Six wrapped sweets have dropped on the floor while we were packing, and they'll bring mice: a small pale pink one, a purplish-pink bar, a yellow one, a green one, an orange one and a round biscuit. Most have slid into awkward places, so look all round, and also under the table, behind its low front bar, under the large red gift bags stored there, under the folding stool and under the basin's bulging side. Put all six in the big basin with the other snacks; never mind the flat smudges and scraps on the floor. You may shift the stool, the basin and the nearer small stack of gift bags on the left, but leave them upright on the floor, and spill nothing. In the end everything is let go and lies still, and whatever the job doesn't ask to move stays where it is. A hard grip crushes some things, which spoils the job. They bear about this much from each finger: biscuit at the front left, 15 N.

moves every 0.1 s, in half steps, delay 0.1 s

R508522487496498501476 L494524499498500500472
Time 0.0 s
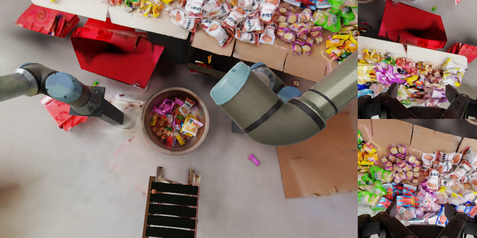C579 R634640396506588548400502509088 L375642416504588547400501507087

R516546473494496503476 L486550498496502499472
R529584451489492506478 L475592494492504499473
R537604439487488506493 L470616493489504498488
R541622429487486508500 L468638489489506498500
R541624425489486508500 L468642487489508498500
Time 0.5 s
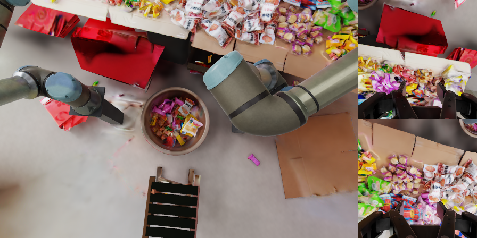C579 R640659386500591540400499502064 L370663415507591542400503509060

R538626423489488508500 L469644483492508499500
R538624423489486508500 L469642483492508499500
R538624421491486509500 L470642478491508497500
R536624421493486509500 L468642479491510497500
R534622420495486509500 L468642475491508497500
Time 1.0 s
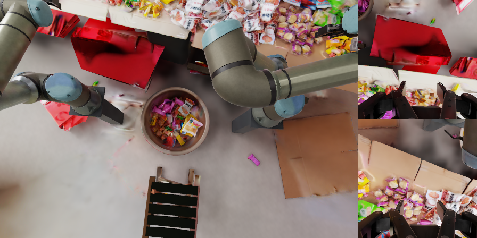C579 R649687368489594533401491492064 L363695410511593535401505516060

R534622418495484509500 L466642475492508499500
R535620413498484511500 L463640471492506499500
R533620412498484511500 L461640472490508500500
R530618410500484510500 L458638468489506498500
R528616408502484510500 L457638468487504496500
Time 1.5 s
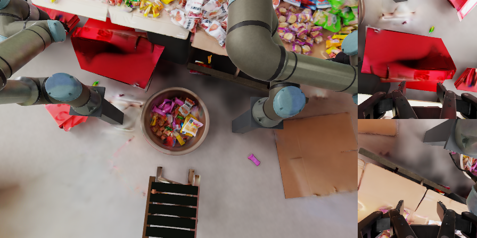C579 R657715348478593529403483480064 L354727404513595528403507522060

R525616405504486510500 L454636465487502496500
R523616403506486509500 L452636465488502498500
R515614402505486507500 L454636463489502498500
R511614403505486507500 L456636463489502496500
R503614402505486505500 L461638460489502496500
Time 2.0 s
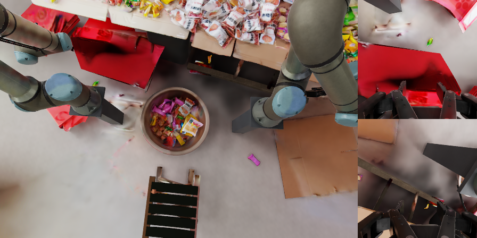C579 R661741326469591529408478468064 L344759396516597519403512522060

R500614401507486505500 L463636459489502498500
R492614400509486503500 L469638456491504497500
R490612400509486503500 L471638456493504497500
R488612401508486501500 L477640457495506497500
R488612401508486499500 L481640458498508498500
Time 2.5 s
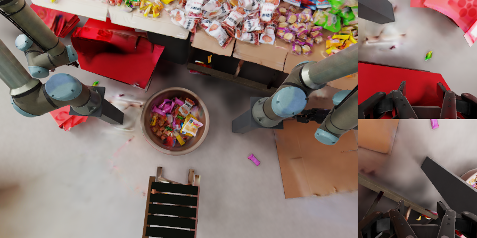C579 R660768303463588530412478457064 L336790386519597512404516524060

R488614399507486495500 L488642463502512502500
R488612401507486495500 L493644467505514503500
R488612399505486493500 L497646480507518505500
R488612401505486491500 L498646490509522507500
R486614401504486489500 L502644510514526510500
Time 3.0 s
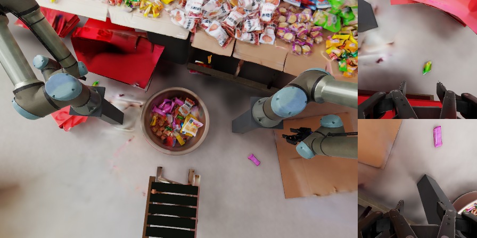C579 R658794279464588530417485446064 L335823381518597513408512536060

R486614401504486487500 L505642519516528512500
R484616401504486487500 L509624529514524512500
R483616404502486488500 L509608531512520510500
R477618408502486489500 L508576525507512507500
R473618409500488488500 L507556517505506503500
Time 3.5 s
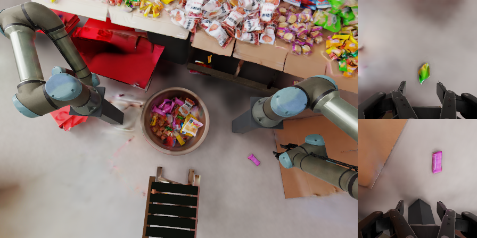C579 R654820257470591529423494437064 L336851387513597521415500553060

R468622414500488488500 L505526507
R467622418498488488500 L503512504
R468612436499488492500
R470602450499490492500
R476576475499494496500
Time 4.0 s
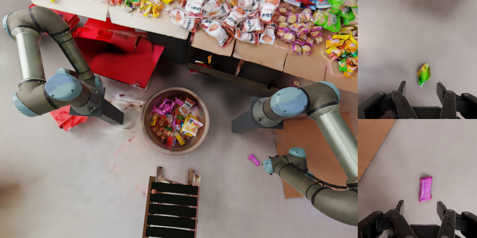C579 R647847240475593526429500430064 L337854388513597521415500553060

R482558489
R492528501
R496512499
hold
hold
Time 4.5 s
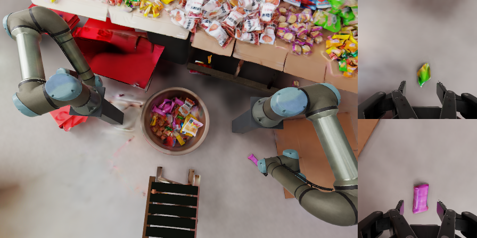C579 R645854239475594525429500429064 L337854388513597521415500553060

R496522501500500498483 L497520509500488500484
R492546499500502498483 L494540515500476498484
R488566504500502500484 L497562521500472498484
R487570508 L501570522502478498500
R487554510 L504560515500488500500
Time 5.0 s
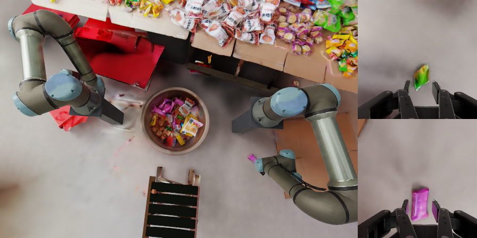C579 R643864239476594525429500430047 L336863391510597523408500540044

R489536510 L504540510
R495514505 L501516504
R498508502 L500508502
hold
hold
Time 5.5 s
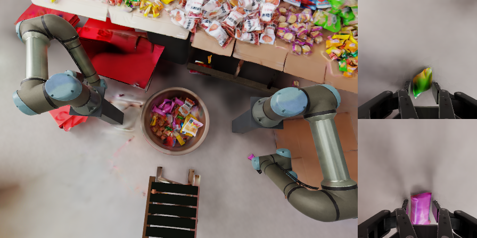C579 R642869240476594525429500430047 L337869392510597523408500538044

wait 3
R500502500
hold
R500504500
hold
R500504500
hold
R500504500
hold
R500504500
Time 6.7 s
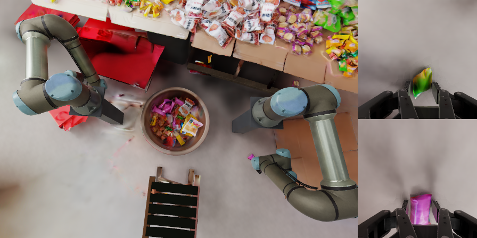C579 R642869240476594525429500430047 L337869392510597523408500538044

hold
R500500500
hold
R500498500
R500496500
R500494500
R502496500
R502496498
hold
R500496498500500500481
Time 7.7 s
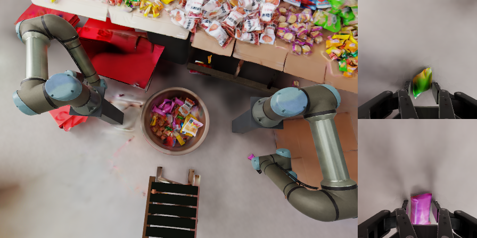C579 R642869240476594525429500430047 L337869392510597523408500538044

R500498500500500500481
R500498500500500500482
R500500498500500500495
R500500498500500500495
R500500498500500500495
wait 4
R500496500
R500494500
R500494502
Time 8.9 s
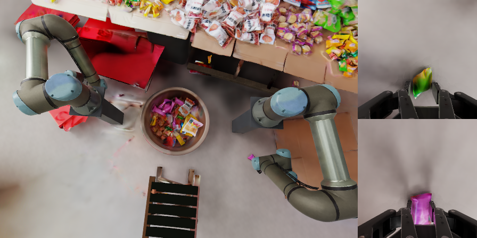C579 R642868240476594525429500430033 L337869392510597523408500538044

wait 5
L500502500
hold
L500504500
L500504498
L500504498
L500504500
L500500500
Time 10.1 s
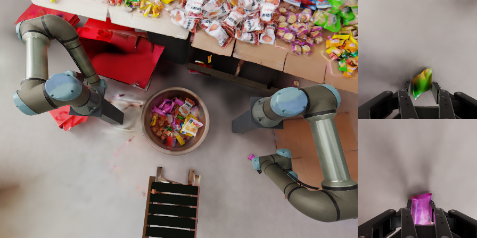C579 R642868240475594525429500430033 L336869392510597524408500538044

hold
L500498498
hold
L498496502
L498494502
L500494502500500500479
L500498502500500500479
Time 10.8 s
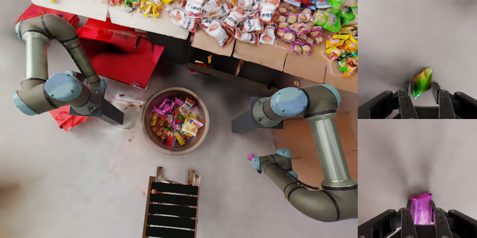C579 R642868240475594525429500430033 L337868392510597523408500538044

L500500502500500500479
L500500502500500500493
L500500502500500500493
L500500502500500500493
L500500500500500500494
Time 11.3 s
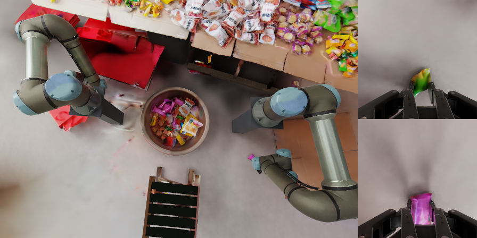C579 R642868240475594525429500430033 L337868392510597523408500538029

L500500500500500500494
L498500500500500500494
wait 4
L500494498
L500488498
L499476494
L497468492
L497476492
L499488496
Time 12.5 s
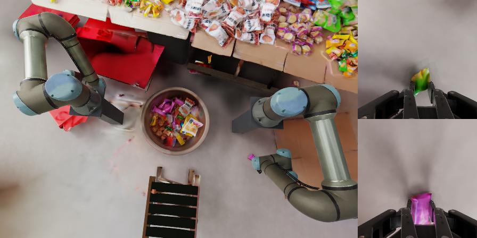C579 R642868240475594525429500430033 L336864391510597523408500538027

hold
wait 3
R493478497 L502478489
R487456494500502498490 L503454479498500500490
R458426489497506492490 L520430448486498498490
R432414482494512489490 L538424421473496498490
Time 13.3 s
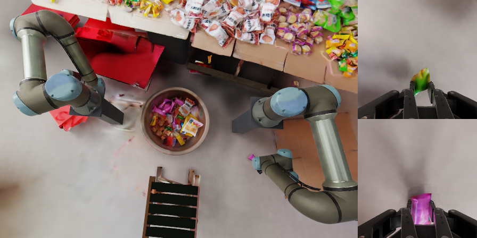C579 R640861239477594525428501431033 L337857387510597521407501538027

R404410481492516485490 L567426402459496496490
R395416478491516483490 L582432404455496497490
R387420479489516483490 L602430427449500498490
R389420477487516484490 L609426448449502500490
R389418479486516486490 L619422473454506503490
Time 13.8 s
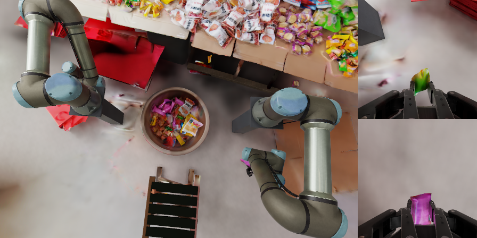C579 R616841235492598520420506440033 L357840368512598485407516533027

R389414479486516486490 L621422483458506505490
R390412481484514486490 L626424488465506508490
R390412483482514487490 L626426490469506511490
R391414491480514487490 L629436486476506514490
R390414495478516489490 L632442487482504513490
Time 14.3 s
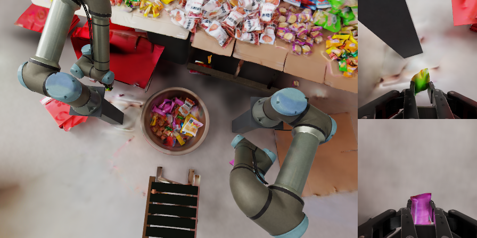C579 R591821230505600506414507449033 L385822365504591458407519532027

R391414503474516490490 L637456482490504514490
R392414507472516492490 L639464480498504512490
R407424511473514494490 L641478471504506512490
R419436513475512496490 L641486468509504507490
R445454511479508497490 L639498458515504504490
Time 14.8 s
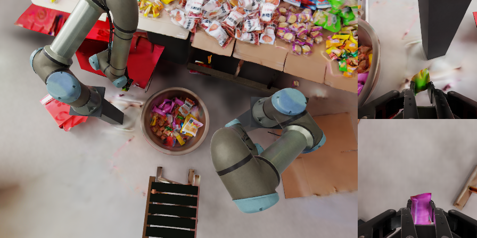C579 R568803232510598485409503458033 L417815359494590456407511535027

R457466511484508499490 L638504450519504503490
R481484505492504499490 L630512437522504500490
R490494504 L624518430526504498490
L617526421530502495490
L617532419531502493490
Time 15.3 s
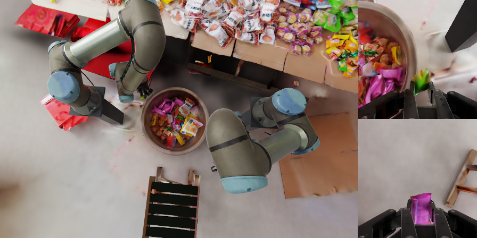C579 R563799233510597477408501461033 L447817345494596474408505539027

L610544418531500493490
L608550418533498493490
L605560419535496492490
L601564419535498492490
L591578425533498491490
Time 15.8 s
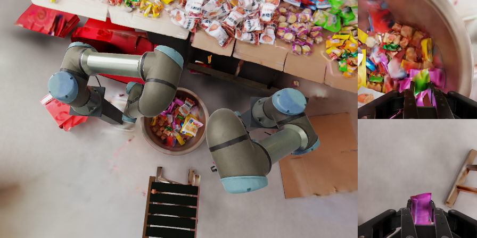C579 R563799233510597477408501461033 L472829326500600500408500539026

L582586428531498491490
L555592449523498492490
L535590466515500494490
L512572488506500497490
L505554495
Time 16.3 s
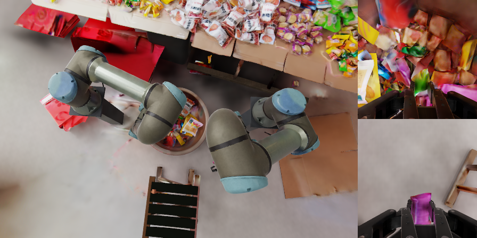C579 R563799233510597477408501461033 L485849315506598517407499538026

L498524500
L498512500
hold
hold
hold
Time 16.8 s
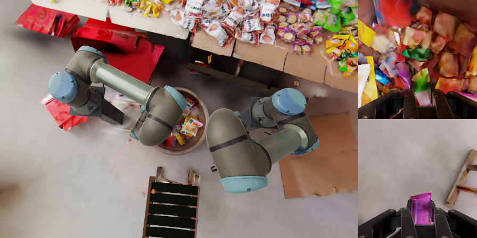C579 R563799233510597477408501461033 L485852315506598517407499538026

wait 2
L498502502502500500515
L498500502502500500515
L498498502500500500515
L500496500500500502507
L505474503
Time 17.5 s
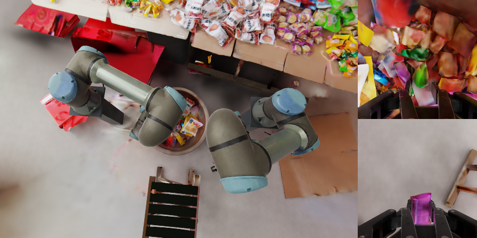C579 R563799233510597477408501461033 L484852315505598517407499538041

L509452505500500498500
L521416529501500496500
L530398550505500493500
L543394582509500494517
L548408600511500494517
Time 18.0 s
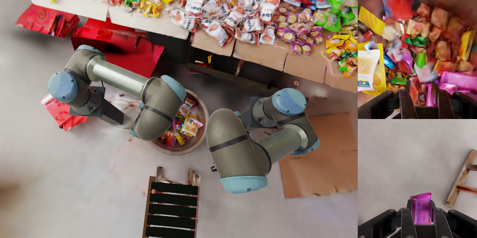C579 R563799233510597477408501461033 L489834323508598520407500538041

L555428617511498494517
L556440623511498494505
L563458626511498494500
L571468626512498496500
R482514513502502500490 L579486625512496496500
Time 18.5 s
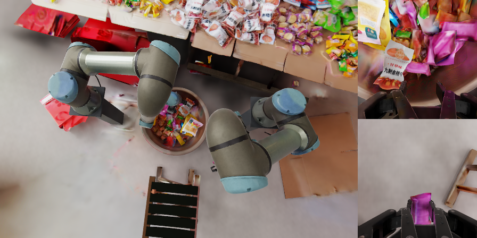C579 R563799233510597477408501461033 L502822351511595529407500536058

R462526526506506501490 L583496625510496496500
R428546554512510502490 L586512622509496494500
R410554569515512504490 L582522621510498496500
R392558584519514503490 L581536617512498496500
R390552586519516505490 L577544617514498496500
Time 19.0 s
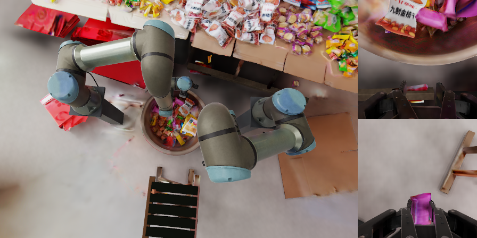C579 R547808245507599485405502468033 L521825378513592536406500534058

R387550589519516505490 L575558614515498494500
R389552591519516505490 L571564612515500494500
R390558588519516505490 L568572609513500494500
R392562586519516505490 L566574607509500494500
R392564584519518505490 L570570606502498498500
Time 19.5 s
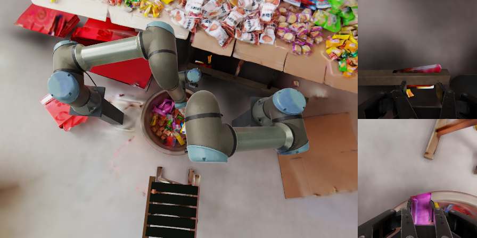C579 R521821265501600500402501481033 L538840404517587546406501533058

R390562584521518505490 L574562608496498499500
R395574577521518503490 L581544613488498500500
R402586570519516503490 L581532613484500501500
R437596547512512500490 L567526601484500501500
R464596528508508501490 L552530585486500502500
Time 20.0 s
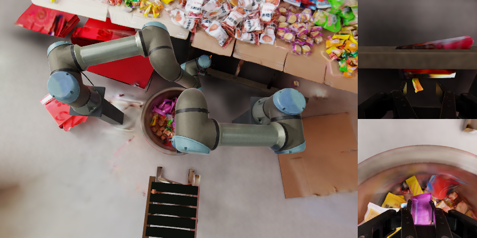C579 R497838282499599515400500494033 L556850429517591538405504532058

R491576509 L529534556490500502500
R497556505 L518534538
R502526502 L504524514
R502512500 L501510506
hold
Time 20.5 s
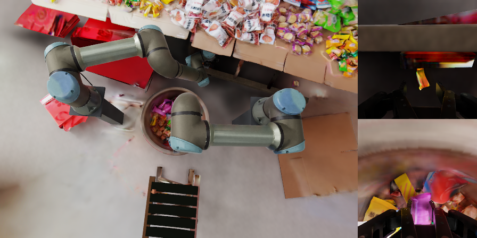C579 R496850283500599517400501496033 L560856437517593534405505532058

hold
L502496502
L502496502
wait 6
R500500500500500500515 L506516513502496500488
R500498500500500500515 L514530524506492501488
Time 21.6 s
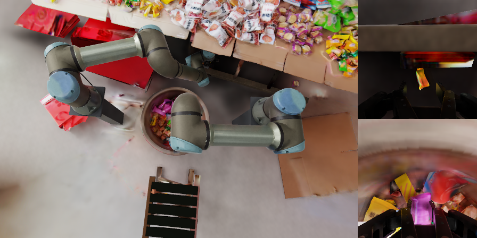C579 R496850283500599517400501496033 L561855437517592534405505532058

R500498500500500500515 L515548532506490501488
R498496500500500500506 L509554531505490503500
R496472499 L505546521502494502500
R496450499 L501536516
R504408489498504498500 L495526507
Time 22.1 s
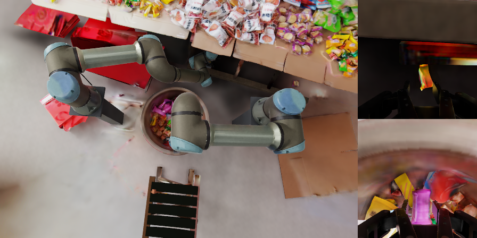C579 R496846283500599517400501496047 L564864443514591539404503526046

R513384480498506498500 L495520507
R527364465497510496540 L494512503
R536366460499510496540 L496508501
R545368454499512494539 L496506499
R549368454497512496527 L496506499
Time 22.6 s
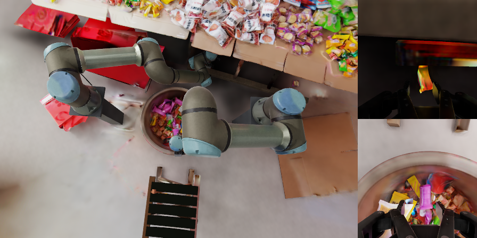C579 R503817276504599515400504503073 L564866445514591539404503526046

R552370455497512496514 L498504498
R550370456497512496500 L498506498
R548368458498512498500 L498504498
R548366458496512499500
R548366460496512501500
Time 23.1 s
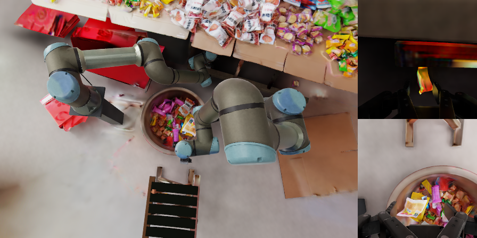C579 R515787266508599512401506512087 L563867444513591538404503526046

R548366460496510501500 L504496501
R551368462496510503500 L504496501
R551368462494510503500
R553368461495510505500
R555368461495510505500
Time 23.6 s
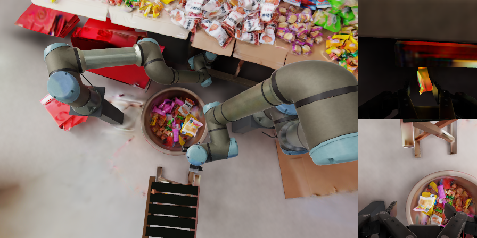C579 R526757257507599508402505520087 L564867444514591539404503526046

R557370461495510505500
R557372463495512505500
R559372462495512505500
R559370464493512507500
R552386469493508505500
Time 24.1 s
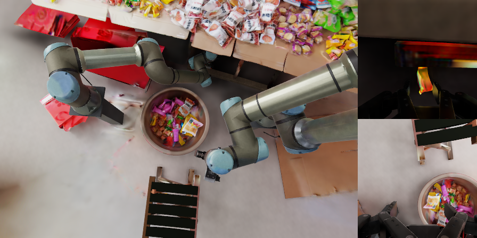C579 R540727248504600503404503529087 L564867444513591539404503526046

R545400475493508505500
R531428481496506503500
R524446486497504505500
R511474492
R504488497
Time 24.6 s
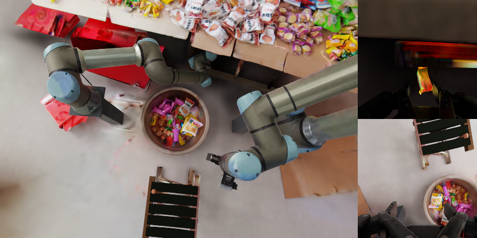C579 R547711244500600500405501533087 L564867444513591539404503526046

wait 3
L498502500
L496502499
L496502499
L496502501
L502496502
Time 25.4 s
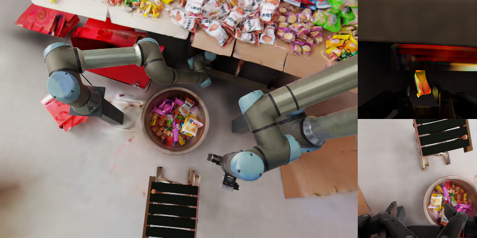C579 R547711244501600500405501532087 L562868444513591538404503526046

L500498502
hold
L500498502
L500500502
L500500500
L500502500
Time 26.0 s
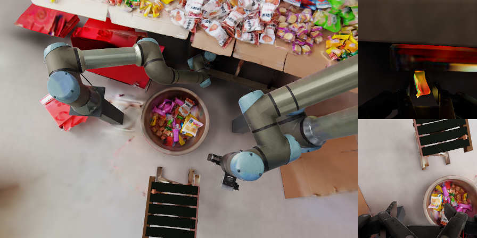C579 R547711244501600500405501533087 L562868444514591539404503526046

L496504501
hold
L498502500
hold
L498504498
L498504498
L498504498
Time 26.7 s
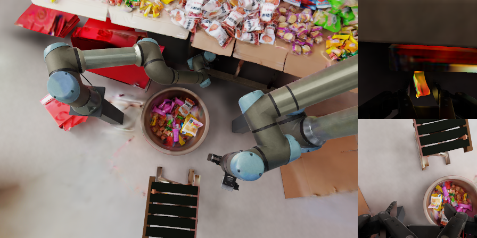C579 R547711244501600500405501532087 L562869444513591539404503526046

L498504500
L498504498
L498504498
L500500500
hold
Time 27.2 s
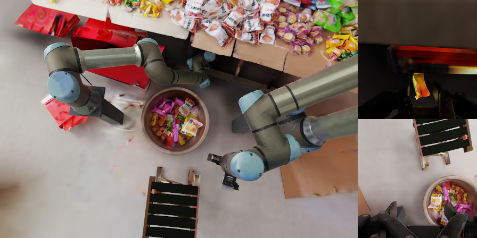C579 R547711244501600500405501532087 L562869444514591539404503526046

L500498500
hold
L502496500
L504492501
L504492501500500500467
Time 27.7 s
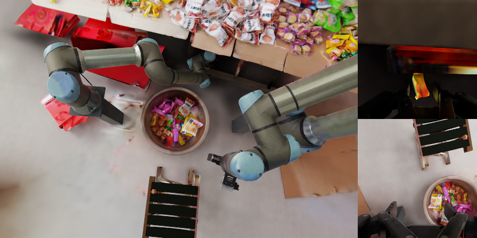C579 R547711244501600500405501532087 L561869444513591539404503526046

L504492501500500498467
L504494501500500498467
L504496501500500500482
L502496502500500500493
L500498502500500500493
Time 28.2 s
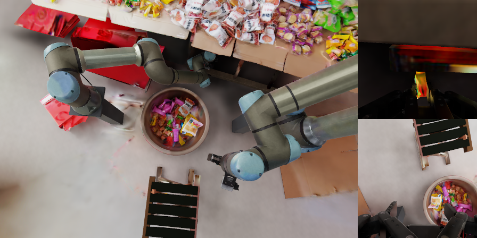C579 R547711244501600500405501532087 L562869444514591538404503526020

L500500500500500500493
L504496501
hold
hold
hold
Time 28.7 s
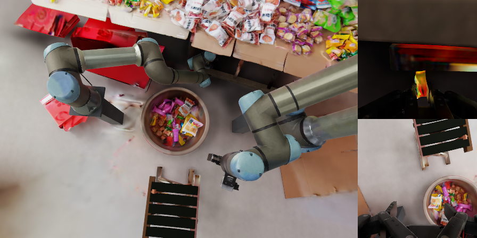C579 R547711244501600500405501532087 L562869444514591538404503526020

L502494500
L506488501
L513478504
L519470507
L517476505
L511486504
L506494501
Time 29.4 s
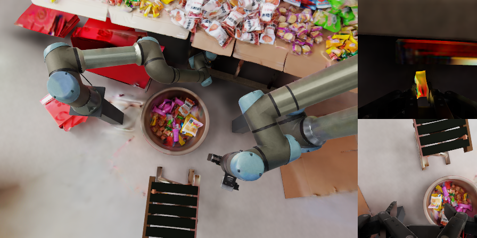C579 R547711244501600500405501532087 L564865445514591538404503526020

hold
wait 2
L512476500504498499490
L524452500506496501490
L520422473518488499490
L507410444528482500490
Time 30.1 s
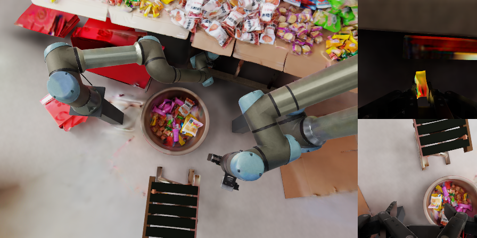C579 R547711244501600500405501532087 L567858444512590543403502523020

L480404412534478497490
L465408404530480497490
L447412395521482495490
L444410391515484496490
L440416388507486495490
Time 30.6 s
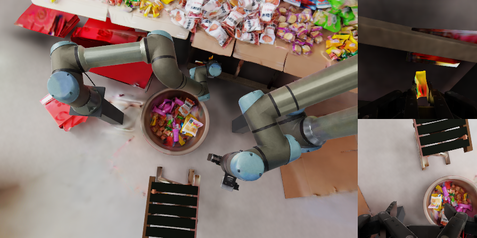C579 R547711244501600500405501532087 L557839422505578562400500508020

L437420386502488498490
L433432383496490499490
L433438381492490499490
L430450376490490500490
L429456374488490500490
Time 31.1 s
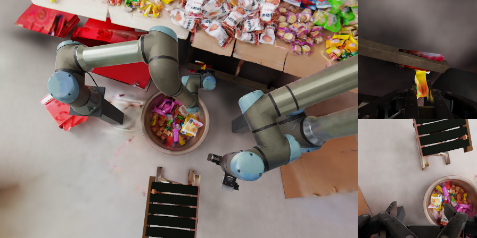C579 R547711244501600500405501532087 L541824394500580560400501499020

L427468372488492500490
L425474372486492500490
L423482371486492500490
L423484371486490500490
L423492371488490500490
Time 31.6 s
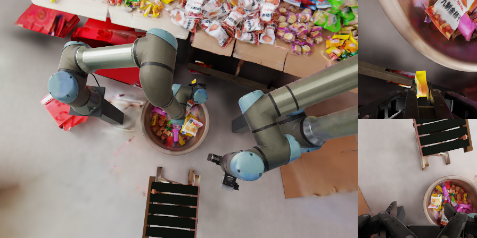C579 R547711244501600500405501532087 L523819365496586551400500492020

L421498371488488500490
L421508371488488500490
L423514371486488500490
L433536373486486498490
L441552374486486498490
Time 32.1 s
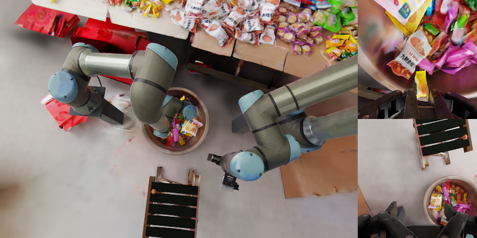C579 R547711244501600500405501532087 L505821335491591541402498483020

L459586393487486496490
L471608409489488498490
L487616445493492497490
L492606465496496499490
L496578488
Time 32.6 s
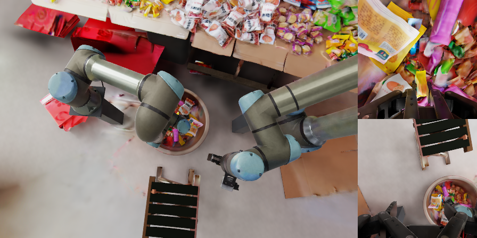C579 R547711244501600500405501532087 L499844317490593534403499475020

L497556494
L500524500
L500510500
hold
hold
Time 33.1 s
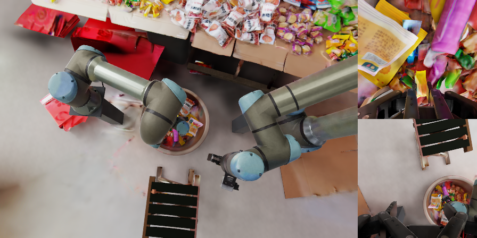C579 R547711244501600500405501532087 L499851317490594534403499475020

L502500498500498498515
L502498498500498498515
L500498500500500500515
L498496500500500500508
L504474499
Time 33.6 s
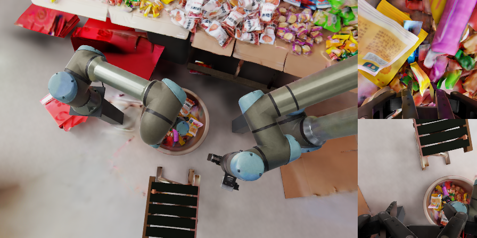C579 R547711244500600500405501532087 L498851317490594534403499474034

L510454498
L540426498496482499500
L567416500493464497500
L606422503489444494523
L623442507489436494523
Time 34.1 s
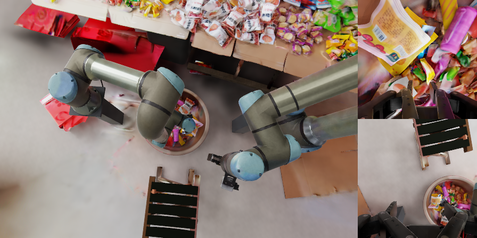C579 R547711244500600500405501532087 L509836316486595528410499457035

L634450517487432496523
L631446522488434498511
L628444530488438498500
L626446531488438498500
L629466536487438496500
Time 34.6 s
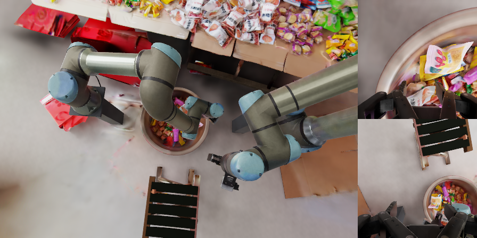C579 R547711244500600500405501532087 L539824321478597509443494418058

L630490540487438492500
L626530541489438492500
L617556538491438493500
L580586522498440511500
L550594508502442524500
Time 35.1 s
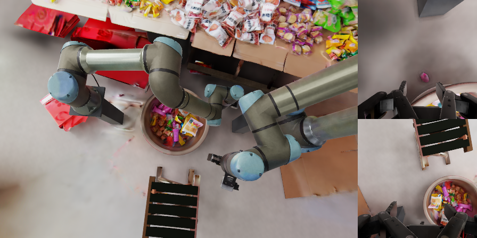C579 R547711244500600500405501532087 L567830330482598491488489401058

L496592488506450540500
L469578481509456545500
L441570475511470545500
L441566475510478537500
L453556485507488521500
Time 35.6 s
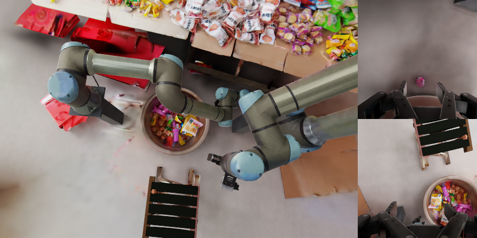C579 R547711244500600500405501532087 L561849326455588488521498402058

L470546491504494510500
L488524498
L496512499
hold
hold
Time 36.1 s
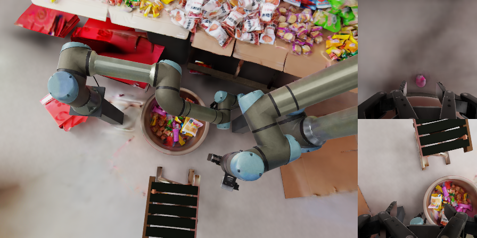C579 R547711244500600500405501532087 L557854325451587488524500403058

hold
hold
L483520495499492504486
L468538489497486509486
L453552485494478515486
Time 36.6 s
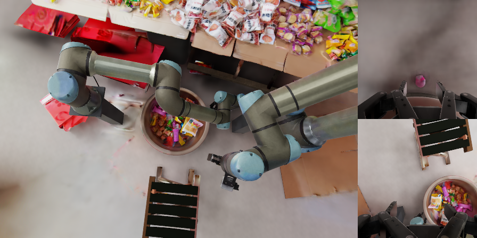C579 R547711244500600500405501532087 L554857324450585485528500404045

L449552486494476515500
L456544489496478513500
L466534489498484511500
L479522493497488507500
L483516495497490507500
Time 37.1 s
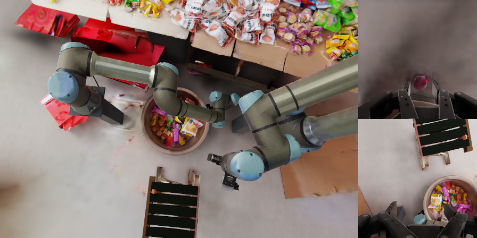C579 R547711244500600500405501532087 L546867321445580475542500409044

L489508498498494502500
hold
hold
L506496501
L506496501
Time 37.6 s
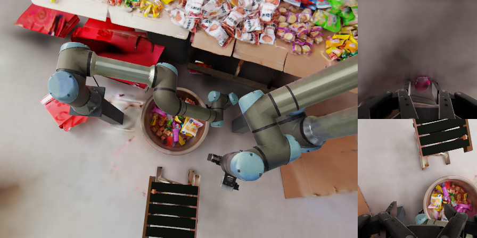C579 R547711244500600500405501532087 L544868321444579473544500410044

hold
L496502501
L496502501
hold
L506496499
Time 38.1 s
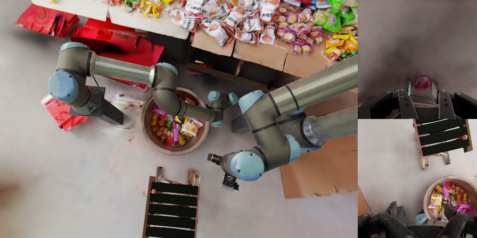C579 R547711244500600500405501532087 L544868321445579473544500410044

L504498499
hold
hold
L496502501
L496502501
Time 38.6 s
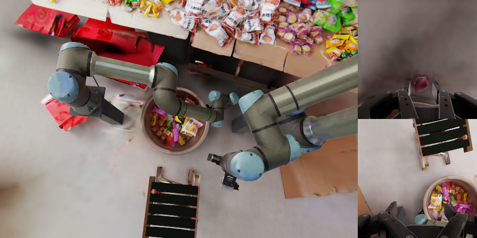C579 R547711244500600500405501532087 L545867321445579473544500410044

hold
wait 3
L502500500
hold
L500502500
L494506499
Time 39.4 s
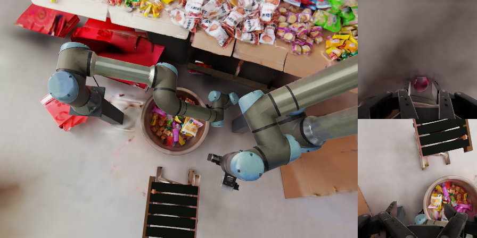C579 R547711244500600500405501532087 L545867321445579473544500410044

L492506499
L494506499
hold
L500502500
L494506499
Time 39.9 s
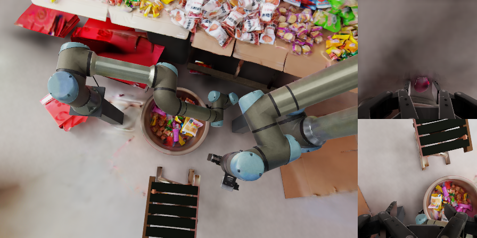C579 R547711244500600500405501532087 L544868321445579473544500410044

L494508499
L494506499
L496506499
L494506499
L500504500
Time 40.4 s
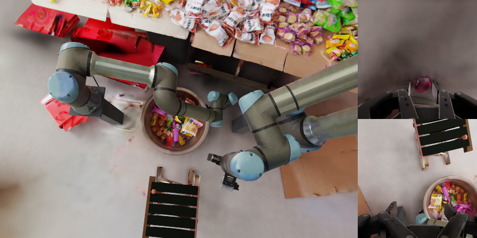C579 R547711244500600500405501532087 L544869321445579473544500410044

L494508499
L500500500
L500500500
L500498500
hold
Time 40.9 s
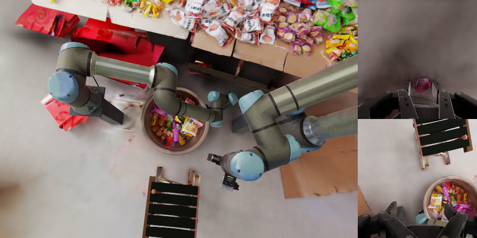C579 R547711244500600500405501532087 L544868321445579473544500410044

L496502501
L502498500
L502498500500500500479
L500500500500500500479
L500500500500500500479
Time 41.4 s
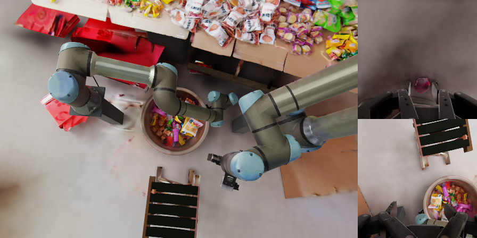C579 R547711244500600500405501532087 L544868321445579473544500410029

L500500500500500500494
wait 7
L502496500
L506490499
L508484499
L510480500
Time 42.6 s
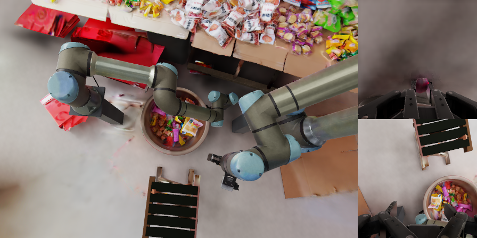C579 R547711244500600500405501532087 L544867321445579473544500410023

L508486499
L504494499
hold
hold
hold
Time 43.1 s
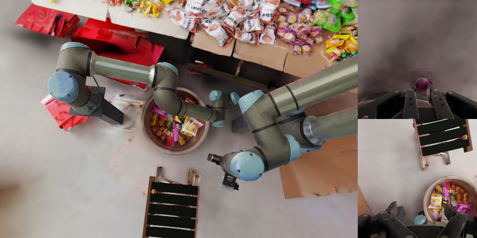C579 R547711244500600500405501532087 L546865321445579473544500410023

hold
L511494506499502496500
L524486512500506490500
L546468523499512484500
L559452527501514480500
L575426537500520474500
L583404539499524468500
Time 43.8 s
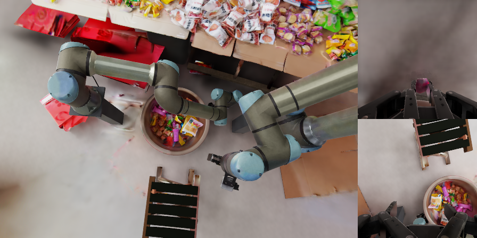C579 R547711244500600500405501532087 L555858326453585478536495407023

L578382542499530468500
L565372538499530468500
L531364531500532472500
L506360523498534472500
L451388498499538482500
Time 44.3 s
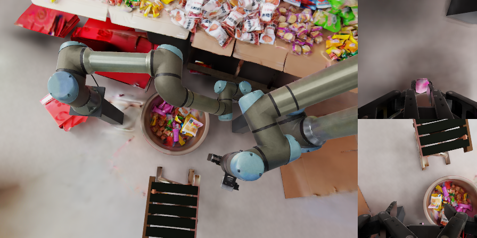C579 R547711244500600500405501532087 L566830334470594486510488401023

L419412476502540488500
L383458454506540497500
L378480448506538501500
L370510444507536505500
L372518447509534505500
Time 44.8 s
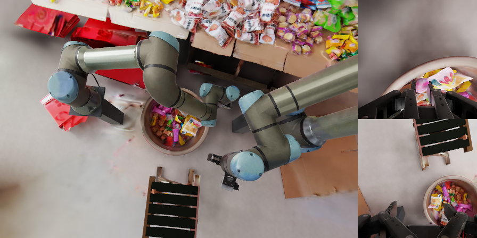C579 R547711244500600500405501532087 L541820325470595498479491403023

L374528447509534503500
L376532447508534501500
L376536447506534501500
L374538447506534501500
L374534449506534501500
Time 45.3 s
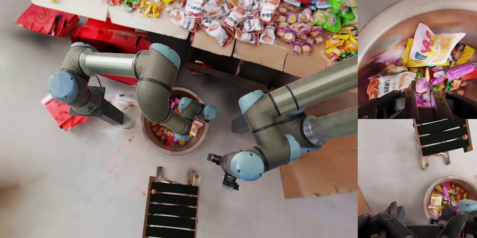C579 R547711244500600500405501532087 L512828313470595512454496411023

L371534450506536499500
L376546457504534501500
L383560464504532501500
L418576479502522502500
L446582488502514500500
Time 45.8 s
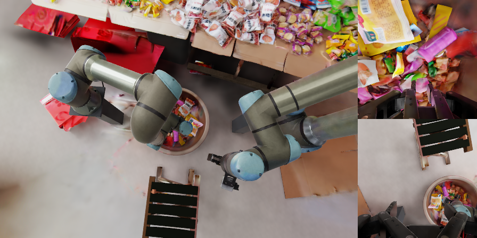C579 R547711244500600500405501532087 L485840304474594523433499426023

L477568498500506500500
L489550498
L498524500
L500510500
hold
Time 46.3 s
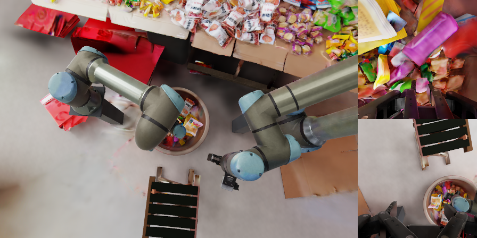C579 R547711244500600500405501532087 L482850304474594524431499428023

hold
L500500500500500500515
L500498500500500500515
L500498500500500500515
L500496500
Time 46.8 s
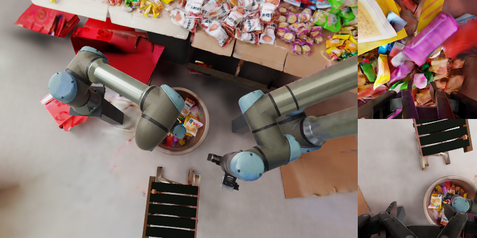C579 R547711244500600500405501532087 L482850304474594524431499428038

L501474496500504500500
L499452492500506500500
L485420470502528500500
L470406454504546499500
L457408436506566499512
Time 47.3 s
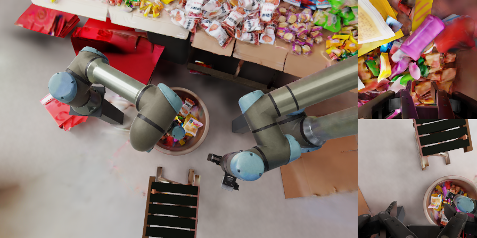C579 R547711244500600500405501532087 L479838299478593528421500439038

L455426434506568497512
L451446431506572497511
L449454431506572499500
L446462430506572499500
L444466430506572499500
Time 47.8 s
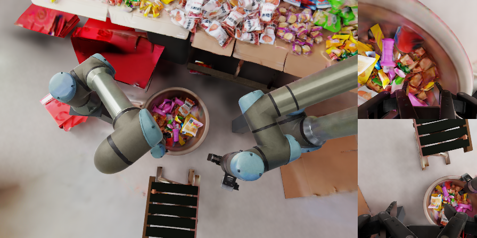C579 R547711244500600500405501532087 L467824284499592540400503491050

L440476427506572497500
L439482425506574497500
L436490419506574497500
L436494419506572497500
L439504408504572497500
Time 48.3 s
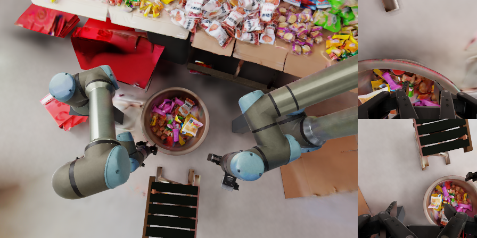C579 R547711244500600500405501532087 L453820266524590537412504548050

L444512404502572498500
L456522391502572498500
L467526380501572496500
L487530366503570495500
L500530360503570495500
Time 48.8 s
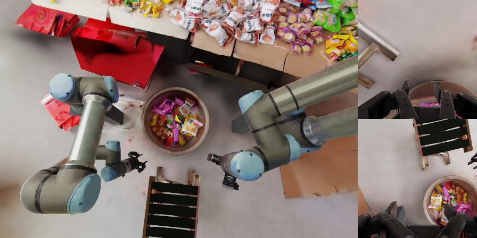C579 R547711244500600500405501532087 L444825241543589518453505588050

L518530357505564493500
L524528358505562493500
L533526361507556491500
L535524363507554491500
L531520380505548491500
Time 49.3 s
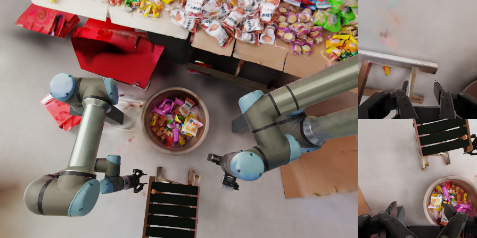C579 R547711244500600500405501532087 L450831208552585499500502600050

L523520393505542495500
L512516425504530497500
L507514442504522497500
L502506475502510498500
L502504489
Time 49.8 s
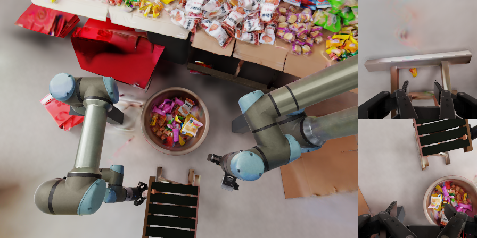C579 R547711244500600500405501532087 L453834191553584488524499597050

hold
hold
hold
L513518494498502502494
L528536485496504503494
L552566473492506503494
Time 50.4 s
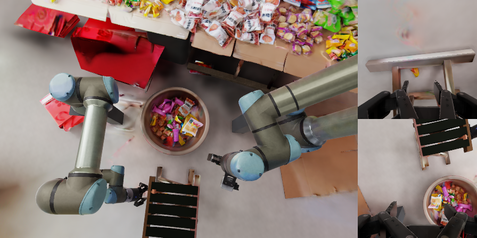C579 R547711244500600500405501532087 L455837190552584487524500597044

L566584467490506504500
L578600467490506504500
L576602472490506502500
L564590482494504501500
L550574486
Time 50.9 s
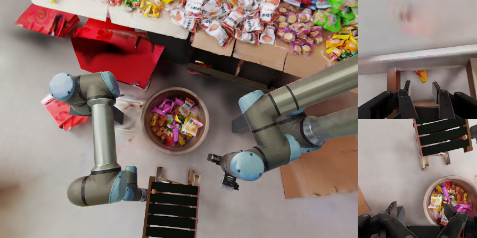C579 R547711244500600500405501532087 L471858183550584479529507596043

L533552491
L525542494
L516530497498502500500
L514524500
L506512501
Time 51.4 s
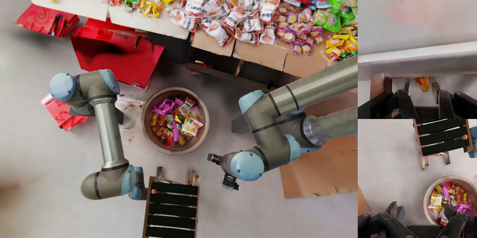C579 R547711244500600500405501532087 L477867181550584477530508595043

L502504500
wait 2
L500502500
hold
L500504500
hold
L500504500
L500504500
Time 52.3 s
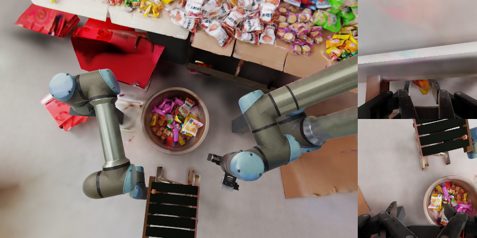C579 R547711244500600500405501532087 L477868181550584477530508595043

L500504500
L500504500
hold
L500504500
L500504500
L500506500
L500500500
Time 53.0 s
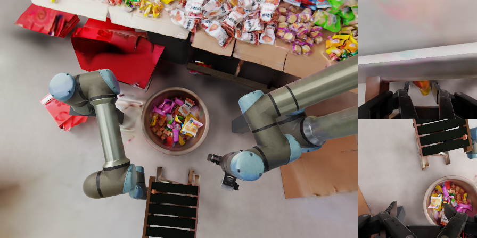C579 R547711244500600500405501532087 L477868181550584477530508595044

hold
hold
L501500496
L501498496
L501496496
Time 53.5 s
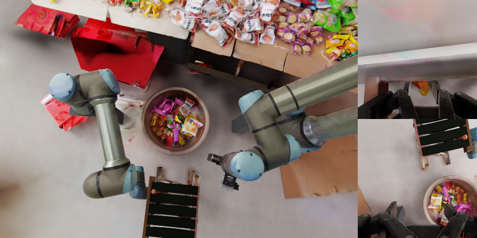C579 R547711244500600500405501532087 L477868181550584477530508595044

L502496500500500500476
L502498498500500500476
L502498498500500500476
L502500498500500500491
L502498498500500500491
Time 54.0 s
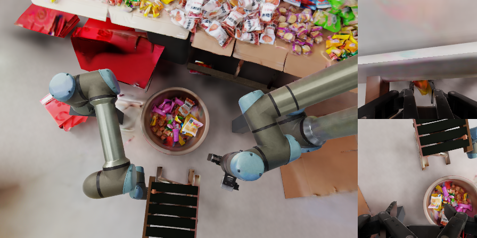C579 R547711244500600500405501532087 L477868181550584478530508595028

L500500500500500500491
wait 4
L500496500
L500490500
L498482498
L498478498
L498484498
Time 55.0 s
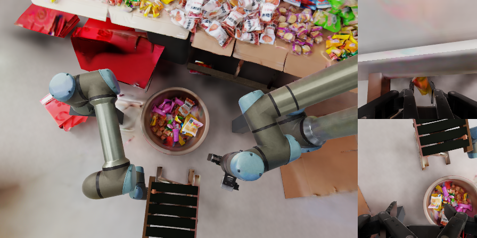C579 R547711244500600500405501532087 L477865181550584478530508595028

L500492498
hold
hold
L500488498499498496490
L500476500499498492490
L492460503498498490490
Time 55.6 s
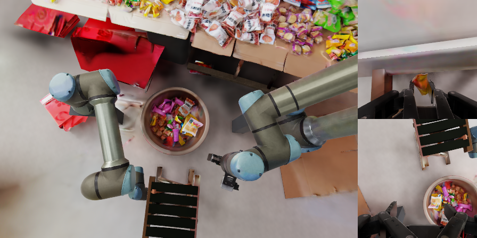C579 R547711244500600500405501532087 L477863181552583478529508595028

L486452504499500492490
L469442509499498494490
L456440515
L439432526502496500490
L432430533504494501490
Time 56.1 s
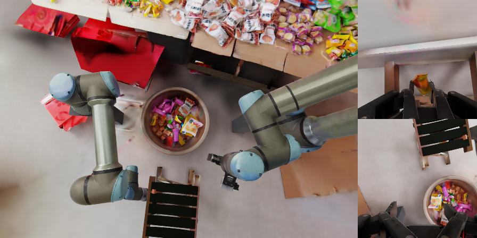C579 R547711244500600500405501532087 L469850184555580478528507596028

L424420555509490505490
L418416570509488507490
L430418594507488509490
L442428608506488509490
L472444628503490508490
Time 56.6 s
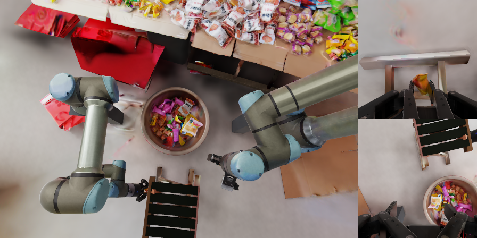C579 R547711244500600500405501532087 L453832202552584488519502598028

L489454633501490508490
L510466642499490506490
L518468641499490506490
L529472641501490506495
L535472642505490507495
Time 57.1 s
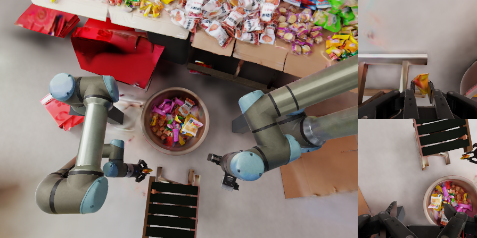C579 R547711244500600500405501532087 L454823233549587492512503599025

L545480641507486509495
L551488642508484511490
L558508639506478513490
L560522636504476514490
L559546626502476512490
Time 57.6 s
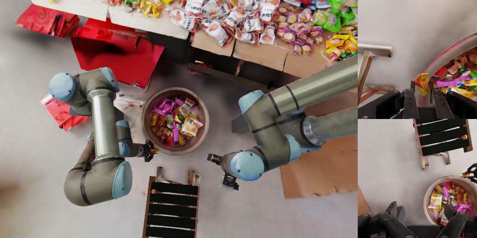C579 R547711244500600500405501532087 L466821265541591503497499600025

L556564621500476512490
L547588604500478510490
L541602595497480509490
L525602569499486504490
L517594554498488502490
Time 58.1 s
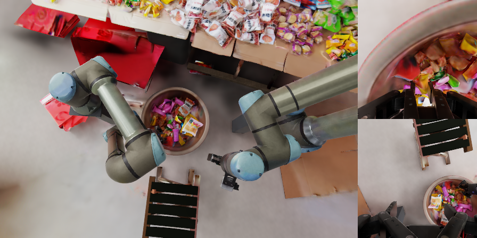C579 R547711244500600500405501532087 L477840288534594508480499598025

L507568531500494502490
L504552524
L500524510
L499512506
hold
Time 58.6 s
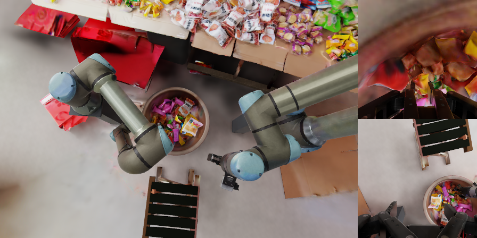C579 R547711244500600500405501532087 L478850292533594509478499598025

hold
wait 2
L500500500500498500515
L500500500500498500515
L500498500498498500515
L500496500500500500508
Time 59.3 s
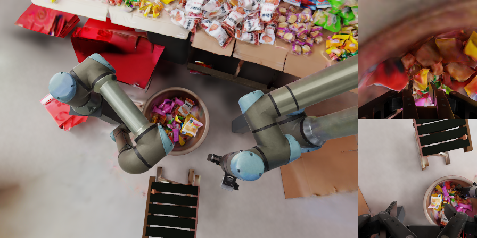C579 R547711244500600500405501532087 L478850292533594509477499597040

L497474496500502500500
L495452493502504502500
L478414477503510508500
L460394464506516513500
L431388450509526521534
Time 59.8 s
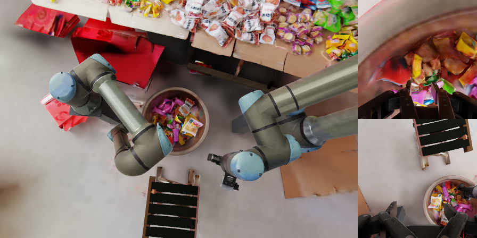C579 R547711244500600500405501532087 L474837289529595509483496598040

L414396445512530524534
L394412442513534528534
L385422441512534526521
L377440441510534527509
L373448439510534525500
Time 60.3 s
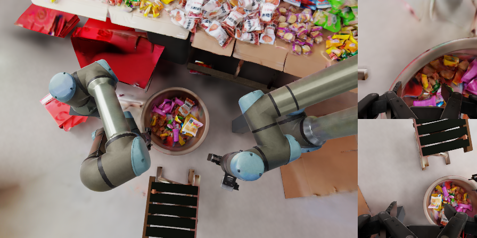C579 R547711244500600500405501532087 L451817276512598512511486598074

L369462440510534523500
L367470438509534521500
L365480438507532519500
L365482438507532519500
L363486443507532517500
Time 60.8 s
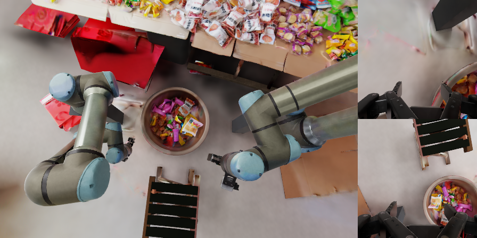C579 R547711244500600500405501532087 L420810262499598517539484591074

L363488443507532517500
L361488443506530515500
L364486445504530515500
L362482447504530515500
L360480449503532516500
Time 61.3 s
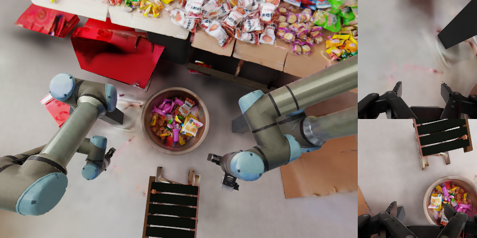C579 R547711244500600500405501532087 L389807249491597523563487577074

L360474449503532516500
L363474451502530514500
L363472451502530514500
L361472453502530514500
L376474459502526512500
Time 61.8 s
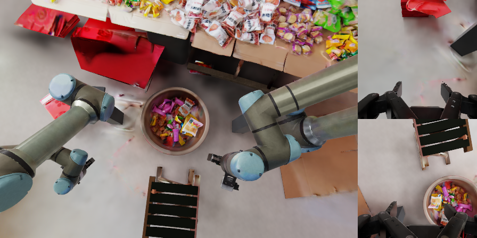C579 R547711244500600500405501532087 L357801238486595528581494559074

L391480465502522510500
L423486474501516506500
L442490481501512506500
L472496492
L487498496
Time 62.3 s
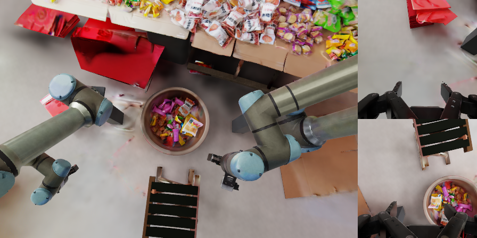C579 R547711244500600500405501532087 L340798232484594530588499548074

hold
hold
R523516502506500499487
R545532505510500498487
R583558511520498497488
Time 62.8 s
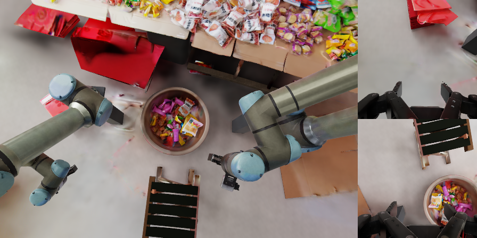C579 R551714244501600503405500533074 L340798232484594530588499548074

R601572514524498496500
R618584518528496496500
R618588518525496494500
R621588521525494494500
R621586521525494494500
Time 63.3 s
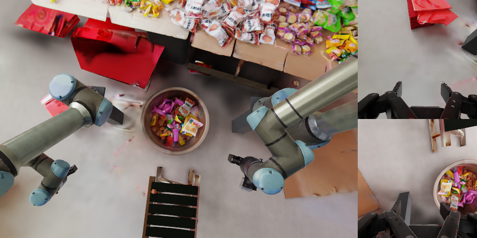C579 R576732248505597522405498530074 L340798232485594531588499548074

R624584527523494494500
R624582529521494495500
R625578537521494495500
R626574539521492495500
R625570547521492493500
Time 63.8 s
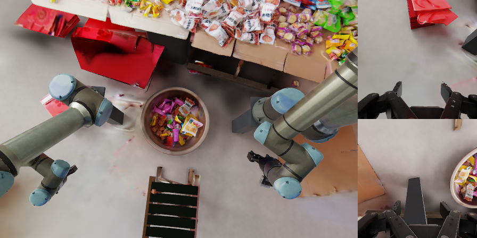C579 R605751255507591540403497524074 L340798232485594531588499548074

R626568551521492493500
R625562559519492495500
R625560563519492495500
R622556570518492497500
R621554572518492497500
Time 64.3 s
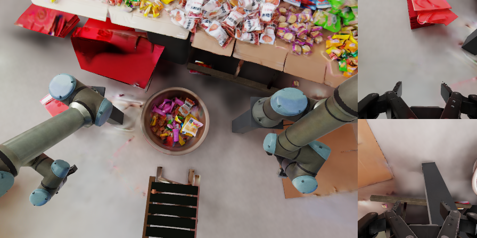C579 R633765268508584554402498518074 L340798232485594531588499548074

R618552578516492497500
R618552582516492497500
R615552585514494498500
R613554587512494500500
R609556588512494500500
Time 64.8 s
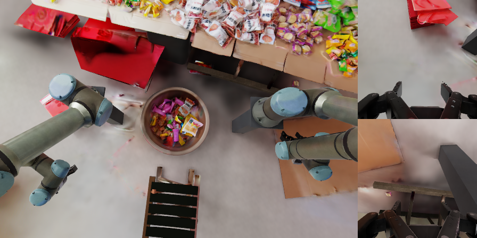C579 R660777287506577564401498512074 L340798232485594531588499548074

R607558590510494500500
R605560589510496498500
R604560591508496499500
R602562591508496499500
R602562593506496499500
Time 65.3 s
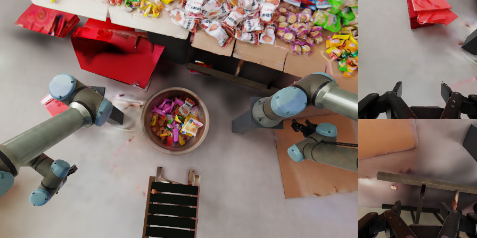C579 R685791308504572569400498508074 L340798232485594531588499548074

R590556583506498497500
R579548575
R555534554504500497500
R541526542
R519512519
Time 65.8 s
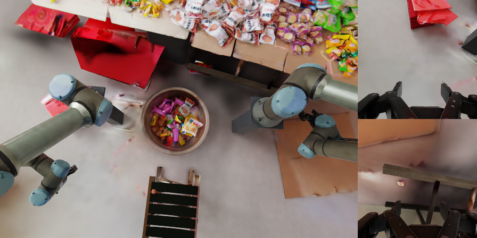C579 R701801323505569572400500507074 L340798232485594531588499548074

R507506509
hold
hold
R511516518500498500500
R522530535498494500500
R539558569496490503500
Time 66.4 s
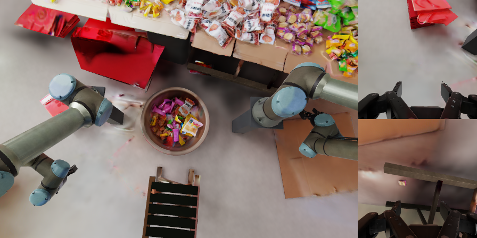C579 R704804327504570572400500506074 L340798232485594531588499548074

R548574586494486503500
R555588603494486503500
R555588603494486501500
R555588607494488501500
R554586611492490501500
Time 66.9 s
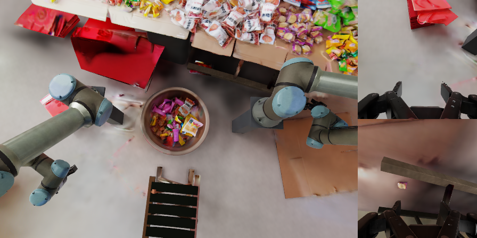C579 R716823348495573568400498495074 L340798232485594531588499548074

R552586611492490501500
R550586612492490499500
R551594603491488497500
R548600598489488496500
R533598582491492497500
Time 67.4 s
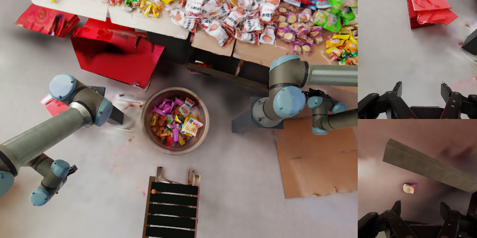C579 R728843372491578562401499487074 L340798232485594531588499548074

R518588572494494499500
R502564552
R498546541
R495522521
R498508511
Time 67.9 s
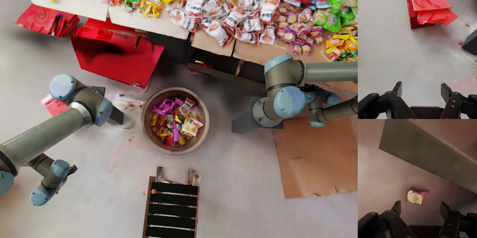C579 R730857384489579560401499484074 L340798232485594531588499548074

hold
hold
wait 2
R503506508498506498500
R504514514496514499500
R502530528494524499500
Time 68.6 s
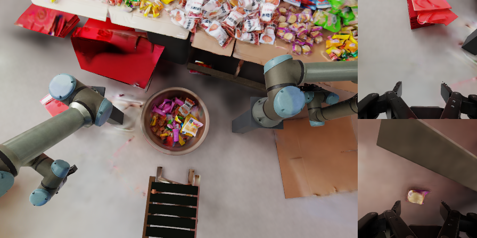C579 R731858385492580559401499488074 L340798232485594531588499548074

R502540536494530499500
R501546542496524499500
R500548540498518498500
R499538531500508500500
R499528520
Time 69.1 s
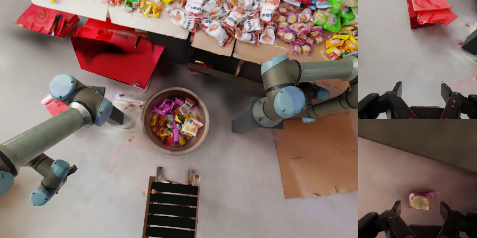C579 R731867394503582557400500505074 L340798232485594531588499548074

R499512506
R496506503
R496502499
hold
hold
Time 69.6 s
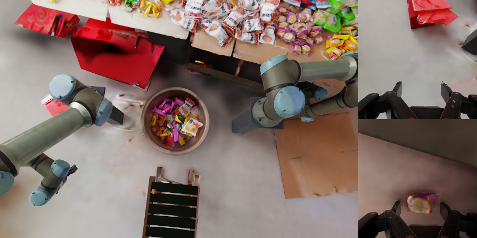C579 R731869395503582557400500505074 L340798232485594531588499548074

hold
R500502500
R500504500
R500504500
R500504500
R500504500
hold
R500504500
hold
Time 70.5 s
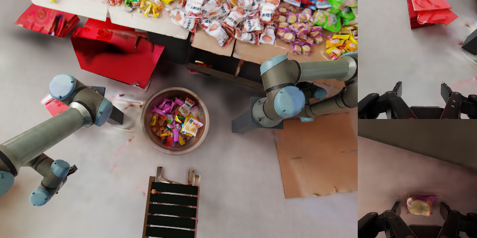C579 R731870395503582557400500505074 L340798232485594531588499548074

R500504500
hold
R500504500
R500500500
hold
R498498498
hold
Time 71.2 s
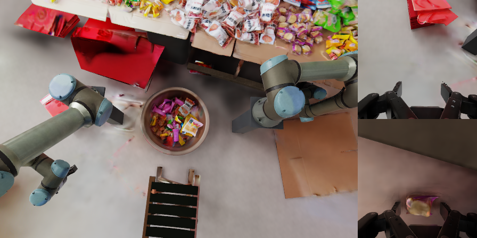C579 R731870395503582558400500505075 L340798232485594531588499548074

R502492500
R502486500
R502488502500500500472
R504494501500500500472
R504498501500500500474
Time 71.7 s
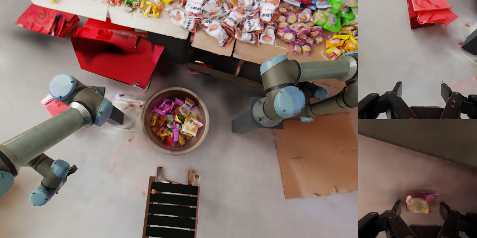C579 R731869395503582557400500505058 L340798232485594531588499548074

R502498500500500500489
hold
R502496502
hold
hold
hold
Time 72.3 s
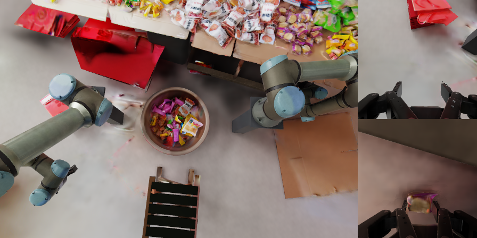C579 R731868395502582557400500505047 L340798232485594531588499548074

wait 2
R500494498
R501488496
R501478492
R502470489
R501478492
R501488496
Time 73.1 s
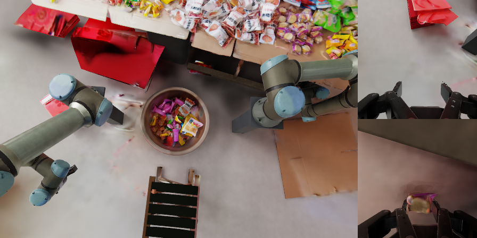C579 R731864394502582557400500505047 L340798232485594531588499548074

hold
hold
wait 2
R502478488
R500458476
R484426448502502502500
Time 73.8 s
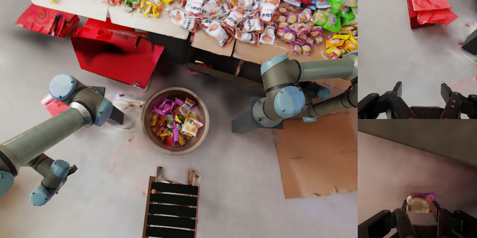C579 R731860392503582557400500505047 L340798232485594531588499548074

R468412428505502505500
R448410403505504507500
R439422394506504509500
R425440386506508509500
R425448382506510511500
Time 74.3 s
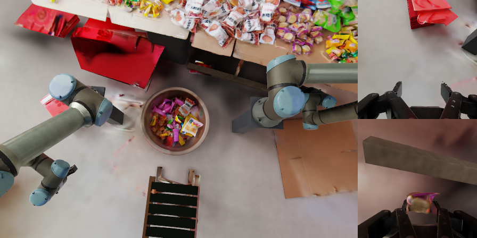C579 R720842371500580561400494508047 L340798232485594531588499548074

R420464379506512509500
R422470377504510510500
R419480375501512508500
R419484375500512510500
R416490378499512508500
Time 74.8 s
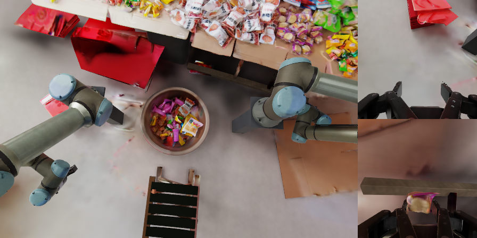C579 R702835342500578562402487517047 L340798232485594531588499548074

R412492380500510510500
R408492383501512508500
R405490384501512508500
R405488384503512506500
R405486386503512506500
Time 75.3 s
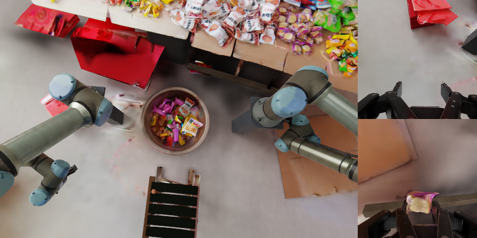C579 R681833314501578563405481526047 L340798232485594530588499548074

R407486385501514504500
R405484387500516502500
R402484390498516500500
R398484393498516500500
R391486400498516500500
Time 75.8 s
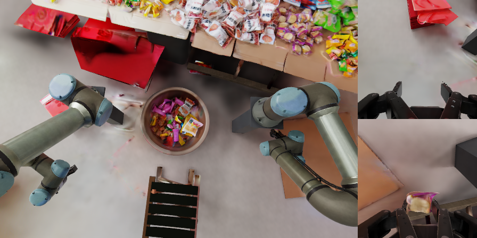C579 R659830288508578562409480537047 L340798232485594530588499548074

R386486407498516500500
R378484420498516500500
R371482427498516500500
R363482443498518498500
R361482451496518499500
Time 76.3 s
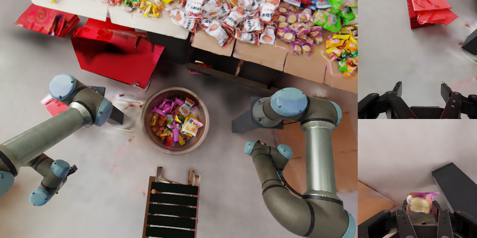C579 R630826269516580559415480549047 L340798232485594530588499548074

R357482468496516499500
R355480479498514498500
R353482493497514496500
R352484501497516496500
R353486515496514499500
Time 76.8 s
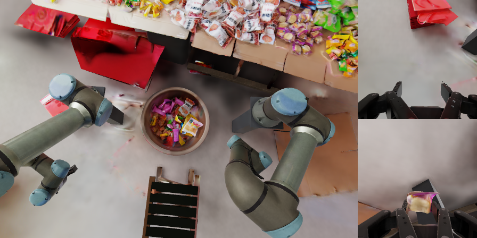C579 R597822265525581554422484560047 L340798232485594530588499548074

R352488524496514499500
R356492535496512499500
R356494539496512501500
R358498547496512501500
R358500549494512501500
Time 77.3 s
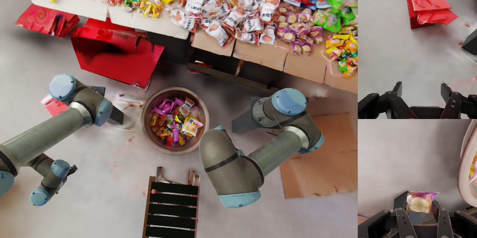C579 R564820272530583548428486568047 L340798232485594530588499548074

R361506553494512501500
R361508553494510503500
R361514555494510503500
R361516555492510503500
R363522556490510504500
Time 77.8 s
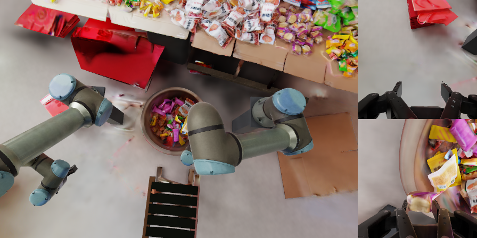C579 R531822284532586541435488575047 L340798232485594530588499548074

R367528554488510504500
R368534551488512502500
R366536552488512502500
R368542551486512504500
R370548551486510504500
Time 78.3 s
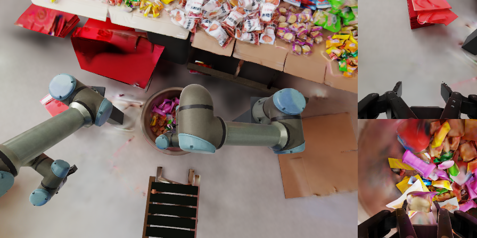C579 R499829296532590530442494581047 L340798232485594530588499548074

R378562550486510504500
R386572548486510504500
R419584535488508504500
R443590525492506503500
R477574510
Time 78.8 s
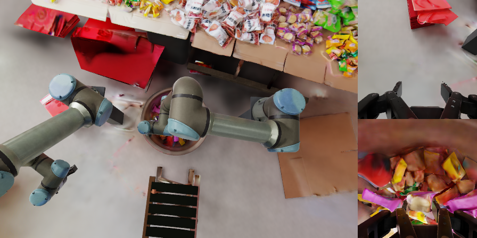C579 R476845305530594519448500586047 L340798232485594530588499548074

R493556505
R504528499
R502514500
hold
hold
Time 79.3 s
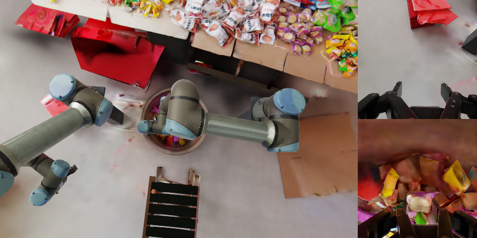C579 R475852306530594518449500586047 L340798232485594530588499548074

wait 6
R500500500500500500515
R500500500500500500515
R500498500500500500514
R500496500
R500472502
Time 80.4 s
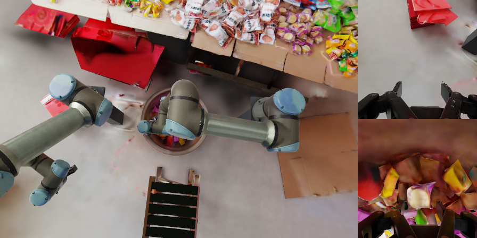C579 R475852306530594518449500586062 L340798232485594530588499548074

R498446502
R505400495
R514374488
R525352482500500500515
R527352479500500500515
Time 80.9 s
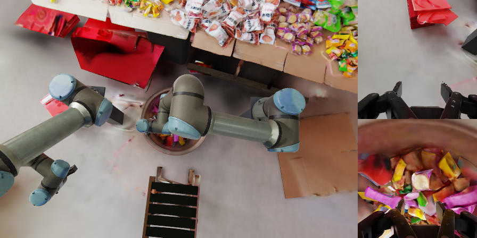C579 R478831304531593518449500586062 L340798232485594530588499548074

R527366481500500500515
R525382482
R520416487
R515438490
R505470495
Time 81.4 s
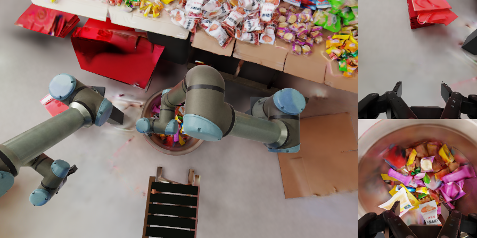C579 R483807301531593518449500586077 L340798232485594530588499548074

R502486498
hold
hold
hold
hold
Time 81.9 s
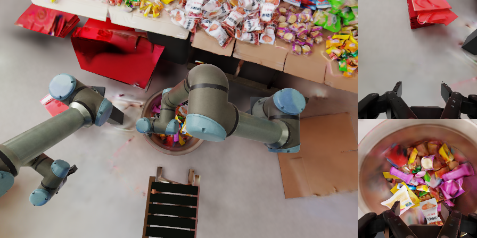C579 R483806301531593518449500586077 L340798232485594530588499548074

hold
hold
hold
hold
hold
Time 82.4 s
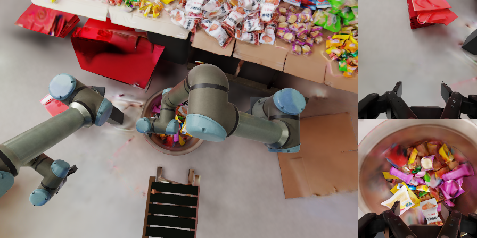C579 R483805301531593518449500586077 L340798232485594530588499548074

hold
hold
hold
hold
hold
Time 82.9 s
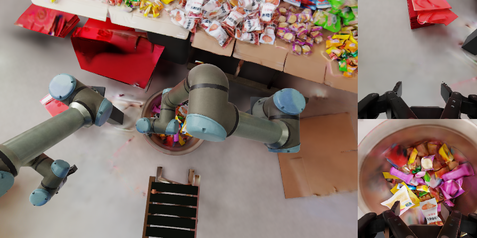C579 R483805301531593518449500586077 L340798232485594530588499548074

done
